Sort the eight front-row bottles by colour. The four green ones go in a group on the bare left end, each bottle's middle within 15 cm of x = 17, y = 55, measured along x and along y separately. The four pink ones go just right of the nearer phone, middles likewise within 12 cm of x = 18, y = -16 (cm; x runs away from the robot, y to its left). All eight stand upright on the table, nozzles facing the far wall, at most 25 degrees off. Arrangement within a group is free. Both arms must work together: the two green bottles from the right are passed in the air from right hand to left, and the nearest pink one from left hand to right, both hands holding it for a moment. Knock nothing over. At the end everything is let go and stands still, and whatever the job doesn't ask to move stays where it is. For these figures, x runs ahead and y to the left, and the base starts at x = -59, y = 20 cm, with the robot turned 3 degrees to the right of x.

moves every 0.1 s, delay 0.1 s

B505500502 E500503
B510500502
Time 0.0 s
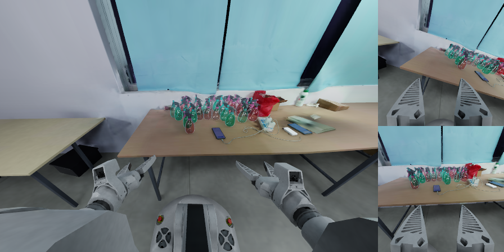C533 R571607335502538592600501497119e550563174 L442606335501537593595469511119e457562174 E500533

B515500501
B518500502
B520501501
B521501501
B521501502
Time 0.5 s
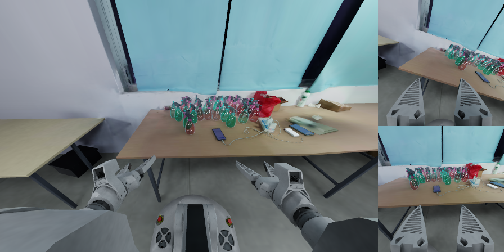C533 R573607336503538592600501497119e551563174 L444607337502537593595470510119e458563175 E500533

B521501502
B521501502
B521501501
B521501501
B521501501
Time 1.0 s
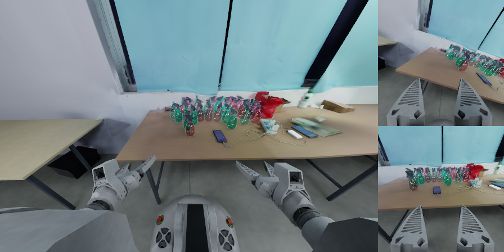C533 R569606336503538592600501496119e546562175 L441606338502537593595470510119e454562176 E500533

B521502501
B521502502
B522502502
B522502501
B522502501
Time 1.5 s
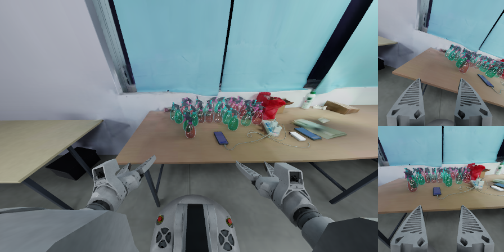C532 R569607336503538592600501496119e546563174 L440607337502537593595470510119e453563175 E500533

B521502501
B521502502
B521502502
B521502502
B521501501
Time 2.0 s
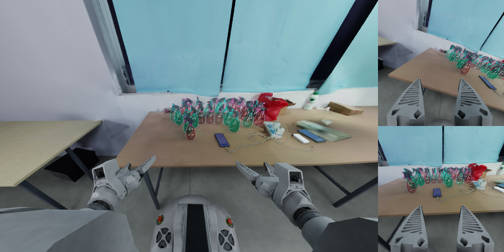C533 R572607334504538592600501495119e547563173 L443606337503537593595470509119e455562175 E500533

B521501501
B521502501
B521502501
B522502501
B522502502
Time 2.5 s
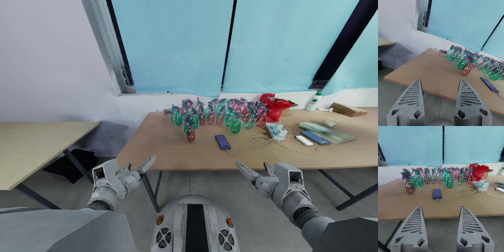C533 R568605331503538592600501496119e544561170 L439605333503537593595469509119e452561171 E500533

B522502502
B521502502
B521502501
B521502501
B521502501
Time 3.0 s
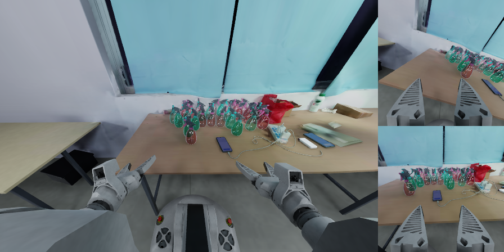C532 R575602335504538592600501495119e550558174 L446602338504537593595469509119e457558176 E500533

B521501501
B521501502
B521501502
B521502502
B521502501
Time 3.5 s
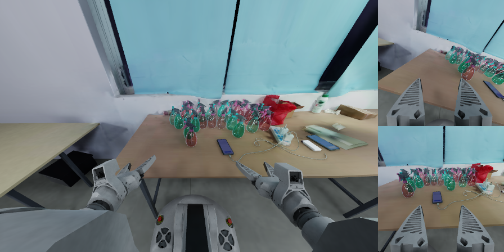C533 R568607335504538592600501495119e544563174 L440607338503537593595469509119e451563176 E500533

B521502501
B522502501
B522502501
B522502502
B521502502
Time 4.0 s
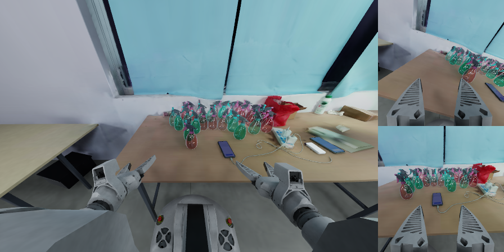C533 R572608336503538592600501496119e548564175 L444607339503537593595469509119e456563176 E500533

B521502502
B521502501
B521502501
B521502501
B521502501
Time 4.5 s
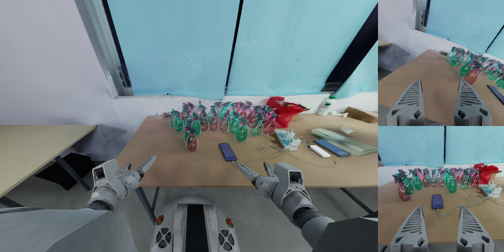C533 R567608332504538592600501495119e542564171 L438608335504537593595469508119e449564173 E500533

B521501502
B521501502
B522501502
B522502501
B522502501
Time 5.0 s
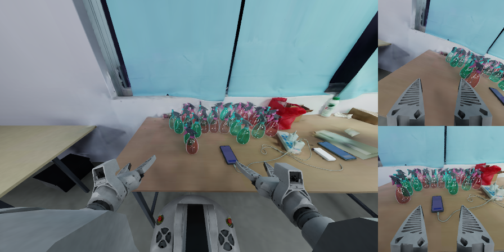C532 R571605337504538592600501496119e547560176 L442604340503537593595469509119e454560178 E500533

B521502501
B521502502
B521502502
B521502502
B521502501
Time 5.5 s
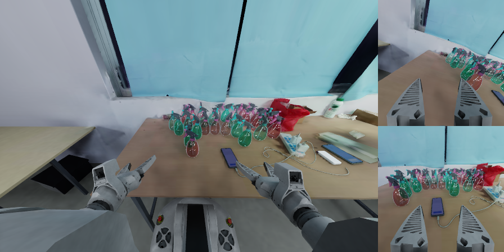C533 R570604335503538592600501496119e547559174 L442603337503537593595469509119e454559175 E500533

B521502501
B521502501
B521502501
B521502501
B522502502
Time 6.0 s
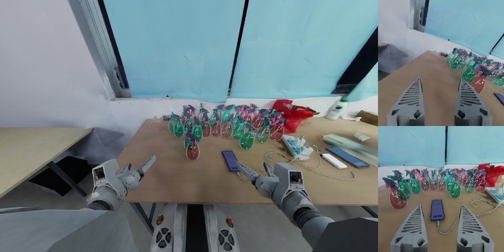C533 R569604337504538592600501495119e544560176 L440604340503537593595469509119e452560178 E500533

B522501502
B522501502
B522501501
B521502501
B521502501
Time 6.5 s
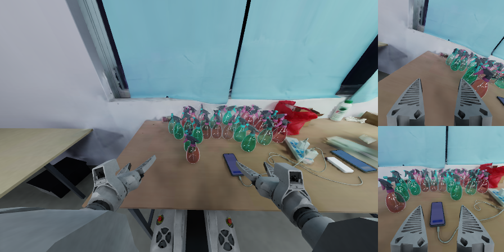C532 R569605335503538592600501496119e546561173 L440605337503537593595469510119e453561174 E500533

B521502501
B521502501
B516502501
B511502501
B507501501
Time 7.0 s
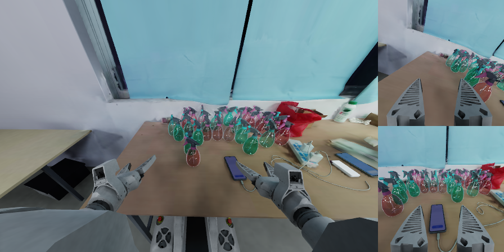C532 R569603335503538592600501497119e546559173 L440603336502537593595469510119e454559174 E500533

hold
hold
hold
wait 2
R507500507501496500500
R514499514501492500500
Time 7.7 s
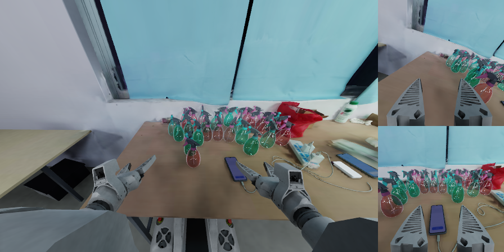C532 R570603335501538593600500499119e549563175 L440603336502537593595469510119e454559173 E500533

R519498520502489500500
R521497523503487500500
R522497525502486500460
R522496525502486501460
R522495526502486500460
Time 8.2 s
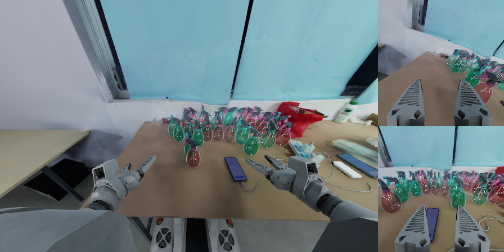C532 R582603344480535591598501522075e567580189 L440603336502537593595469510119e454559173 E500533

R524496525502487500482e555518540
R524495525502487500492
R525493525502487499500
R525492525502487499500
R524491524502488500500
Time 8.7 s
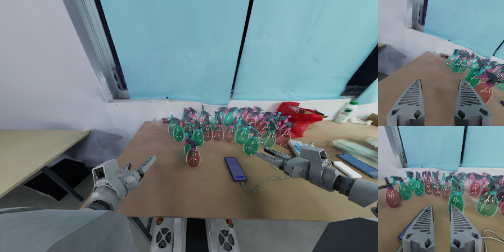C532 R594603354458534584590501544056e591587208 L440603336502537593595469510119e454559173 E500533

R523491522502490500500
R521491520502492499500
R515493518502493500500
R513493516501493500500
R512493514501494500500e522487523
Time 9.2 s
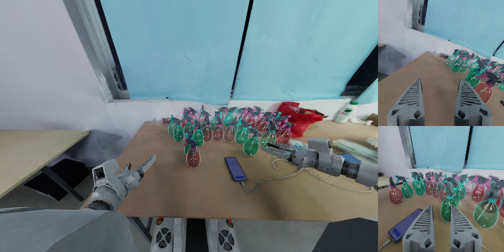C532 R604602361446533578582500557056e605585225 L440603336502537593595469510119e454559173 E500533

R511493513501495500500e521485519
R510496510501496499500
R508495509501496500500
R504495506
R504494506e512488504
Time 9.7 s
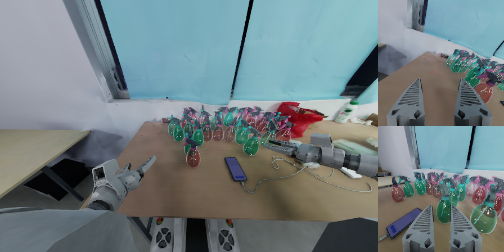C532 R609600365441533574578500562056e613580233 L440603336502537593595469510119e454559173 E500533

R503496505501498500500e513486502
R505501503
R504499504500498500500
R503497505
R504495506501498500500e510488507
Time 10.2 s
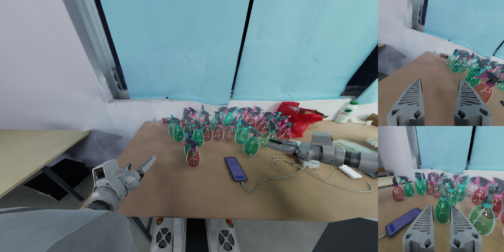C532 R611600367439532573577500564056e616576236 L440603336502537593595469510119e454559173 E500533

R501496504e511487503
R503499502
hold
hold
hold
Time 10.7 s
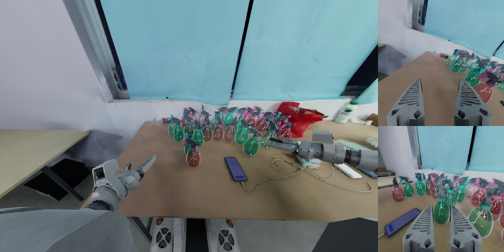C532 R612599368438532572576500565056e618574237 L440603336502537593595469510119e451559174 E500533

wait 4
R494501507 L510500503500506503500
R488503513 L520500506499512507500
R483502518 L528501508499516510500e450511506
R480502520 L533498509500517511500e445511509
R482503519e502498509 L536498507501518511500
R484504518e502497509 L535498505502517510500
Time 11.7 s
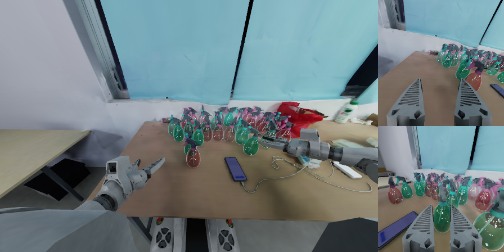C532 R603603376438532572576500565056e618575240 L454603338520539590598484485119e435564177 E500533

R487502517 L534499504502516509500
R488500516 L533501502502514509500
R490500514 L530500501502512507500
R491502512 L527500500502510505500
R495502507500500500460 L523500500501508503500
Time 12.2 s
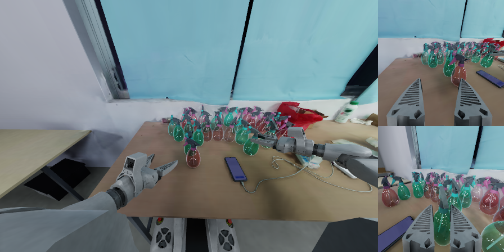C532 R597604383438531572576500565056e618575244 L470603339535540585593498463119e421567184 E500533

R499500503500500500460 L520500500500506502500e485506512
R501501501500500500465 L517500500500504501500
R501502500500500500469 L515498501501503500500
R500501500500500499469 L512498501501503500500
R500500500500500499469 L509499501
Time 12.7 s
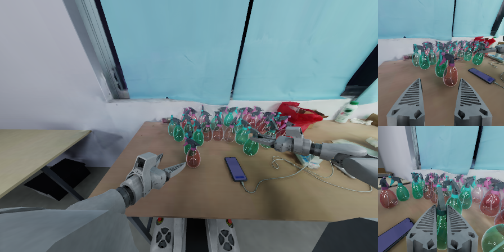C532 R597604384438531572576500565032e617576245 L479603338542539582590498455119e416569189 E500533

R503495498 L508500500500502501500
R505492496 L505501500
R504492495 L504499501
R502495496 L503498501
R502495497 L502498501
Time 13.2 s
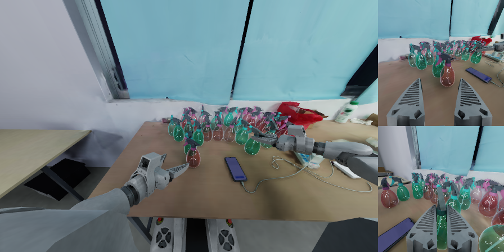C532 R598601383438531572576499565032e618575244 L482604338543540581589498454119e415571191 E500533

R502494497 L502499501501501501500
R502493497 L502499501e493499504
R501494497e505493498 L502499501
R501494498e505493498 L502499501
R502495498 L503499501
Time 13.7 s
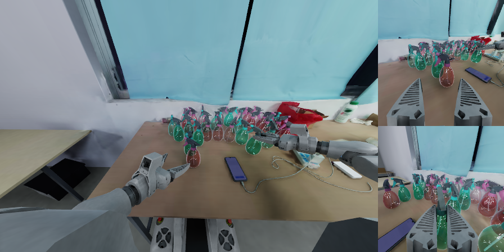C532 R599599381438532572576500565032e619573243 L483603338544540581588499453119e413571192 E500533

R502495500
R501497500
R500497500
R500497500
R501497501
R501497501
R501498501
R500498501
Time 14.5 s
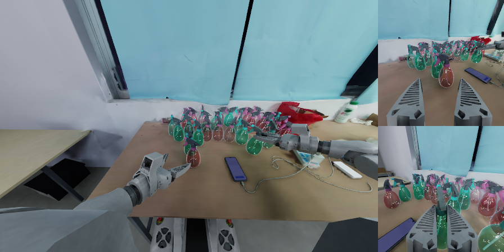C532 R599598381438531572576500565032e620572241 L484603338543540581588500453119e413572193 E500533

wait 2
R492496497 L508500501500501499500
R483494494500501500490 L517500501
R474500489498502500490 L523501502501502500500
R469502486497503501490 L527501502
R467503485498503501490 L528502502501502500491
R468504485498502500490 L528501502501502500491
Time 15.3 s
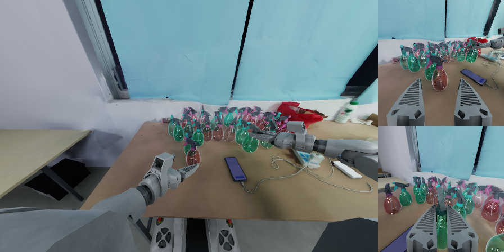C532 R587593379441530575579498562032e619573233 L496604338546538580587499450115e414578199 E500533

R468503485498502500490 L528501503
R468503486498503501490 L528500503500502500500
R468504486498503501490 L528500505
R469504487498503500490 L528500506501501500500
R469504487499504500490 L527501508
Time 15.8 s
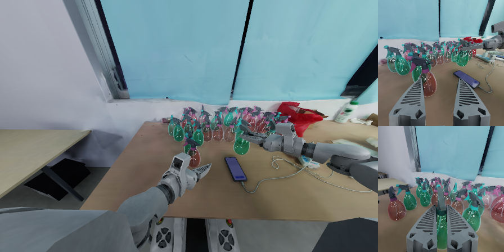C532 R571592374445531578582499558032e615574223 L512604338549538578585498448110e418587210 E500533

R469505486499504500490 L526501509501502500500
R469506486498504500490 L524501510
R470507487498504500490 L521501510501501499500
R473506488498503501490e488508489 L518501510
R477505489499503501490e488508490 L517501510502501499500
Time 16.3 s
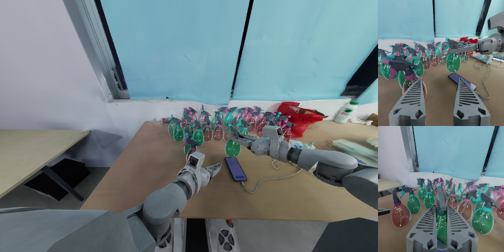C532 R557592369451531582586500552032e611577217 L524606342551537577584498445110e425595219 E500533

R481504492499503500490 L515501509
R483504492499503499490 L513501509
R485504493 L511500508501501499500
R486504493499502499490 L510501507
R489504495499503499490 L511500506
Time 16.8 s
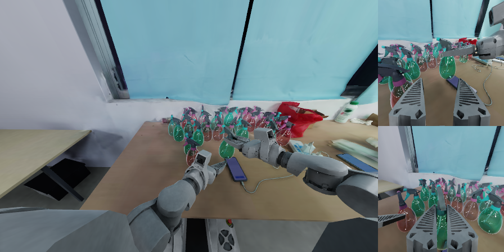C532 R548591366455531584588500547032e608579214 L530607345552535577583499444110e429597224 E500533

R490504495 L510500505
R494504497 L505501504
R496503497 L504501503501501500500
R495503497500501500490 L504501503
R495503497 L505500503e505501501
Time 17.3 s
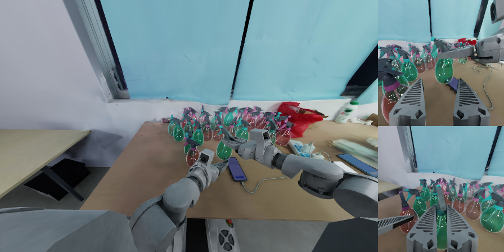C532 R545591365457531585589500546032e607579213 L533607347553535577583499444110e431599227 E500533

R495503497499502499490 L506500503
R495503497 L507500502
R493502497 L506500502
R495502498 L504499502
R497503498 L502499501
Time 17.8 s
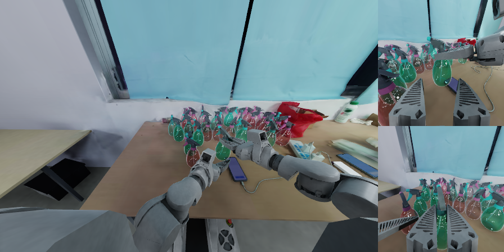C532 R543591364459531586590499544032e606580213 L535607348554534577582499443110e433599228 E500533

R498503498
R499503499
R499504499
R499504499
R500503499
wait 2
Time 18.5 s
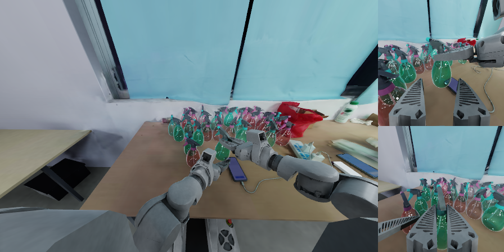C532 R542591364458532585590500544032e606580213 L536607348554534577582499443110e434600229 E500533

L506502507
L510505515
L512504518
L512503517
L511503514
L510503512
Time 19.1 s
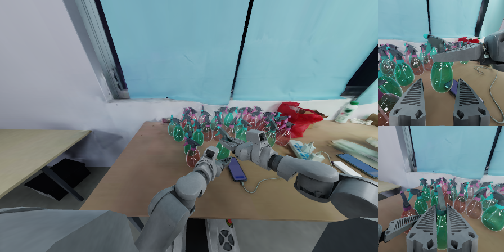C532 R542592364458532585590500544032e606580213 L540610356553535577582500443110e438601234 E500533

L509503510
L508502509
L505500506
L504500505
L504501504
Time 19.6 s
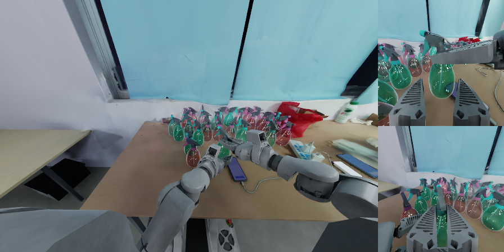C532 R542592364458532585590500544032e606580213 L543612359553534577582500443110e441602238 E500533

L504502504
L504501505
L504501505
L504501505
L503501503
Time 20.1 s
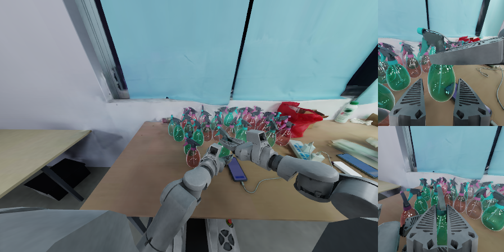C532 R542592364458532585590500544032e606580213 L545613362553534577582500443110e442602240 E500533

L501500502501500499460
L500499501501500499460
L499501500500500499460
L499501500499500500460
L499501500499500500460
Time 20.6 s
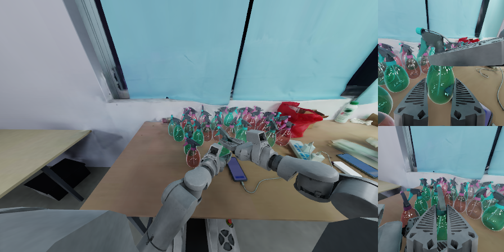C532 R542592364458532585590500544032e606580213 L546612362554533577582499443086e442602240 E500533

L499500500500500500460
hold
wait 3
R500499500501500500522
R500499500500500500522
R500499500500500501519
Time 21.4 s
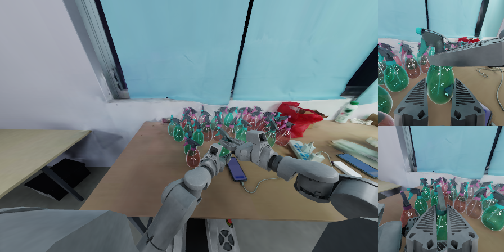C532 R542592364459532585590499544049e605580212 L545613362554533577582499443086e442602240 E500533

hold
R505497492
R509496483
R513497475 L494498492500502500490
R517498472 L488495484500505500490
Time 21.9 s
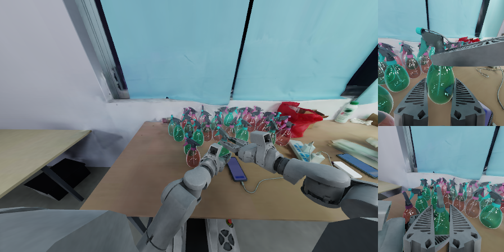C532 R546590358458531585590499544051e605577207 L544612361555533577582499442086e439602239 E500533

R523502487499498500500 L483496477499507500490
R528504503499495500500 L480496473499508500490
R528504514499494500500 L479496472499508501490
R525502519500494500500 L479496472500508501490
R522501520501495500500 L478496474500508500490
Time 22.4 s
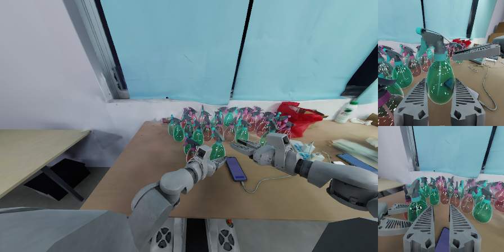C532 R559592358452533581586500551051e608573205 L533608350564533570574499433086e424597232 E500533

R520501520501495500500 L478496474499508500490
R518500519500496500500 L477496475499508500490
R517500517500497500500 L476495477500508500490
R516501516501497500506 L474497480500508500490
R516501516501497501506 L474497481499507500490
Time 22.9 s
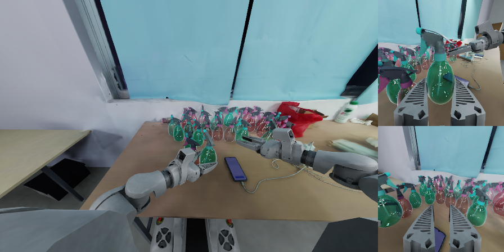C532 R569594367447533578583500556053e614573216 L519605341572533561564500424086e409587222 E500533

R517500516 L472498484499506500490
R517500516501498500500 L472498487499506500490
R517500516 L470501493499506500490
R518500517501498500500 L469502497499505500490
R517500516 L469503502499503500490
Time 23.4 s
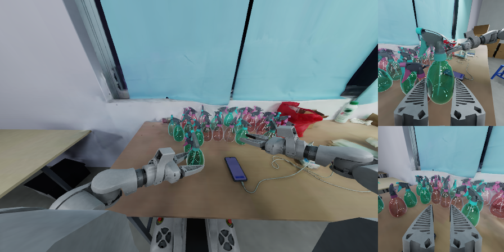C532 R578596374444532576581501559056e617573225 L502603337578533553557500418086e401578215 E500533

R518499516501498499500 L470503505499503500490
R518499516 L470503510
R519499517501498500500 L470503514
R518500516 L471503518
R519498517 L472503520
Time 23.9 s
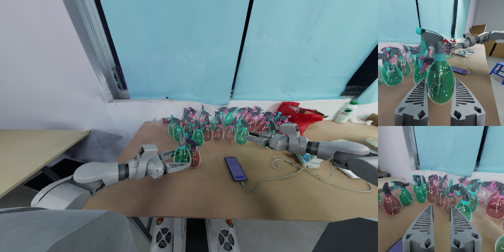C532 R588597381442532574579501561056e619573235 L487605343579534551555499416086e397575217 E500533

R517498515501499499500 L473503522
R516498514502498499500 L474503523
R514497513e498502520 L476503525501499500490
R514496512 L477503527
R512498511 L478503527500499499490
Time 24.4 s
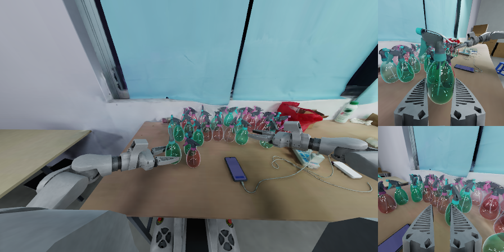C532 R595598387440532574578500563056e620573244 L474607355578534552556500417086e395576225 E500533

R511499510500499500500 L479503528500498499490
R510498509 L480504528
R510497509 L481504528500499500490
R508499508501499500500 L481504530500498500490
R507499507 L482504530
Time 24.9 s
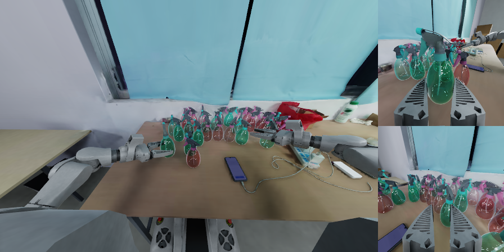C532 R600599390439532573577501564056e620573251 L464610369577534554558498419086e393577236 E500533

R507497507 L482505530501498500490
R506499506 L482505532
R505499505 L483505531
R505499505 L482504532
R505500504501499500500 L483504533
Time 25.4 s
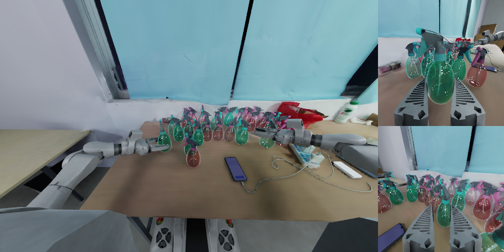C532 R604598393439531573577500564056e619572255 L456614384576534556560498420086e393578250 E500533

R504500504 L484503533
R504499505 L486503533
R504500505 L487503533
R503499503 L489503530
Re504494502 L492502527501501500490e500488531
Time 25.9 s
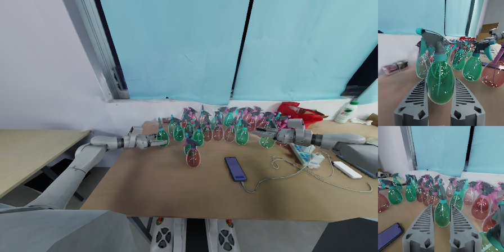C532 R606598395439531573577500564056e618572259 L450618399576534556560499420086e394575265 E500533

Re504494500 L495503523e500487530
L492500522501501500490
L496500518
L497501516500502500490
L500503513e503488524
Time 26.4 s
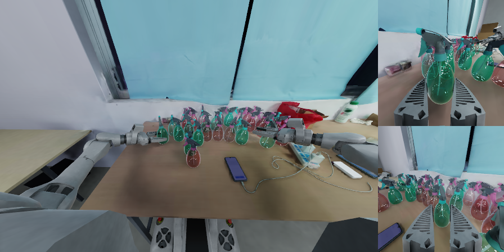C532 R606598395439531573576500564056e619571259 L449621408577534553557499418085e396571278 E500533

L500502512501502500490
L496499509
L499500506
Re504494500 L501504504
Re504494500 L502505504
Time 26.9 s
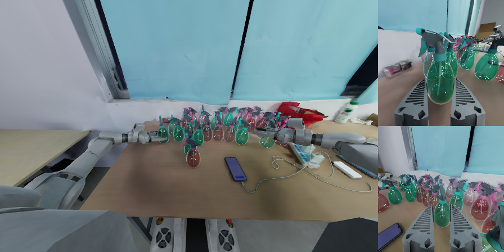C532 R605599395438530573576500565056e619571258 L448622412578534553556499417085e397568285 E500533

L502504503e501491511
L502505501500501500490e500491511
L494503504
L497502503
hold
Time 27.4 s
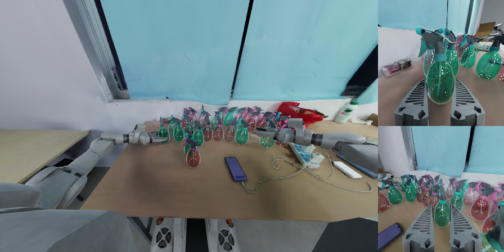C532 R606598395439531573576500564056e620570258 L449624413578534552556500417085e398566288 E500533

L501501499
L501502499
L501502499
L501501499
hold
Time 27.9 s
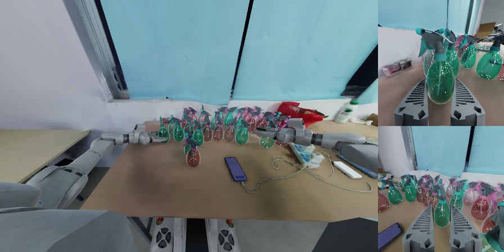C532 R606598395439531573576500564056e620570259 L449624413578533552556500417085e398566289 E500533

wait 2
R494503506500499500500 L500501499499501500526
R489506512 L500501499499501500526
R486504519 L500500501500500500523
R485505522500499499500 L500498502501500500505
R485504522 L499498502500496500500
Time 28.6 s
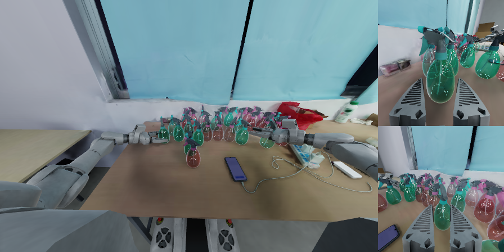C532 R600603400438532571575500566056e617572263 L449625412579534551555499416109e397566287 E500533

R486501521 L499499501500493500500
R487503517 L500503497499490500500e486507468
R488504515 L500504497499487500500e487508465
R490504513 L500507494499490500500
R491503512 L501506493499492500500
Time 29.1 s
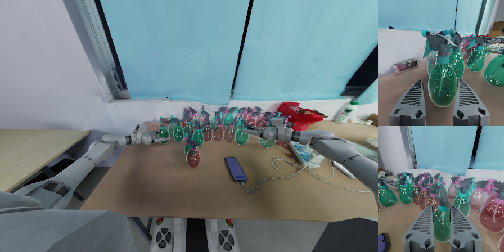C532 R594605408437531571575500566056e613574271 L449624414568534565569500428109e393569277 E500533

R495502508500500499460 L500503497499495500460
R498500504500500499460 L501502497499499499460
R500501501500500500464 L499500500500500499460
R500501500500500500467 L499500500500500499460
R500500500500500500467 L499500500500503500460
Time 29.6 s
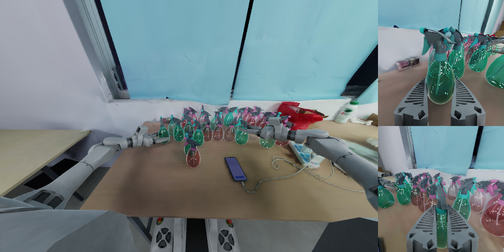C532 R593605410438531572575499566033e612574272 L449625413566534567572499430086e393570274 E500533

R500499500499500499467 L499499500500507500460
R504495496 L499499501500509500490
R508492493 L498499503500509500490
R508491492 L498499503500507500490
R505494494 L498499503500504500490
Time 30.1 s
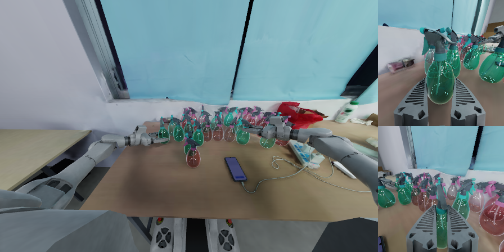C532 R595603408438532572575499566033e614573271 L449625412575534557561498421086e395567281 E500533

R505495495 L499499502500503501490
R504494495 L500499501500503501490
R504495496 L500499501501503500490
R503496496
R503495497 L500499501500502500490
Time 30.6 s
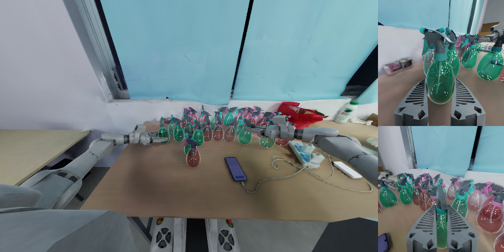C532 R597601406438532572575499566033e616572268 L449625413577534554558499418086e396565286 E500533

R503495496 L500500500500503500490e503492513
R503495497
R502497498 L498499501
R501498499
R500498500
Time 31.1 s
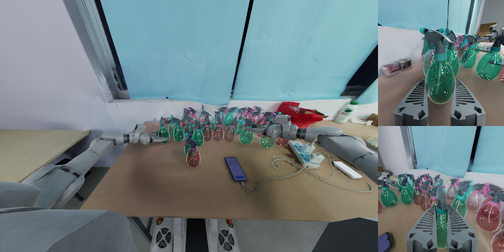C532 R598600405438532572575499566033e617571267 L449625413578534552556499417086e397564289 E500533

R500498500
R500498500
R500498500
hold
hold
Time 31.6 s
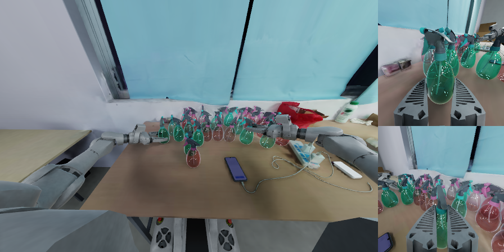C532 R598599405438532572575499566033e617571267 L449625413578534552556499417086e397564289 E500533

hold
hold
R495498495 L500500500500501500521
R491497491500501500490 L500500500500501500521
R487500486500502500490 L500499501500500500519
R484502482499503500490 L500500500500500500505
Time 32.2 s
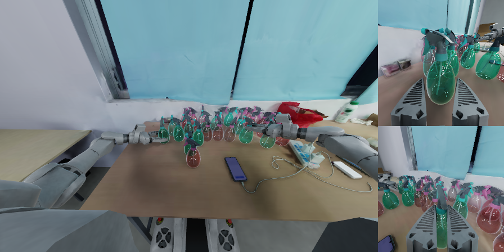C532 R595595403439530573577499564033e619571261 L449624413579534551555499416105e397563289 E500533

R482505479498502500490 L491498494
R481507478498502499490 L483494489
R481505479 L478490483
R480506478498502500490 L475490480e483488483
R481506480498503500490 L485490475499498501500e477488466
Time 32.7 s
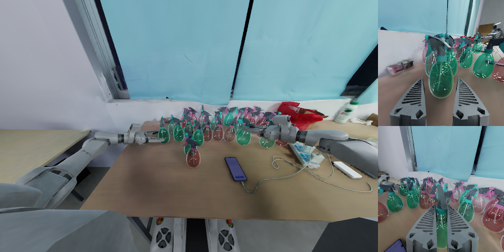C532 R586593395443530576580498561033e621570247 L442620407579533552555498417106e392561282 E500533

R480507479498502500490 L494488471500495502500
R480506479498502500490 L507494465499494501500
R481504480499503500490 L515502462497495501500
R480505480499503501490 L519504463497495501500
R480506481499503501490 L520503465497495501500
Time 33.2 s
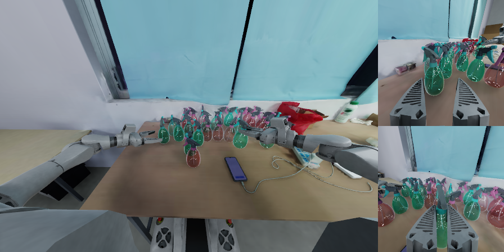C532 R576592386446531579582499557033e621570235 L443611395572532561565500424106e382555262 E500533

R481505482 L522504464497496501500
R481504483499502500490 L522504465497497501500
R481504484499503500490 L522505466497497500500
R480504484500503500490e490508481 L522504467498496500500e499499468
R480503485500503500490e490508482 L523503467498496500500e501502468
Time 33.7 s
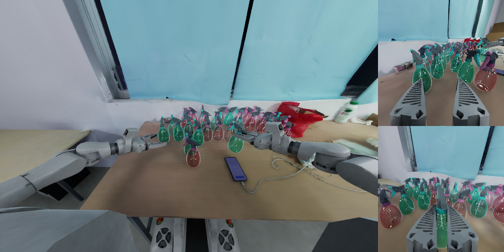C532 R565593378450531581585500553033e618572225 L453608381566534567571501429106e378549245 E500533

R481503486500503500490 L523503468498496499500
R482503487500503500490 L522502469498497500500
R483503487500503499490 L521500470498497500500
R483504488 L522499471499497500500
R484504489499502500490 L522499472499497500500
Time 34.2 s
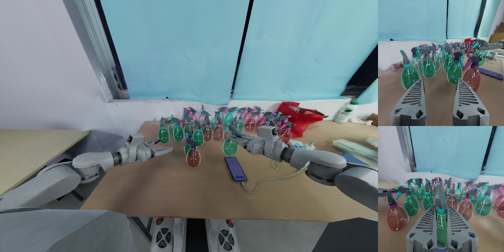C532 R556593372453531583587500549033e614574219 L464606366562534570575500434106e379549232 E500533

R486502491 L522498474499497500500
R487501491500502500490 L522498475499497500500
R488502492 L523497476499497500500
R489502493 L523497476500497500500
R491501494500501499490 L525498476500498500500
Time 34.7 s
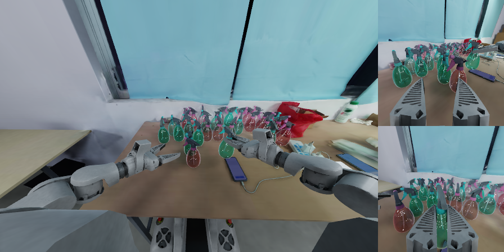C532 R549593368455531584588500547033e612575215 L476604354558535574579500438106e380550223 E500533

R492501494 L526498478499498500500
R493502495500502500490 L527498481499498500500
R494502496 L528497482500498500500e505512499
R494501496 L529496485501498501500e505516504
R494501496 L529495488
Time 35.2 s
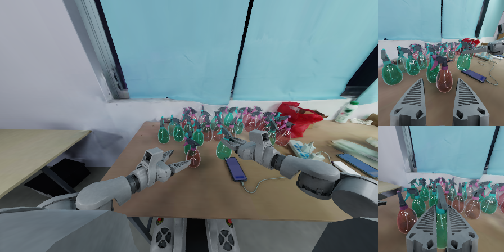C532 R545593366457531585589500545033e611575214 L490604342555536575581498442106e382554223 E500533

R495501496 L529495492501498500500
R495501497500501499490 L530495494
R495501497 L531493499
R495500497 L531494503
R497500499 L530494508503499500500
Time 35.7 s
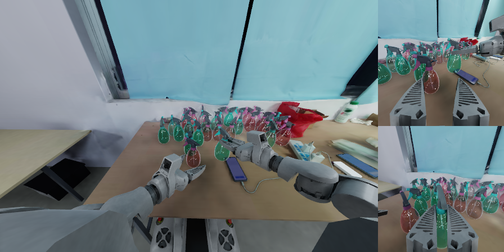C532 R542592364458531585590500545033e610575213 L507606336554537575582498443106e388568231 E500533

L530494511503498500500
L528495514
L527497516
L524498516
L521499516
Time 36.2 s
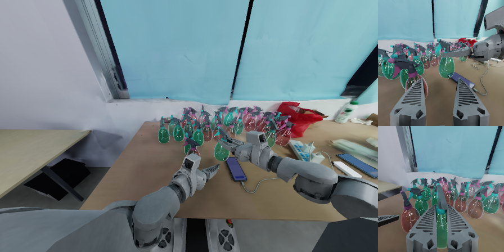C532 R542593364458531585590500544032e610576213 L522605339553536577582498443106e401585240 E500533

L518500514502500500500
L515501513
L513501511
L512501510
L510502510
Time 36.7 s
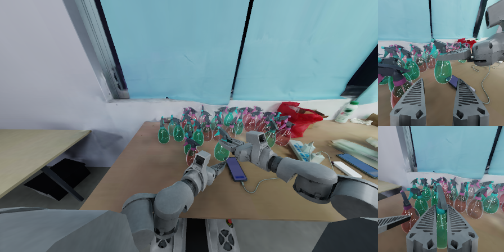C532 R542593364458531585590500544032e610576213 L530606344554535577582499443106e410592246 E500533

L509502509
L505501506
L504501505
L504502505
L504502505501501500500
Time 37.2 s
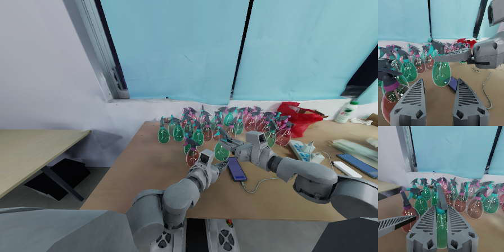C532 R542593364458531585590500544032e610576213 L534607346554535577582499443106e414595248 E500533

L504501505
L505501505e507503501
L506501505e508504501
L504502502
L501501501
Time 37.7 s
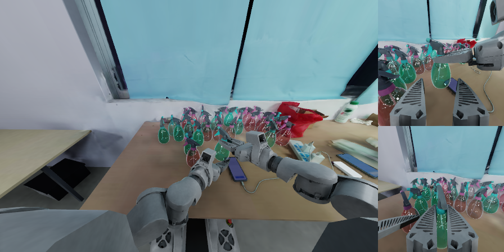C532 R542593364458531585590500544032e610576213 L536607348554534577582499443106e416596250 E500533

L501501501
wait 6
L504504507
L509507515
L510505518
L510503518500499499500
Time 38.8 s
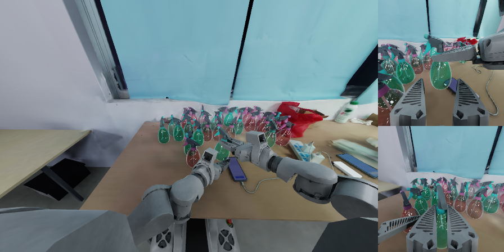C532 R542593364458531585590500544032e610576213 L539610352554535577582500442106e419597252 E500533

L509503516
L509503514
L508502511
L506501510
L503500507
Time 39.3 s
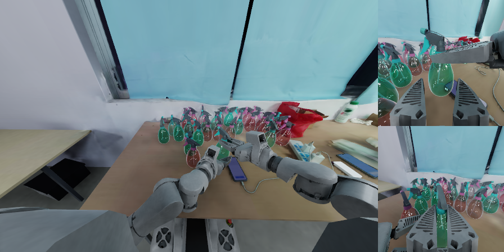C532 R542593364458531585590500544032e610576213 L542612358554535577582499443106e424598257 E500533

L503500505
L504500505
L504500505
L503499506
L503500506
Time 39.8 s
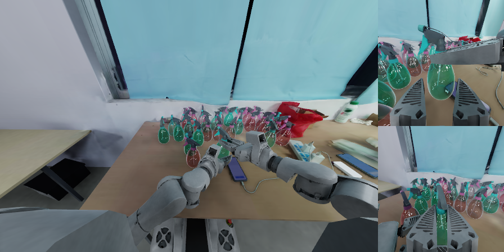C532 R542593364458531585590500544032e610576213 L544613361554535577582499443106e425598259 E500533

L503500506
L502499503
L501498501500500500460
L501498501500500500460
L500499501500499500460
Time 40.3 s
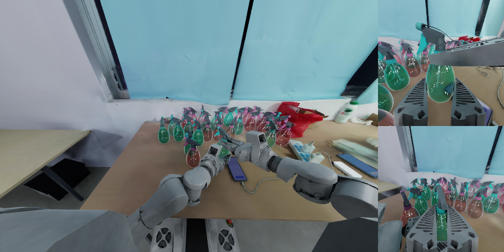C532 R542593364458531585590500544032e610576213 L545614362554535577582499443087e426598260 E500533

L499498501501499500460
L499498501501499500460
hold
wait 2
R500500500500501500521
R500500500500501500521
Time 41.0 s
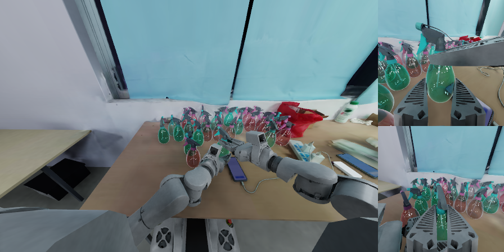C532 R542592364458531586590500544032e610576212 L545614362553534577582500443087e427598260 E500533

R500501499500500500519
L500502499
R506499491 L500502499
R511497482
R514496476500502501500 L493499492499502500490
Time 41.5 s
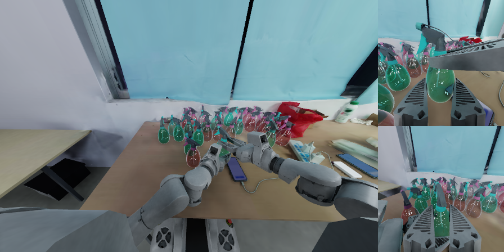C532 R544592361459531586590499544051e609574209 L545613362553534578583500444087e425598259 E500533

R517497473499503501500 L486496485499503500490
R521501492499509501500 L481495479500504500490
R523505512500516500500 L479496475500505500490
R519503523500516500500 L477495475499505500490
R515500527501513500500 L477494475499505500490
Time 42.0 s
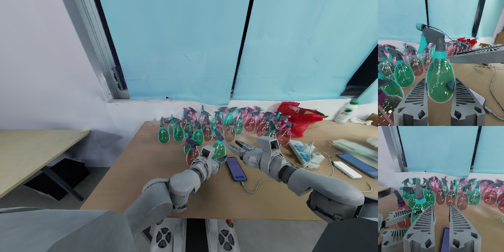C532 R555593360476532592597500526051e604574202 L535610354557534575579500439087e413593253 E500533

R512499528501511500506 L477495474499505500490
R511499527501510500506 L477496474499505500490
R509499525501508500500 L476496475499505500490
R508499524501507500500 L476496475499505500490
R508500524501507500500 L477497474499505500490e469463473
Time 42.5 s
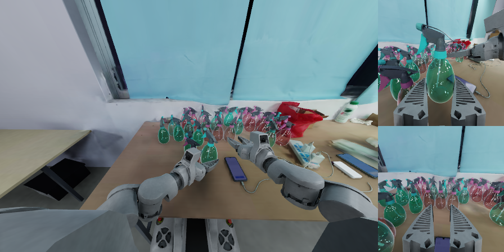C532 R561595372492531595600499509056e600585215 L521605344563533571575500434087e395579242 E500533

R508500524500507501500 L477498474499506500490e471459472
R508500523500507501500 L476499475498506500490
R506500522501506500500 L476500475498505500490
R506500520501506500500 L476501476497505500490
R507499519501506500500 L475503478497505500490
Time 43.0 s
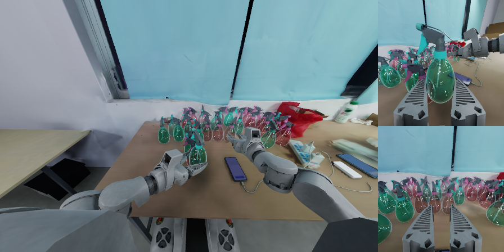C532 R564597383503532595600500497056e595592227 L506600337568532566570501428087e383558229 E500533

R506499517501505500500 L472505483497505500490
R506499516500505500500 L470505487497504499490
R506500514500504500500e483510515 L468504493497503499490
R504499513501504500500e482509512 L467504499498502499490
R502501511500503500500 L468504506498502499490
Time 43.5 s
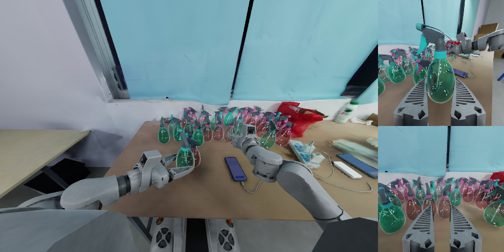C532 R567598390511531594599500489056e589597235 L490600334572534560564500423087e380545218 E500533

R503500511500503500500 L469503511
R503500510500503500500 L471503517500502500490
R503500509500503500500e484506508 L473503521
R503500508e483506507 L475503525500502500490
R501502507500502501500 L477504526
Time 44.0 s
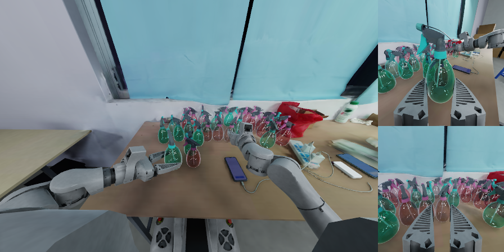C532 R569598394515531594599499484056e584599240 L476603342574535557561498421087e380544219 E500533

R502501507 L479504528501502500490e496508522
R501500507500502500500 L481505528
R502500506500503500500 L481503530501502499490
R502500506e486504505 L482504529
R502500506500502500500e485503504 L481504530501503500490
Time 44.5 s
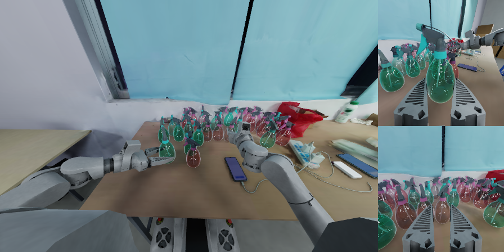C532 R570599398518532593598500481056e580600243 L466608355576534555559498419087e378547232 E500533

R503501506 L481504530502504500490
R502499504 L480504532502503500490
R501499502 L481503533502503500490
Re491502499 L481502532502504500490
Re490502498 L481500532503504500490
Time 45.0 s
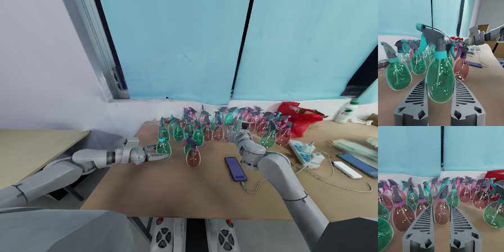C532 R571599399520531593598500480056e576601244 L458616367580535549553497415087e378550247 E500533

L483499531503504500490e507518527
L485499528503503500490e508519525
L488499525502502499490
L490502520501503499490
L491501517502503499490
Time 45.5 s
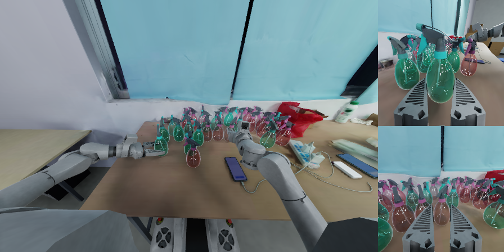C532 R571599399520532593598500479056e574602244 L452621377583535543547498412087e382557260 E500533

L492500516
Re493501498 L494501513501501500490
Re492501498 L496502509500502500490
L498500507
L498500506
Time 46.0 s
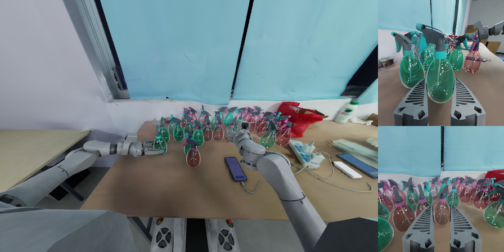C532 R571599399519532593598500479056e573602244 L450623382584534541545498411087e385560267 E500533

L498502504
L498502503501501500490e501497510
L499502502e501496511
L496499505
L497501505
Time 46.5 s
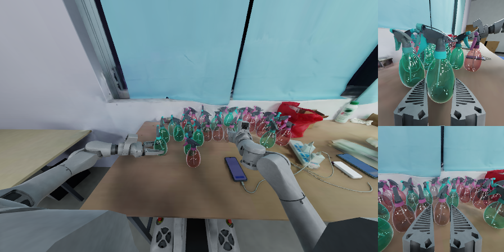C532 R571599399520532593598500479056e572602244 L449626383585534541544499410087e386560270 E500533

L499500503
hold
hold
hold
hold
R501503508 L500500500500501499521
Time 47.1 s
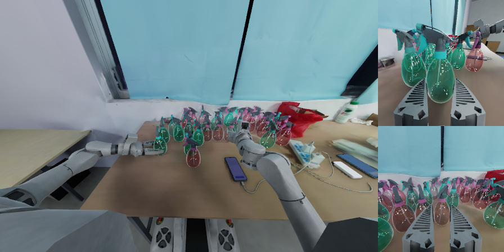C532 R571599399520532593598500479056e572602245 L449626384585534541544499410087e386561271 E500533

R503506517 L500500500500501499521
R504505525 L500500501500500500519
R503504530
R503504529 L491496495
R503503527 L483493491e493487497
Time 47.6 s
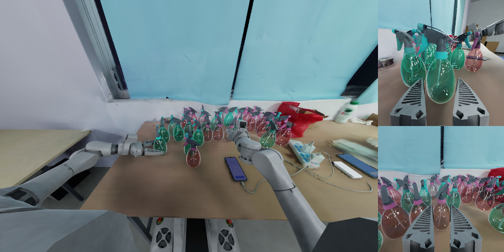C532 R574604410520533592598499479056e572601252 L447626383585534541543499410105e386559271 E500533

R502502524 L477490487e491483495
R501501522 L471489485
R501501519 L477489478
R500500518 L487491471500499500500
R499498511502500500460 L500497465499498500500
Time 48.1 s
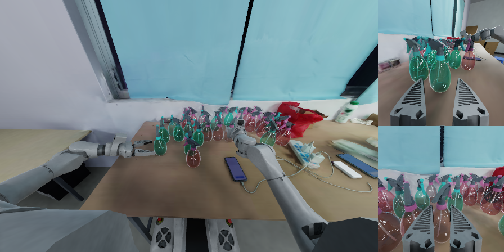C532 R576607419520533592598499479056e572600259 L437618375585532542544500410105e381551265 E500533

R498496505502500500460 L507501463
R497497502501500500460 L515505462498498500500
R497498502500500500460 L519506465498497500500
R498497502500500500460 L525510465497498500500e497491467
R499498501 L527511468497497500500e498505460
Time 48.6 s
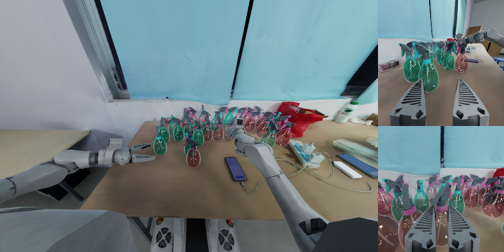C532 R576606421520531593598499479041e572600260 L444615362583532546548502412105e377540252 E500533

R502493495 L528514472496495499500
R506487491 L530513474496495499500
R510486489 L530509480498495499500e502509471
R509488489 L531508482498495499500e503512472
R505494493 L530502489499493499500
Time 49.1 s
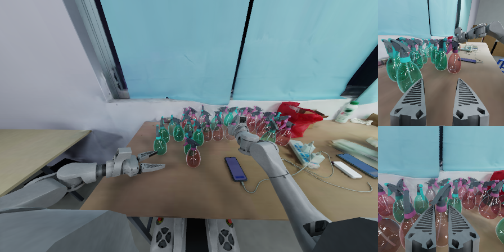C532 R578600417520531593598499479041e573600260 L459619351578533553556499417105e377542238 E500533

R502500497 L531502490500493500500
R501502499 L531503489499493500500
R501501499 L532503489499492499500
R501501499 L530502490499491499500
L528500492499491499500
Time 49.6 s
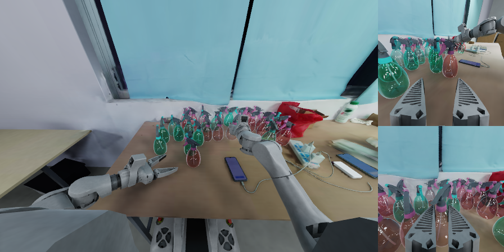C532 R578599417520531593598499479041e574600259 L474620347569534564568499427105e378546230 E500533

R502501500 L525500494500491500500e506516490
L523499496500492500500e507519491
L519496499500492499500
L516495499501492499500
L514496499501492500500
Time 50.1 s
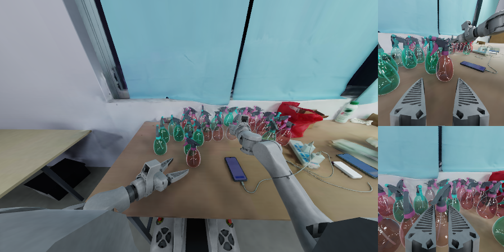C532 R579599417520531593598499479041e574600259 L486621343559534573578499438105e381553227 E500533

L513496500501492500500
L511495501501493500500
L508495501500494500500
L505496502500497499500
L504497501501497499500
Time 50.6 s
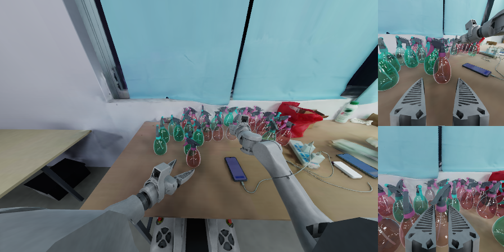C532 R579600417520531593598499479041e574600259 L491619342551534579584499446105e385561225 E500533

L505499500501496500500
L505498501500496500500
L504497502500496500500
L504497501500496500500
L505497501500496500500
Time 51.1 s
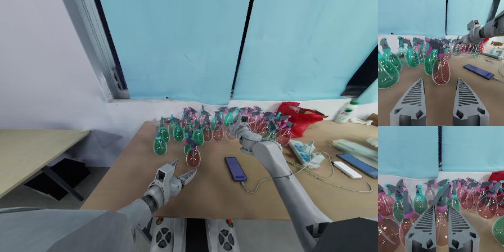C532 R579600417520531593598499479041e574600259 L493619341545534582588499452105e388566223 E500533

L503498501
L501498502
hold
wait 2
R505497496500496500490 L503503508
R511493492500492500490 L506506516
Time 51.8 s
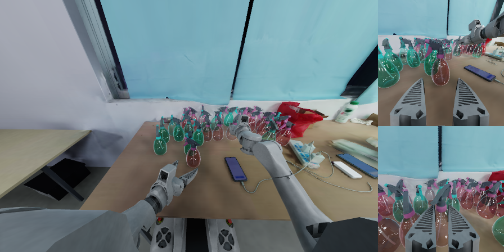C532 R579599416518531593598500481040e577599257 L495619341544534583589499454105e391570224 E500533

R517493488500488499490 L507508524
R519496486500486499490 L509508527501499499500
R521500486500485499490 L509507526
R519502488500485499490 L509507525
R518505489500486499490 L508506522
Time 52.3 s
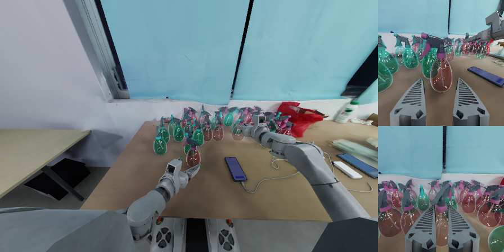C532 R589597410494531595600500506040e595594250 L500623353543533584589499455105e396579230 E500533

R517506491500486499490 L507506520
R515506492500486500490 L507506517
R514505493500486500490 L507505515
R513504494501486499490 L504503509500500500460
R513502496501486499490 L501501503500500500460
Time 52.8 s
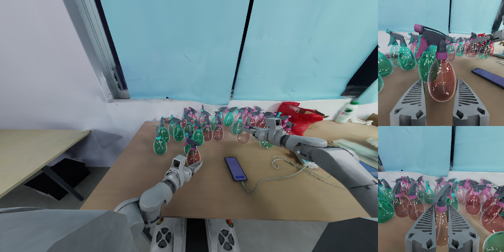C532 R595600405469531590595501532040e608586247 L503625360543533584589499455087e401585235 E500533

R513502497501487499490 L500502500500501500460
R510502499501487498490 L501502500500501500460
R507503500501489498490 L500501500500500501460e503502498
R507501502502492499490 L500500500499500501460
R504502502502495499490 L498495494
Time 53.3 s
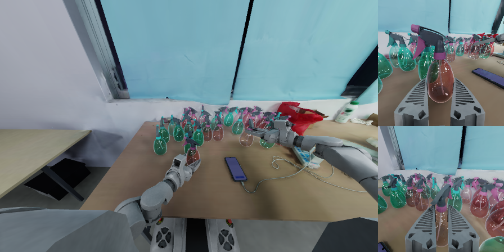C532 R599603402451531581586501551040e613580253 L503625360543533584589500455083e401585235 E500533

R502501503501497499490 L496492490
R500502502 L496492489
R500501502501498499490 L497495492
R498502501 L498496494
R499501501 L498496495
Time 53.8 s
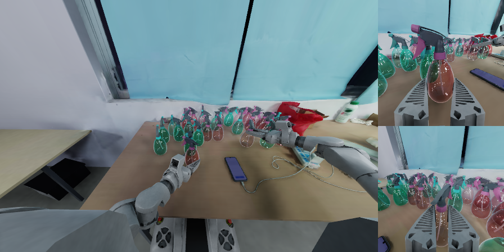C532 R600604402448531580584501554039e613580256 L501622356543534584589499455083e399582233 E500533

R498502501 L498496495
R498503501 L498496495
R498502501 L498496495
R498502501 L498496496
R497502500 L498497496
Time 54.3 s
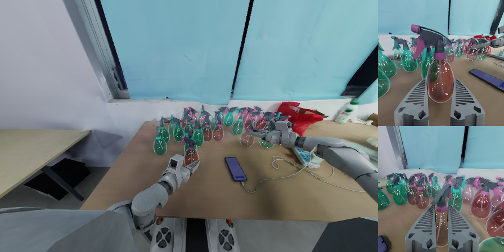C532 R600605402449531580584501554039e612580256 L500620354543534584589499455083e398581231 E500533

R497501500 L499498498
R498501501 L499499499
R498501501
R498501500
hold
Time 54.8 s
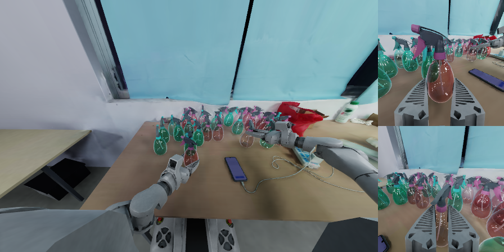C532 R600606403448531580584500554039e612580257 L500619354543534584589499455083e397580231 E500533

hold
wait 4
R499500500500499500514 L506498501500502500490
R499500500500499500514 L512496502500504500490
R502499501500500500513 L519493504501507499490
L523493504501508499490
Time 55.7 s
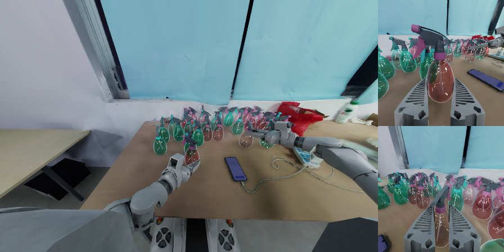C532 R599606402448531579583500555051e613580256 L504618354547533582587499450083e397581234 E500533

R507499492 L522494505500509500490
R512497484 L523494505500509501490
R514496475 L522494507501509501490
R513497470 L524495506500510500490
R501499468499502500500 L523496506500510500490
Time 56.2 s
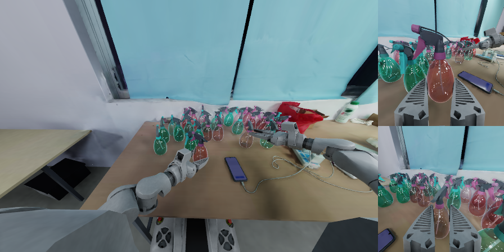C532 R605603394448531580584499555051e614579248 L516615356560533573577499437083e397582243 E500533

R489499467498504500500 L523496506501510500490
R479505466497504501500 L523497506500511500490
R475506468497504501500 L522497506500511501490
R474503470497503501500 L520497507501511501490
R474500472498502501500 L519498506501510500490e505501522
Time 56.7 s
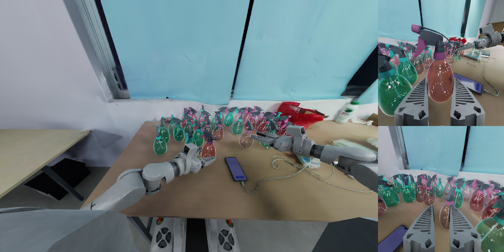C532 R596599381454531583587498549051e613579230 L527613358573534560564499423083e398582255 E500533

R474499474498501501505 L517499507500509500490e506502520
R474498476498501501505 L516499506500509500490
R473497477 L514499506501508500490
R473497477 L513499505501508500490
R473497478 L512498505501507500490
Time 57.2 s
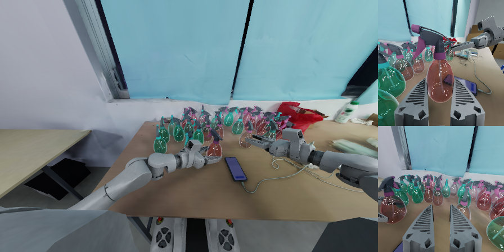C532 R582596370455532584588498548055e609579216 L535614359581534547551498414083e400582265 E500533

R473496479499501502500 L511498506501506500490
R473496479e486501478 L511499505501506500490
R473496479 L509499505501506500490
R475496481499501500500 L508498504501506500490
R476497481 L508498504501505500490
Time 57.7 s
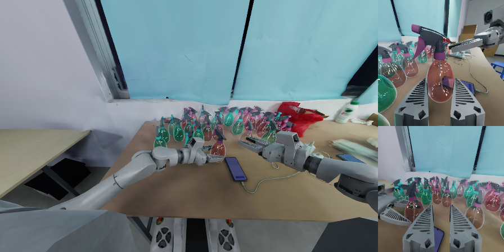C532 R568592361456531584588499547055e603578206 L540614360586533538541498409083e402581272 E500533

R478498483499502500500 L508499503501504500490
R481499484 L507499503501504500490
R482500485 L507499503501504500490
R484501487 L507499503501504500490
R486501489 L507498502500504500490
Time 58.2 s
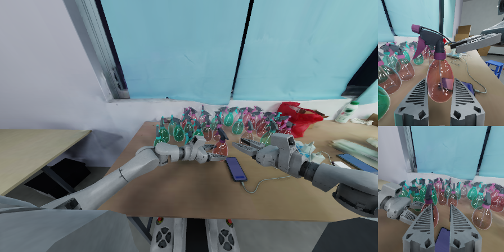C532 R557589354457531585589499545055e599577199 L544614361589533532535498406083e403580277 E500533

R488502490 L507498502500504501490
R490502492 L504499502
R492502493 L501500502
R495503495 L501502500
R496504495 L501502499
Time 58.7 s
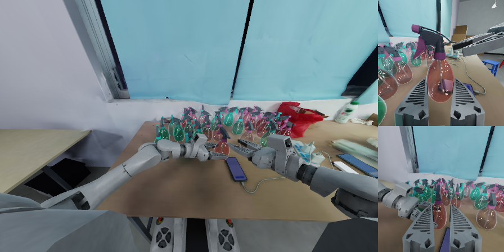C532 R552587351457531585589499546055e597576196 L545613361590533530532499405083e405579280 E500533

R496503495499501500500 L501502499
R495503496 L500502500
R496503496
R496503496
R496503495
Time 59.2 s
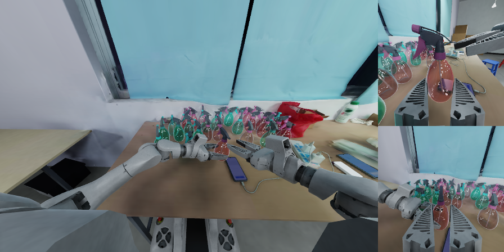C532 R550587350458530585589499545055e596575194 L545613361589534529532499405083e405579280 E500533

R497504496
R499504498
R500504499e504496499
R501504499e504496499
R499502499
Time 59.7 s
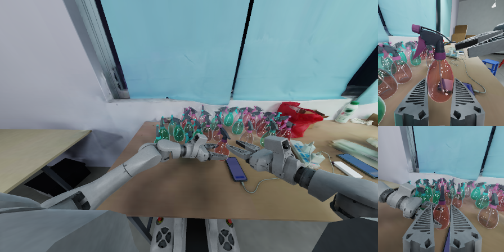C532 R549588349458531585589499545055e596574194 L545613361589534529531499405083e405579280 E500533

hold
hold
hold
hold
hold
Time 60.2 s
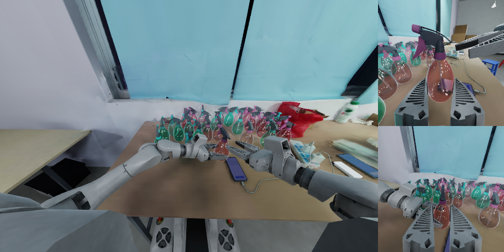C532 R549588349458531585589499545055e597575195 L545613361589534529531499405083e405579280 E500533

R497503508
R493505515500501500500
R490505517
R491504517500501500500
R492504515
R493503514
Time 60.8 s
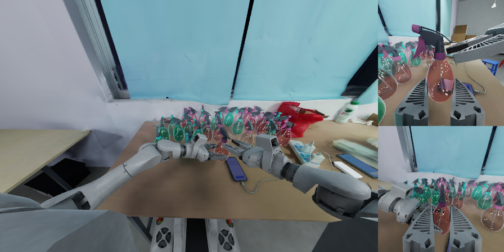C532 R546590356459531586590500543055e598579202 L545613361589534529531499405083e405579280 E500533

R494503512
R494503510
R496502506
R497502505
R496503505
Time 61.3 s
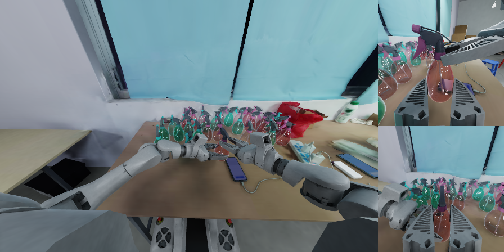C532 R544592361459531586590500543055e599582208 L545613361589534529531499405083e405579280 E500533

R497502505
R497502504
R496503504
R496503505
R498502504
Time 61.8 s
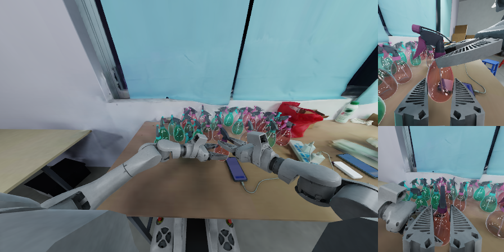C532 R543592363459531586590500543055e600584210 L545613361589534529531499405083e405579280 E500533

R499501501499500500460
R499501500499500500460
R498500500500500500465
R498500500500500500470
R498500500500500500470
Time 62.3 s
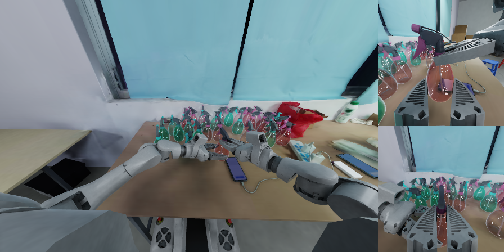C532 R543593364460532586591500542031e600584212 L545613361589534529531499405083e405579280 E500533

R498500499500499500470
R498499499
R498500499
R499500500
R499500500
L500499500500500499525
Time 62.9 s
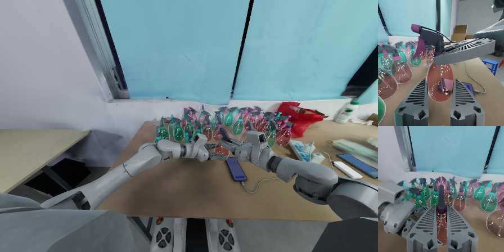C532 R543593364460532586590500543031e600584212 L545613361589534529531499405083e405579280 E500533

L500499500500500499525
L500499500500500500522
hold
L491497497
L482492494
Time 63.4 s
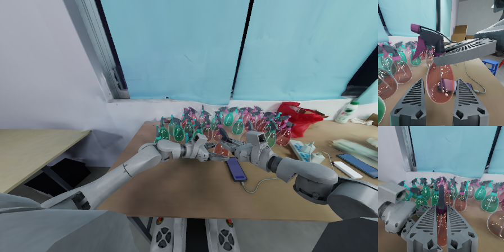C532 R542593363459532585590500543031e600584212 L544612361590533530532499405105e403578278 E500533

R510500502500502500490 L474493489
R520501503500503500490 L471493486
R528502503500504500490 L469498487499495502500
R531503503500505500490 L467505488498489504500
R532504503500505501490 L469513488497486505500
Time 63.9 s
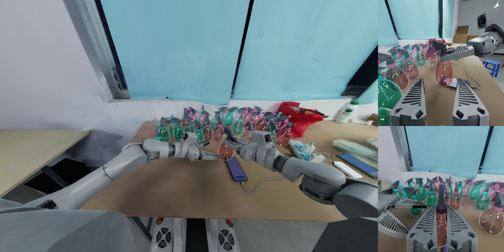C532 R552593365464532588592499538030e599583210 L529608358586535537540500408105e394574269 E500533

R533504503500505501490 L472517488496485505500
R534504504500505500490 L474517489495485505500e499508467
R534503504500505500490 L476515489496485504500e503511468
R534503504500506500490 L478513490496486503500
R533503503500507500490 L478511492496487503500
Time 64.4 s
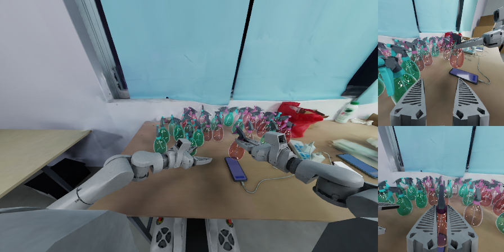C532 R570595367472532591595500530030e598583207 L515613356570544557563500423105e392576253 E500533

R533502504500507500490 L479508495497487502500
R535502505500507500490 L481506496497487501500
R534502505500508500490 L483504498497487501500
R534502506500508501490 L484502501497487502500
R532504506500507501490 L487500503497488501500
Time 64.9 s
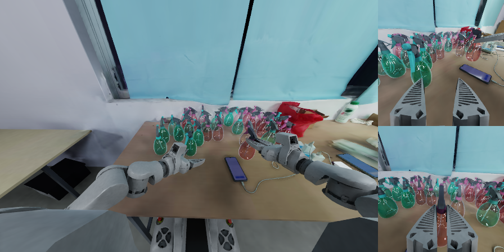C532 R586596369483532593598499518030e597583206 L504616356552549570580500440105e397582245 E500533

R531505506500506500490 L490498504497488501500
R528504506501505500490 L491497505498489501500
R525504506501504500490e496505505 L493494506498490500500
R522504505500503500490 L494495506498490500500
R520504504500503500490 L495495506498491500500
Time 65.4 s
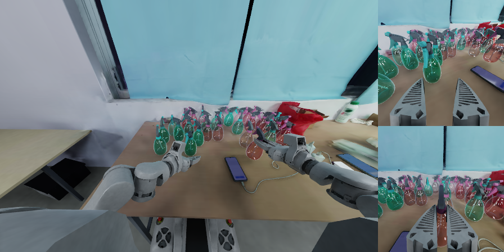C532 R599599372490531594599500510030e596585208 L498615359536553577591500458105e410592243 E500533

R517506503 L496495506499492500500e519510509
R515505503501502499490 L497495506499493500500e516508509
R513504503 L495497508499493500500
R509505502 L497498506499494500500
R504503501 L499499503499496500500
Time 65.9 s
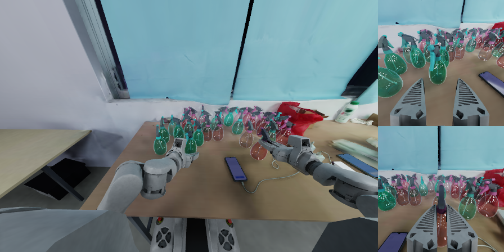C532 R606602372493531595600500507030e596586209 L496613361526555580595499470105e421597246 E500533

R503503501500501500490 L498499503499497500500
R503503501 L497500503499496500500
R504504501 L498500503499496500500
R503504501 L498500503499496501500
R502505501 L496499504499496501500
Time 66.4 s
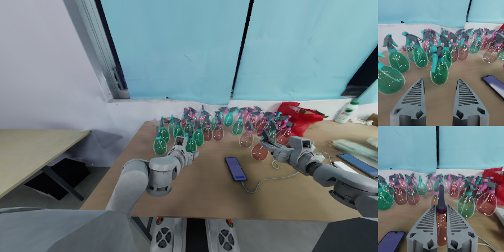C532 R608604373494531595600500506030e595586209 L495613363521556580597499476105e428600246 E500533

R502505501 L497499504499496500500
R501503501 L498500503e519504497
Le513503496
L503501498
hold
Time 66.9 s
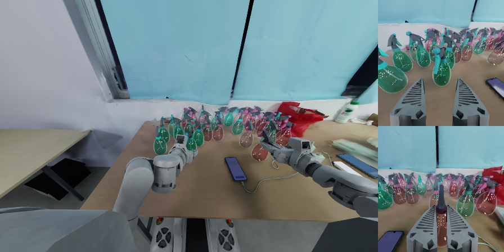C532 R609605373494531595600500506030e595586210 L495612364518557581598498480105e435601246 E500533

hold
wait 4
R499501500500500500523 L501504506
R500501500500500500523 L502509513
R500500500500500500520 L503512520
L504513523500500501500
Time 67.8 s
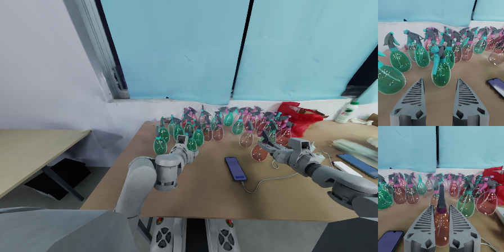C532 R608605373494531595600500506051e595586208 L496616368518557580598498479105e434601248 E500533

R501498490 L503513523e503500516
R502496480 L502512522e503499514
R503497470 L505510518
R501498466 L503509517
R490503469500498500500 L501508515
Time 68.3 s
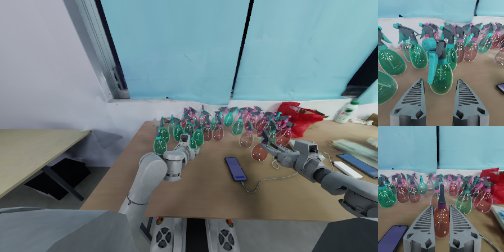C532 R608603363494531595600500507051e592583201 L498622377518557580598499479105e434601254 E500533

R481507473501496500500 L500508514
R473507485502496501500 L500504509500500501460
R468506496502496501500 L500501504500500501460
R470501508501497500500 L499500502500500500460
R473498516500498499500 L498501502500499500460
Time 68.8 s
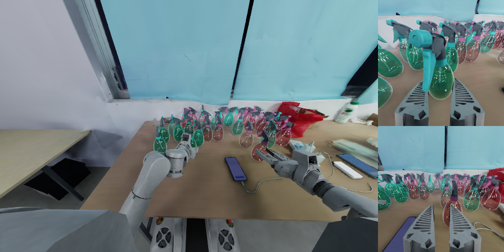C532 R595606358487528595599500513051e587581195 L499624380518557580598499479081e433600257 E500533

R474495522499498499506 L498500501500499500460
R476494524499498500506 L498498501500500500460
R477493526 L498492498
R478493528499498500500 L498486493
R478492529 L500483492
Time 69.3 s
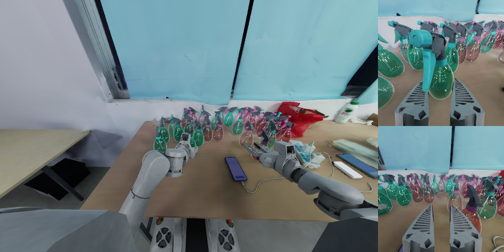C532 R583604370485530594599500516055e590586206 L498621379517557580598500479081e434601257 E500533

R479491529499497499500 L500485492
R479492529499496500500 L500491495
R480493529500496500500e504512538 L500497498
R482493529500496500500
R483493529500495499500
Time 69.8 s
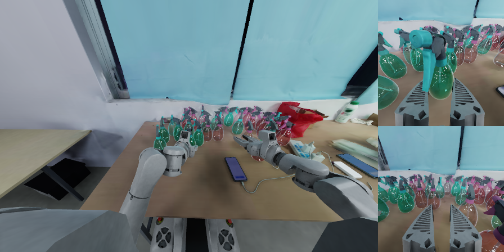C532 R573601384479531593597500522055e594592223 L498617377518557580598500479081e437601257 E500533

R484494526499494499500
R485495523499494500500
R487496520500495500500
R488497517500495500500
R490497515500495500500
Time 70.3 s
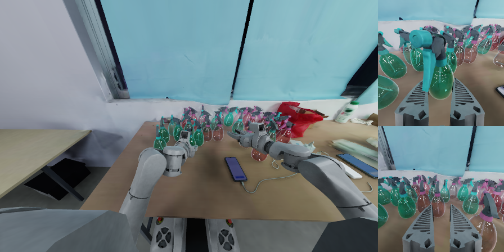C532 R565600395470532590595499532055e597593237 L498617377518557580598500479081e436601256 E500533

R491497514500495500500
R495498508
R496496507501498501500
R493498507500497501500
R495498506
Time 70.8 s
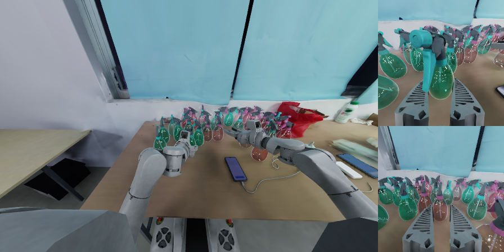C532 R562600400465532588593499537055e599592244 L498617377518557580598500479081e437601256 E500533

R496498505500498500500
R495500504500497500500
R496499505
R497498506501498501500
R496498505501497501500
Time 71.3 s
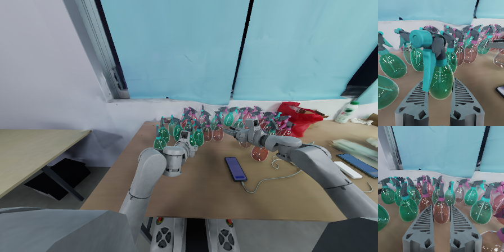C532 R560600402461532586591500541055e600591247 L498617377518557580598500479081e437601256 E500533

R497498505
R498499504500499499500
R500499502
hold
hold
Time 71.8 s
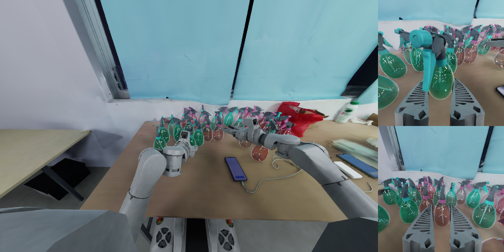C532 R559599404459531586590499543056e600591250 L498617377518557580598500479081e434601256 E500533

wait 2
R497504507 L491500495500504500490
R494506515 L482500491500509500490
R491506521 L475501487500512501490
R491505525501499501500 L472502485500514501490
R491502525 L470503483500515502490e419457483
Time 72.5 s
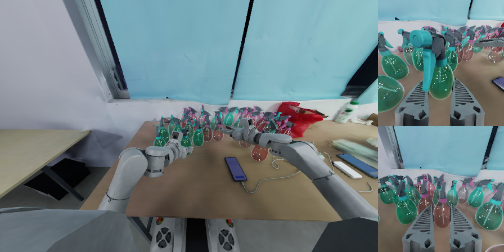C532 R556604410459533585590500544056e598591255 L488617373531557576593498464080e417593251 E500533

R492500524 L470503483500515502490e419445481
R491500521 L466503484500515502490
R491499519 L468506482499515502490
R492499516 L469509480499514502490
R493499514 L470509480499514502490
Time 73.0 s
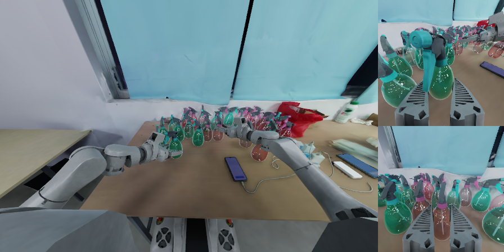C532 R552607420458533585590500544056e595592264 L473615366550556567581499441080e387569241 E500533

R495498509501500500460 L471510479498514501490
R497496504501500500460 L470509480499514501490
R499497501501500500460 L470508481499513501490
R499499500501500501460 L471508481498513500490
R499498500500500501460 L473507486499513500490
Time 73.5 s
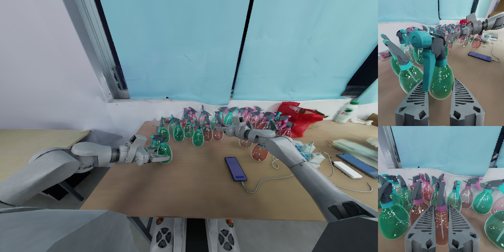C532 R551606422458532585590500544043e594591266 L458616357564557552563499423080e379552234 E500533

R499498500 L474507490500513501490
R505492499 L477506495500513501490
R511485498 L479505499500513501490
R514483497 L481504501501511501490
R511487496 L483503503502509501490
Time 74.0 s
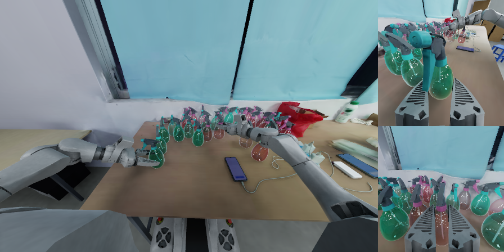C532 R555601422459531585590500544043e595591266 L448619354574557535544498410080e377547240 E500533

R506493497 L489502503501506501490
R502498498 L490502504501505501490
L491504501501506501490
L492502502501504501490
L494502503501503501490
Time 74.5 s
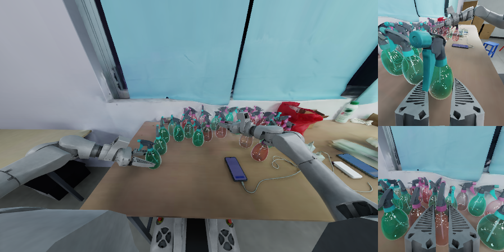C532 R556599421458532585590500544043e597590266 L444621354577557529536499407080e377546247 E500533

L495505501
L495504501500502501490
L496505500e500496509
L496506501501502501490e500496508
L497506501
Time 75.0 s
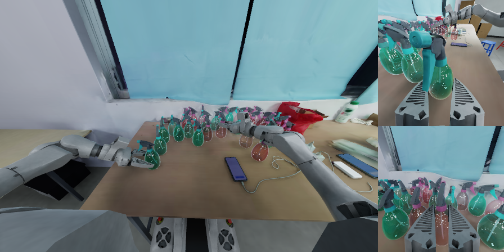C532 R556599421458532585590500544043e597590266 L443624354578557526532499405080e377545250 E500533

L497504501
L497504500
L497504500
L497504500
L498504499
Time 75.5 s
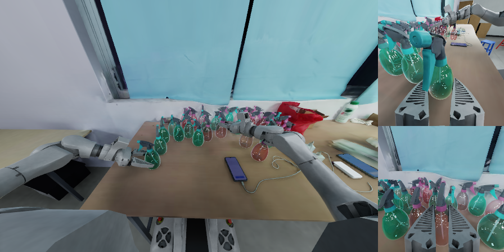C532 R556599421458532585590500544043e597590266 L443624355578556526532500405080e377545251 E500533

L498504499
L497503499
L498503499
L498504499
R504498497500503500490 L498504499499500500532
R509496494501506499490 L498503499499500500532
R512497490500508500490 L498503499499500501527
R514498488500509500490 L498502499500501501505
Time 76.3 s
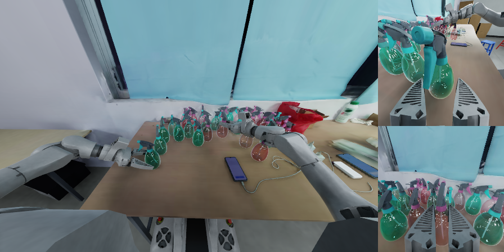C532 R560597419465531588593499537042e596591263 L442624355578557526532499405109e377545250 E500533

R513502488500508500490 L499501500500496501500
R512505488499508500490 L499500500500491501500
R512507490499507500490 L502505494498486500500
R510508491500505500490 L503508492497483499500
R510507492500504500490 L505510490497482498500
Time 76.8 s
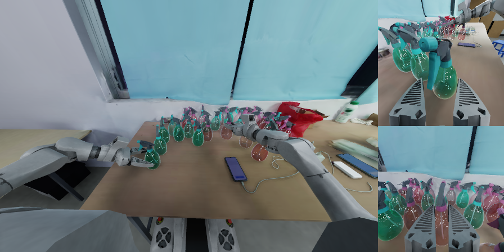C532 R566599413476532592597499525042e593594255 L441623357571558541550501413109e377545240 E500533

R511504494501503500490 L504508491498481498500
R511503495501503500490 L503506492498481499500
R511503496 L503504493498482499500
R509502497501502499490 L503503495499482499500
R508502497 L502502497499481499500
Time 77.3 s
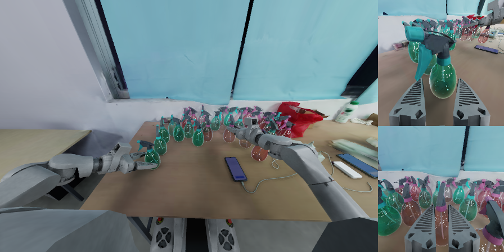C532 R571601410480532593598500521042e593595250 L441624356553558562576500435109e381551222 E500533

R508502498501502500490 L502501497499481499500
R507503498 L503501497499482499500
R506503499 L503500497500482499500
R506503500501502499490 L502499499500481499500
R505504500 L503498500500481498500
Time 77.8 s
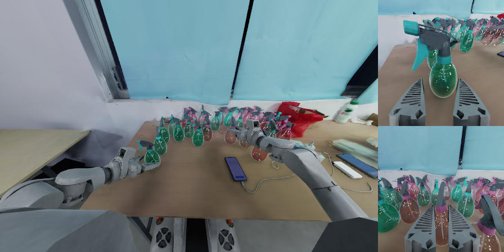C532 R573604409482532593598500519042e593595248 L441626354529558576594499465109e390562212 E500533

R503505500 L502496501501482499500
R502505500 L502496502501482499500
R500506500 L502496502501482499500e535539502
R499504501 L502495503501489499500e525527503
R499502501 L500495503501488499500
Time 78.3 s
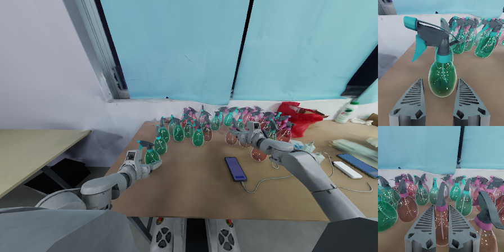C532 R575606408483531593598499518042e592596246 L441625354506558581600498494109e404578211 E500533

L499498502500483500500
L500496503501482500500
L499494504502481500500
L500496503501484499500
L499497503501487499500e547520508
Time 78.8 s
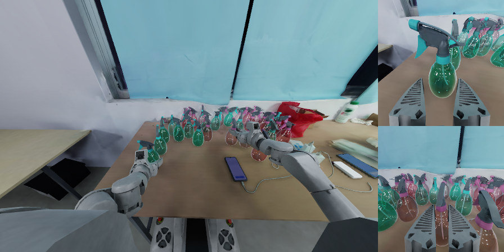C532 R574606409483531593598499518042e592596246 L441625354481558579597499524109e421591215 E500533

L499498502501493499460e538512502
L504501501500498498460
L501501500499500500460
L501500500499500500460
L501500500500505500460
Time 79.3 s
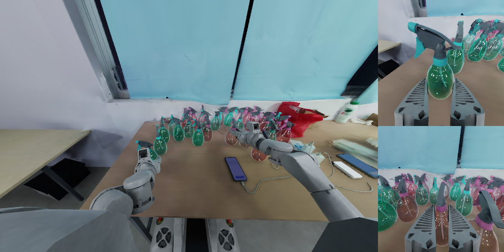C532 R574606409483531594598499518042e592596246 L441624354476558578595499530082e429594215 E500533

L501500500500510500460
L502501499500515500490e473485486
L503501499500518500490e465479485
L503501498499519500490
L503501498499519501490
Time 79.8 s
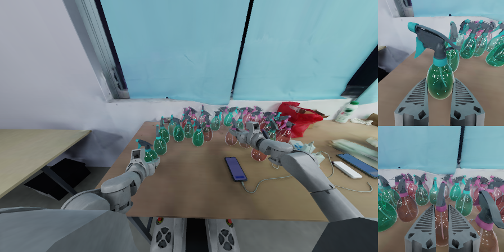C532 R574606409483531594598499518042e592596246 L441624355498557582600497505082e416586210 E500533

L503502498499520501490
L503503498499520500490
L502503498500519500490
L502503498500519501490
L500504498499519501490
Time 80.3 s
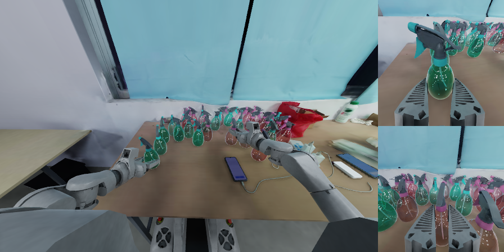C532 R574606409483531594598499518042e592596246 L442624355526557578595497470082e397571210 E500533

L499503499499519501490
L498502500500518501490
L499502500500518501490
L498502500500519501490
L498501501500519501490
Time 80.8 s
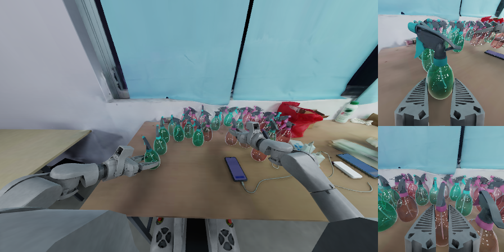C532 R574606409483531594598499518042e592596246 L442624354551557564579497439082e385558218 E500533

L497501501500518501490
L497501502500518501490
L498501502500519501490
L498500503500519501490
L497500503500518501490
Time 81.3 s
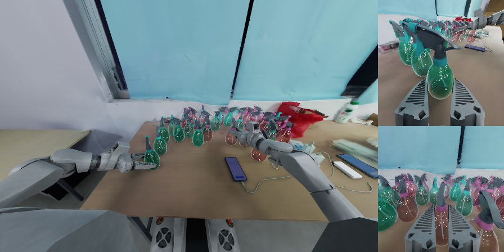C532 R574606409483531594598499518042e592596246 L443624354570557543554497416082e379551233 E500533

L496500503501518502490
L496499504501515502490
L495499504501512501490
L495499504500507501490
L496499505e499493510
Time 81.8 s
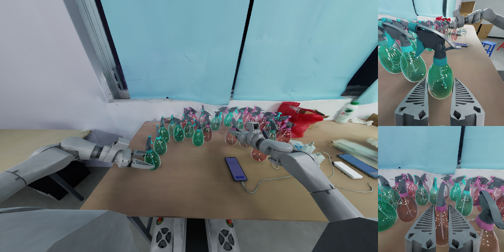C532 R574606409483531594598499518042e592596246 L443624354579557525532497405082e378548249 E500533

L497500504e499493503
L498501502
hold
hold
hold
R500500500500500500514 L499500501500499500526
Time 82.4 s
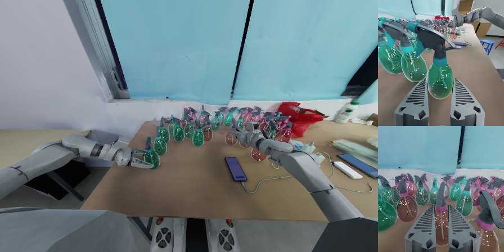C532 R574606409483531594598499518042e592596246 L442624354578558525532498405082e378546251 E500533

R500500500500500500511 L499500501500499500526
R500500500500500500510 L500500500500500500523
L501499500500500500505
R502498490 L493494497
R504497480 L485488494
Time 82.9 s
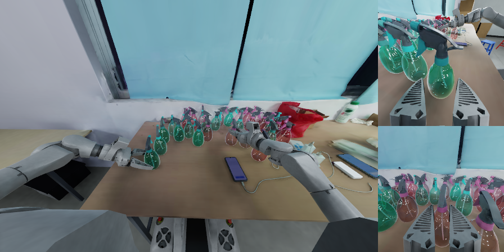C532 R574605408483531594598499518051e592596244 L441623355578558526533499406106e377545250 E500533

R505498471 L479485490
R503500466 L476483488e497483492
R490505470497498500500 L485477490500496499500e497484479
R477508475497497501500 L494474490500491499500
R473506484497498500500 L506477488499489497500
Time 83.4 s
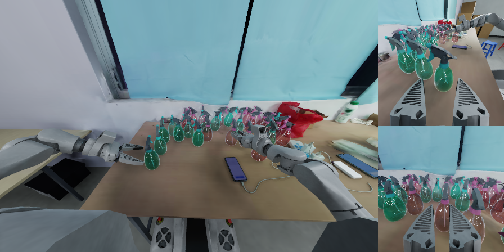C532 R572603395481531593598499520051e593595234 L431609353576556533539501408106e376541241 E500533

R470505490497498500500 L511479488498488496500
R471500496499498501506 L513475491500487496500e505500459
R473496500500498501506 L515474492500486496500e508501459
R477495503 L517478491500486496500
R480494505 L517476493501486496500
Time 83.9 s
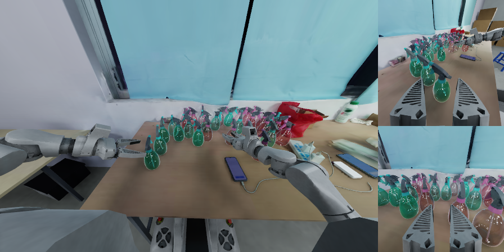C532 R557604393478533592597500523055e590596234 L437594351569551552560499420106e379542221 E500533

R482493506500499500500 L519475495502486497500
R484494506 L521475496502486497500
R486495505500498500500 L525478496503486497500
R486496505 L526481498504485497500
R487498505 L530488501504487497500
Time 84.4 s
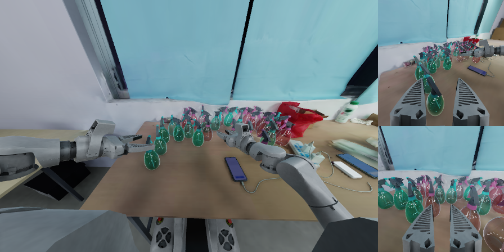C532 R548601395475532591597500526055e588598239 L448582350555544571579499439106e386550209 E500533

R489498505500499499500 L533495504504489498500
R491498505 L532500508503490498500
R492499505500499500500 L531505510503492498500
R492499504 L529508512503493499500
R492499504500499500500 L526508515503494500500
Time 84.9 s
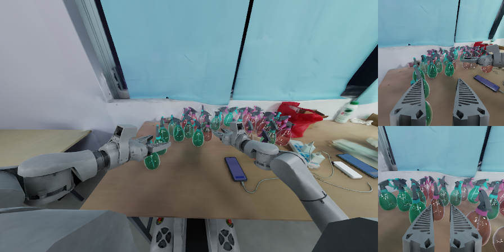C532 R542599397473531591596500528055e586598243 L465586353543539581589497454106e390562211 E500533

R493500504 L525508517503495500500
R494500504 L524508518504495500500
R495500503499499499500 L523509519503495501500e498516537
R496501503 L521512519502495501500e501518539
R495501502e495501504 L520511521503495500500
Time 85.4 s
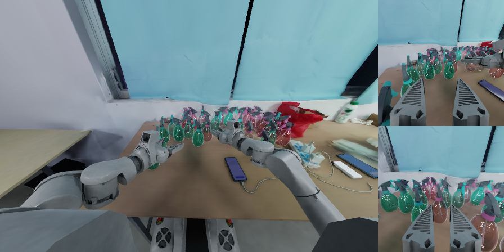C532 R539599399472531591596500529055e585599246 L479594359536538585592499462106e392573227 E500533

R495501502500499500500 L519511522503495500500
R494501502 L518511522502495500500
R495500503 L518511523502495500500
R495498503500499500500 L518512523502495500500
R496499503 L519512523502496499500
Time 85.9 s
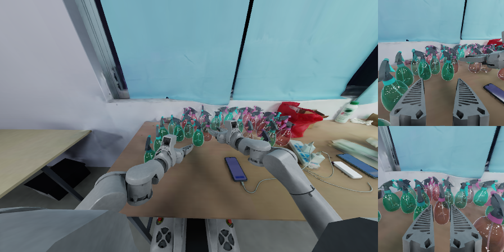C532 R536599400471531590595500531055e584599248 L491604368529536588595499469106e401585242 E500533

R497501502 L518512523502496499500
L517513522502495500500
L515512519501496500500
L514510517501497499500
L512508515501497499500e523511507
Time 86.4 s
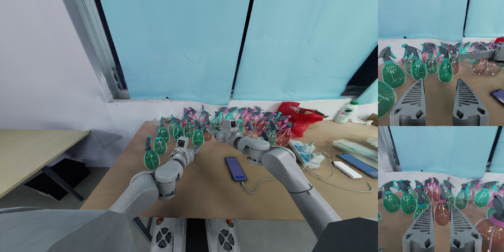C532 R535598401470531590595500531055e583599249 L500612376524535591597499474106e413593251 E500533

L511508513501497500500e522511505
L512509510
L510507510500498499500
L505503507
L503502506
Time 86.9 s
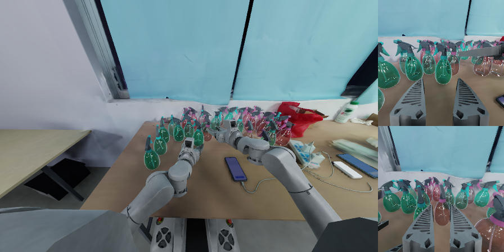C532 R535599401470532590595500531055e583599249 L506616381521535591597499478106e421597254 E500533

L503503506
L503502504e510504498
L503501504501499500500e511504497
L504505503
L504505503
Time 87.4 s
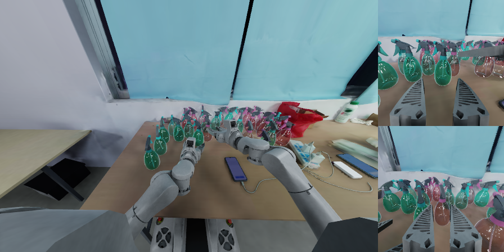C532 R535599401471532590595500531055e583599249 L507618383520534592598499479106e424598255 E500533

L503502504
L504502504500499500500
L504502504
L502501503
L500499502
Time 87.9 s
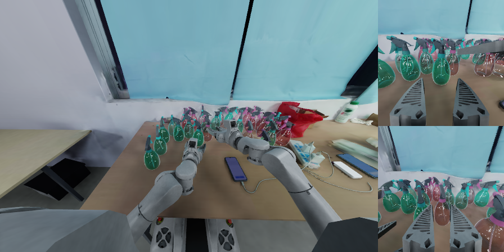C532 R535599401471532590595500531055e583599249 L509619384520534592598499479106e427599255 E500533

L499499502
L499499501
Le504501497
hold
hold
hold
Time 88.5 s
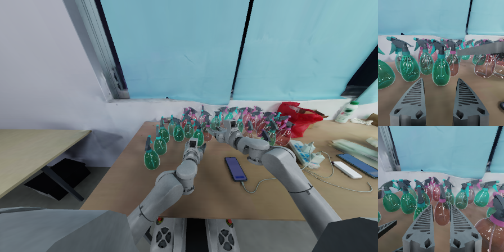C532 R535599401471532590595500531055e583599250 L509618384519534592598499480106e428599256 E500533

hold
R497502508 L501503508
R495505516 L502506517
R494504524 L503506525
R493503528 L504505529
R493501527 L505504527
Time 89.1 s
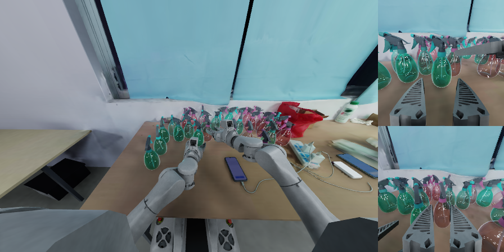C532 R533603408471533590595500531055e581599255 L510623392519535592598500480106e430599260 E500533

R493501525 L505503525
R493500522 L505503522
R493500520 L504503521
R494499517 L504503518
R494499516 L504502516
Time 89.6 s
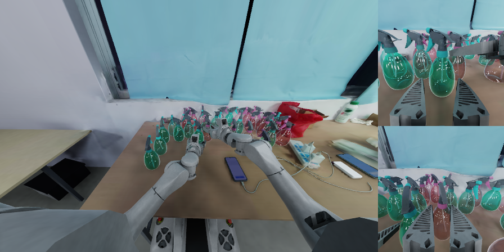C532 R530606418471533590595500531055e578598263 L512626403519535592598500480106e433598268 E500533

R496497510502499500460 L503500510501500500460
R499495504502499501460 L502498504501500500460
R500497501501500501460 L502498501501500499460
R500498501500500500460 L502497501501500499460
R501497500500500500460 L502498500500500500460
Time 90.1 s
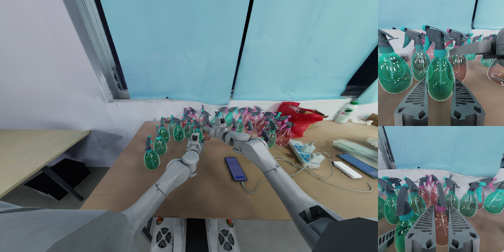C532 R529606421470532590595500532042e577598265 L512626405519534592598499480084e434598270 E500533

R501497500 L501498500500500500460
R506491498 L500491496
R512486496 L499485493
R513485495 L498485491
R511488494 L497487492
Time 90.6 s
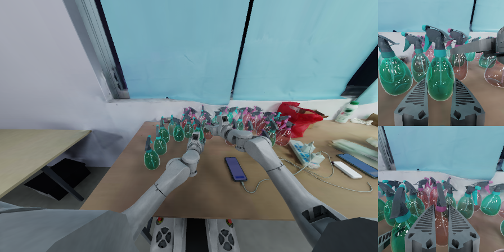C532 R533601420471531590595499531042e579597266 L513621403519533592598500480084e434598269 E500533

R506494496 L497492495
R501499498 L498498498
L498501500
L498501500
L498501500e502502496
L498501500
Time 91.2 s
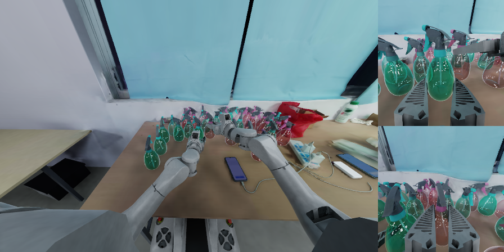C532 R534599419470531590595499531042e580597265 L512619402519534592598500480084e434598268 E500533

hold
hold
hold
hold
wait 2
R504499494500501500490 L497491495500502500490
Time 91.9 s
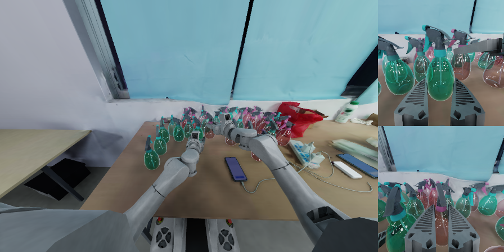C532 R534599419470532590595499532042e580597264 L512619402519534592598499480084e433598267 E500533

R508498489500503500490 L494482491500504500490
R511499484500504500490 L492477487500506500490
R511499481500504500490 L490476484500507500490
R512500480500504500490 L488475484500506501490
R513500479500504500490 L487476484499506501490
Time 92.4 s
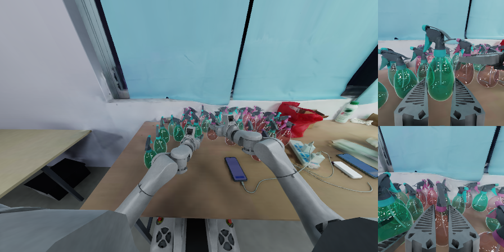C532 R539597411476531592597499526041e581599257 L507607396527533590596500471084e425597264 E500533

R514500479499504500490 L487476484499506500490
R513501479499504500490 L485476484500506500490
R513500480500504500490 L484478484500506500490
R514500480500505501490 L483479485500506501490
R515501480499505501490 L483480485500506501490
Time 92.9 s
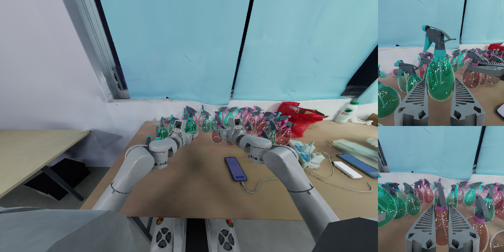C532 R547595401483531594598499518041e581600247 L498594389536533587592499462084e414593260 E500533

R514501479499504500490 L482480485499505500490e483492490
R514501480500504500490 L480481485499505500490
R515501480500504500490 L480481486500505501490
R517500481500505500490 L479484486500505501490
R517499482500505500490e493500479 L478485486499505500490
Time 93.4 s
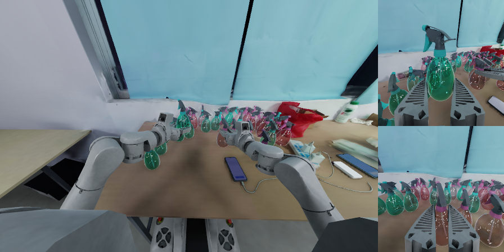C532 R554595391490531594599499511041e580600236 L486582383543533584589500454084e404587254 E500533

R517499483500505500490 L477486487499505500490e472478485
R518501482500505500490 L477487487500505500490e469473482
R520502483500505500490 L474488489500504501490
R521501484500506500490 L474491488499504501490
R522500486500506500490 L473492489499504500490e479474477
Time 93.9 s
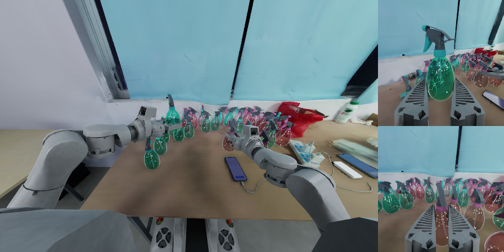C532 R563596382497532595600500503041e577599225 L472573377549533581585500448084e393577245 E500533

R522500487501506500490 L473494489498504500490e480472475
R522501489501506500490 L471496490498503500490
R522502492500507500490 L471496490499503500490
R521502496501507500490 L470498491499503500490
R520503499501506500490 L469499491499503500490
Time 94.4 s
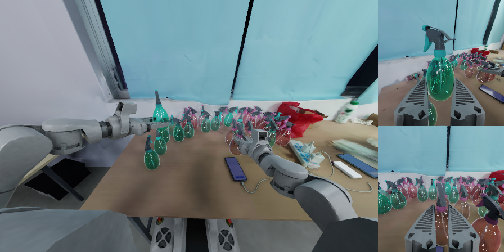C532 R573597377507532595600500493041e575597219 L457569372555533577582500442084e386567234 E500533

R518504501500506500490 L468501491499503500490
R518503504501506499490 L468503492499503500490
R514503506501505499490 L467506492
R510503507501504500490 L467507492500502499490
R509502507501503500490 L469511492500503499490
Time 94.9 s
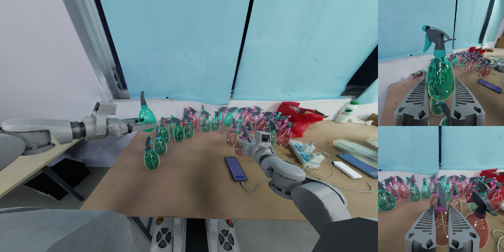C532 R580600378515532594599500485041e573598218 L440569368558534574578500438084e385562225 E500533

R508502507501503500490 L469514493
R506502507501503500490 L471518494499501499490
R505502507 L472521494499502499490
R504501506 L475524494
R503501505501502500490 L478527495500501500490
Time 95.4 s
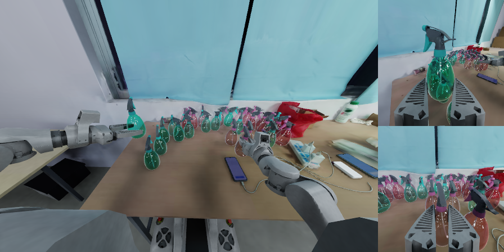C532 R583603380518532593598500481041e572598220 L426578365561534571576500435084e385560220 E500533

R503502505 L481529495
R503502505 L482530496
R502502504 L485531496500501499490
R500503503 L486531496
R500501502 L487531498
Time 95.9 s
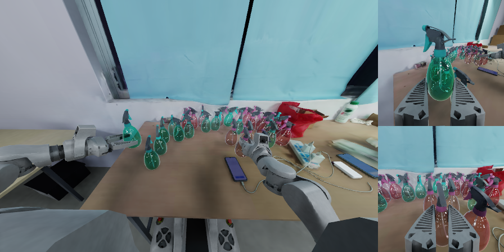C532 R584606381519532593598500480041e571599220 L418594363563534570575499434084e386562219 E500533

L489531498
R499498501 L491530499501501500490
R499498501 L492529499e499502507
L493525500e498501506
L494524500
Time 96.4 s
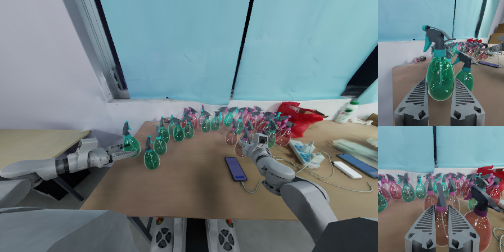C532 R584606382519532593598500480041e571599220 L414610361564534569574500433084e387564221 E500533

L495521501
L496518501
L498515501
L498514501e497499506
L498512501e496497506
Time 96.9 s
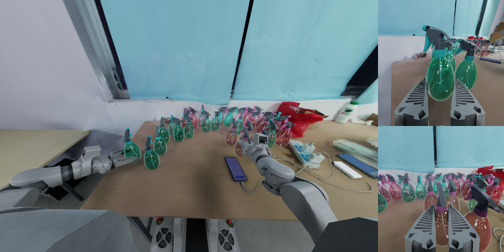C532 R584606382519532593598500480041e571599220 L413620361564534569574500433084e388566223 E500533

L497510501
L498505501
L498504502
L499505502
L499506501
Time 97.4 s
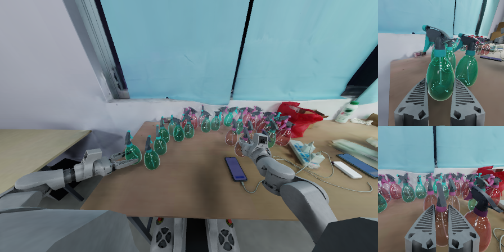C532 R584606382519532593598500480041e571599220 L413623361563534570574500433084e387566225 E500533

L499506501e497496504
L499506501e496495504
L498505501
L498503501
L498501502
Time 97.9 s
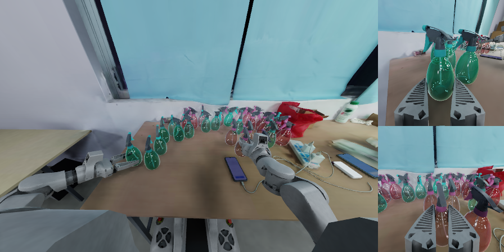C532 R584606382519532593598500480041e571599220 L413626361563534569574500433084e387565226 E500533

L499499502
L499499502
L499499502
L499499502
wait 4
R500500500500501500514 L500500500500500500524
R500500500500501500513 L500500500500500500524
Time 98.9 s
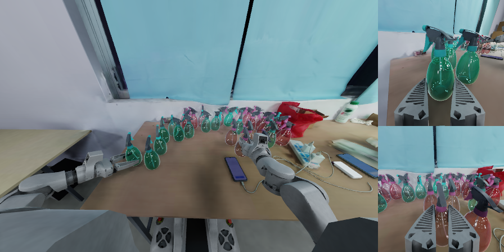C532 R584606382519532593598500480041e571599220 L412626361563534570574500433085e386565226 E500533

R500500500500500500512 L500500500500500500522
L500500500499500500505
R499499490 L494497492
R498497480 L488493485
R497496471 L485491478
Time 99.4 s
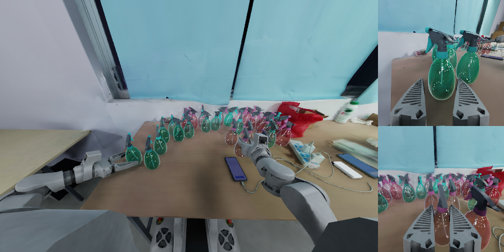C532 R582604378519531593598500480051e571597217 L409624359563534570575500433106e386563224 E500533

R497495467 L483490474
R498490471 L485489476e495481487
R499486476 L487488479e494479489
R498486481 L489489483
R497488484 L493488486
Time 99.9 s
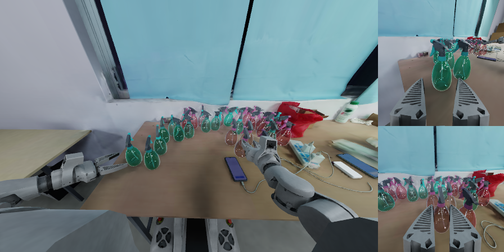C532 R581597366520530593598500480051e570593205 L401617350563534570575500434106e384556218 E500533

R498490487 L496488489
R499491489499500499500 L497489491e495483495
R499493491 L498490492e494482497
R499494492 L498493493
R499495493 L498493494
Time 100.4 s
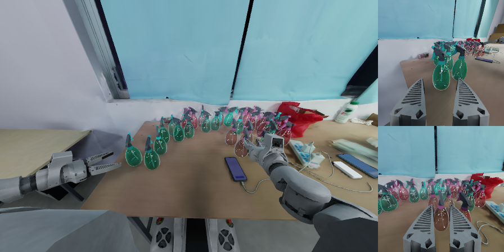C532 R580590362520530593598499480051e570591203 L398611346563534570574499433106e383550215 E500533

R499496493 L499492495
R499497494 L500494495
R499497494 L500494495e496486499
R499497494 L499494495e495484500
R499497494 L498496495
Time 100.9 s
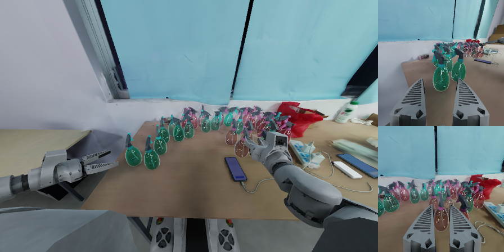C532 R579587360520530593598499480051e569591202 L398607344563534570574499433106e382547214 E500533

R500499496e505500501 L498498497
R500502498e506500501
R500503499
R500503499
R500503499
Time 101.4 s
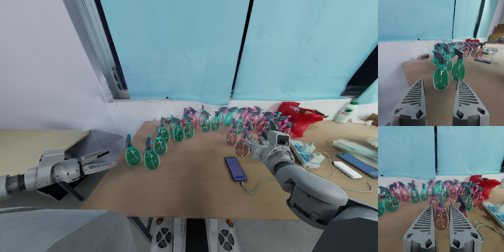C532 R580586359520530593598499479051e570591203 L397606344563534570574500433106e381545214 E500533

R499502499
hold
hold
hold
hold
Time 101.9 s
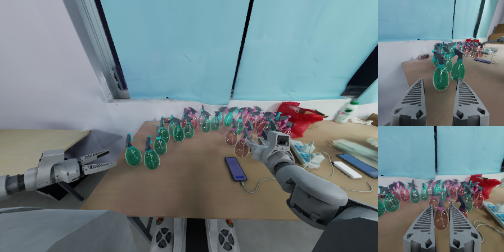C532 R579586359520531593598499479051e570591202 L397606344563534570574499433106e381544214 E500533

hold
hold
hold
hold
hold
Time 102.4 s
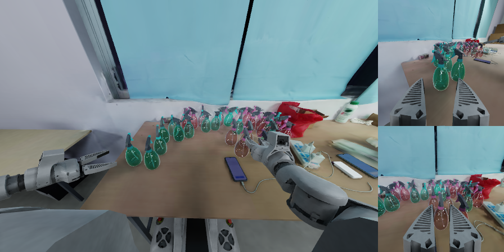C532 R579586359520531593598499479051e570591202 L397606344563534570574499433106e381544214 E500533

hold
hold
hold
hold
hold
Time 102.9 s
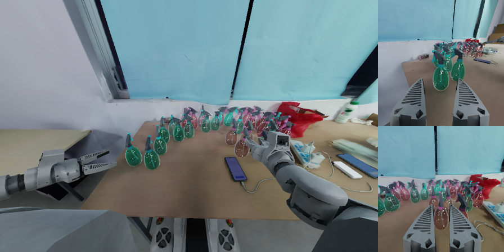C532 R579586359520531593598499479051e570591202 L397606344563534570574499433106e381544214 E500533

done
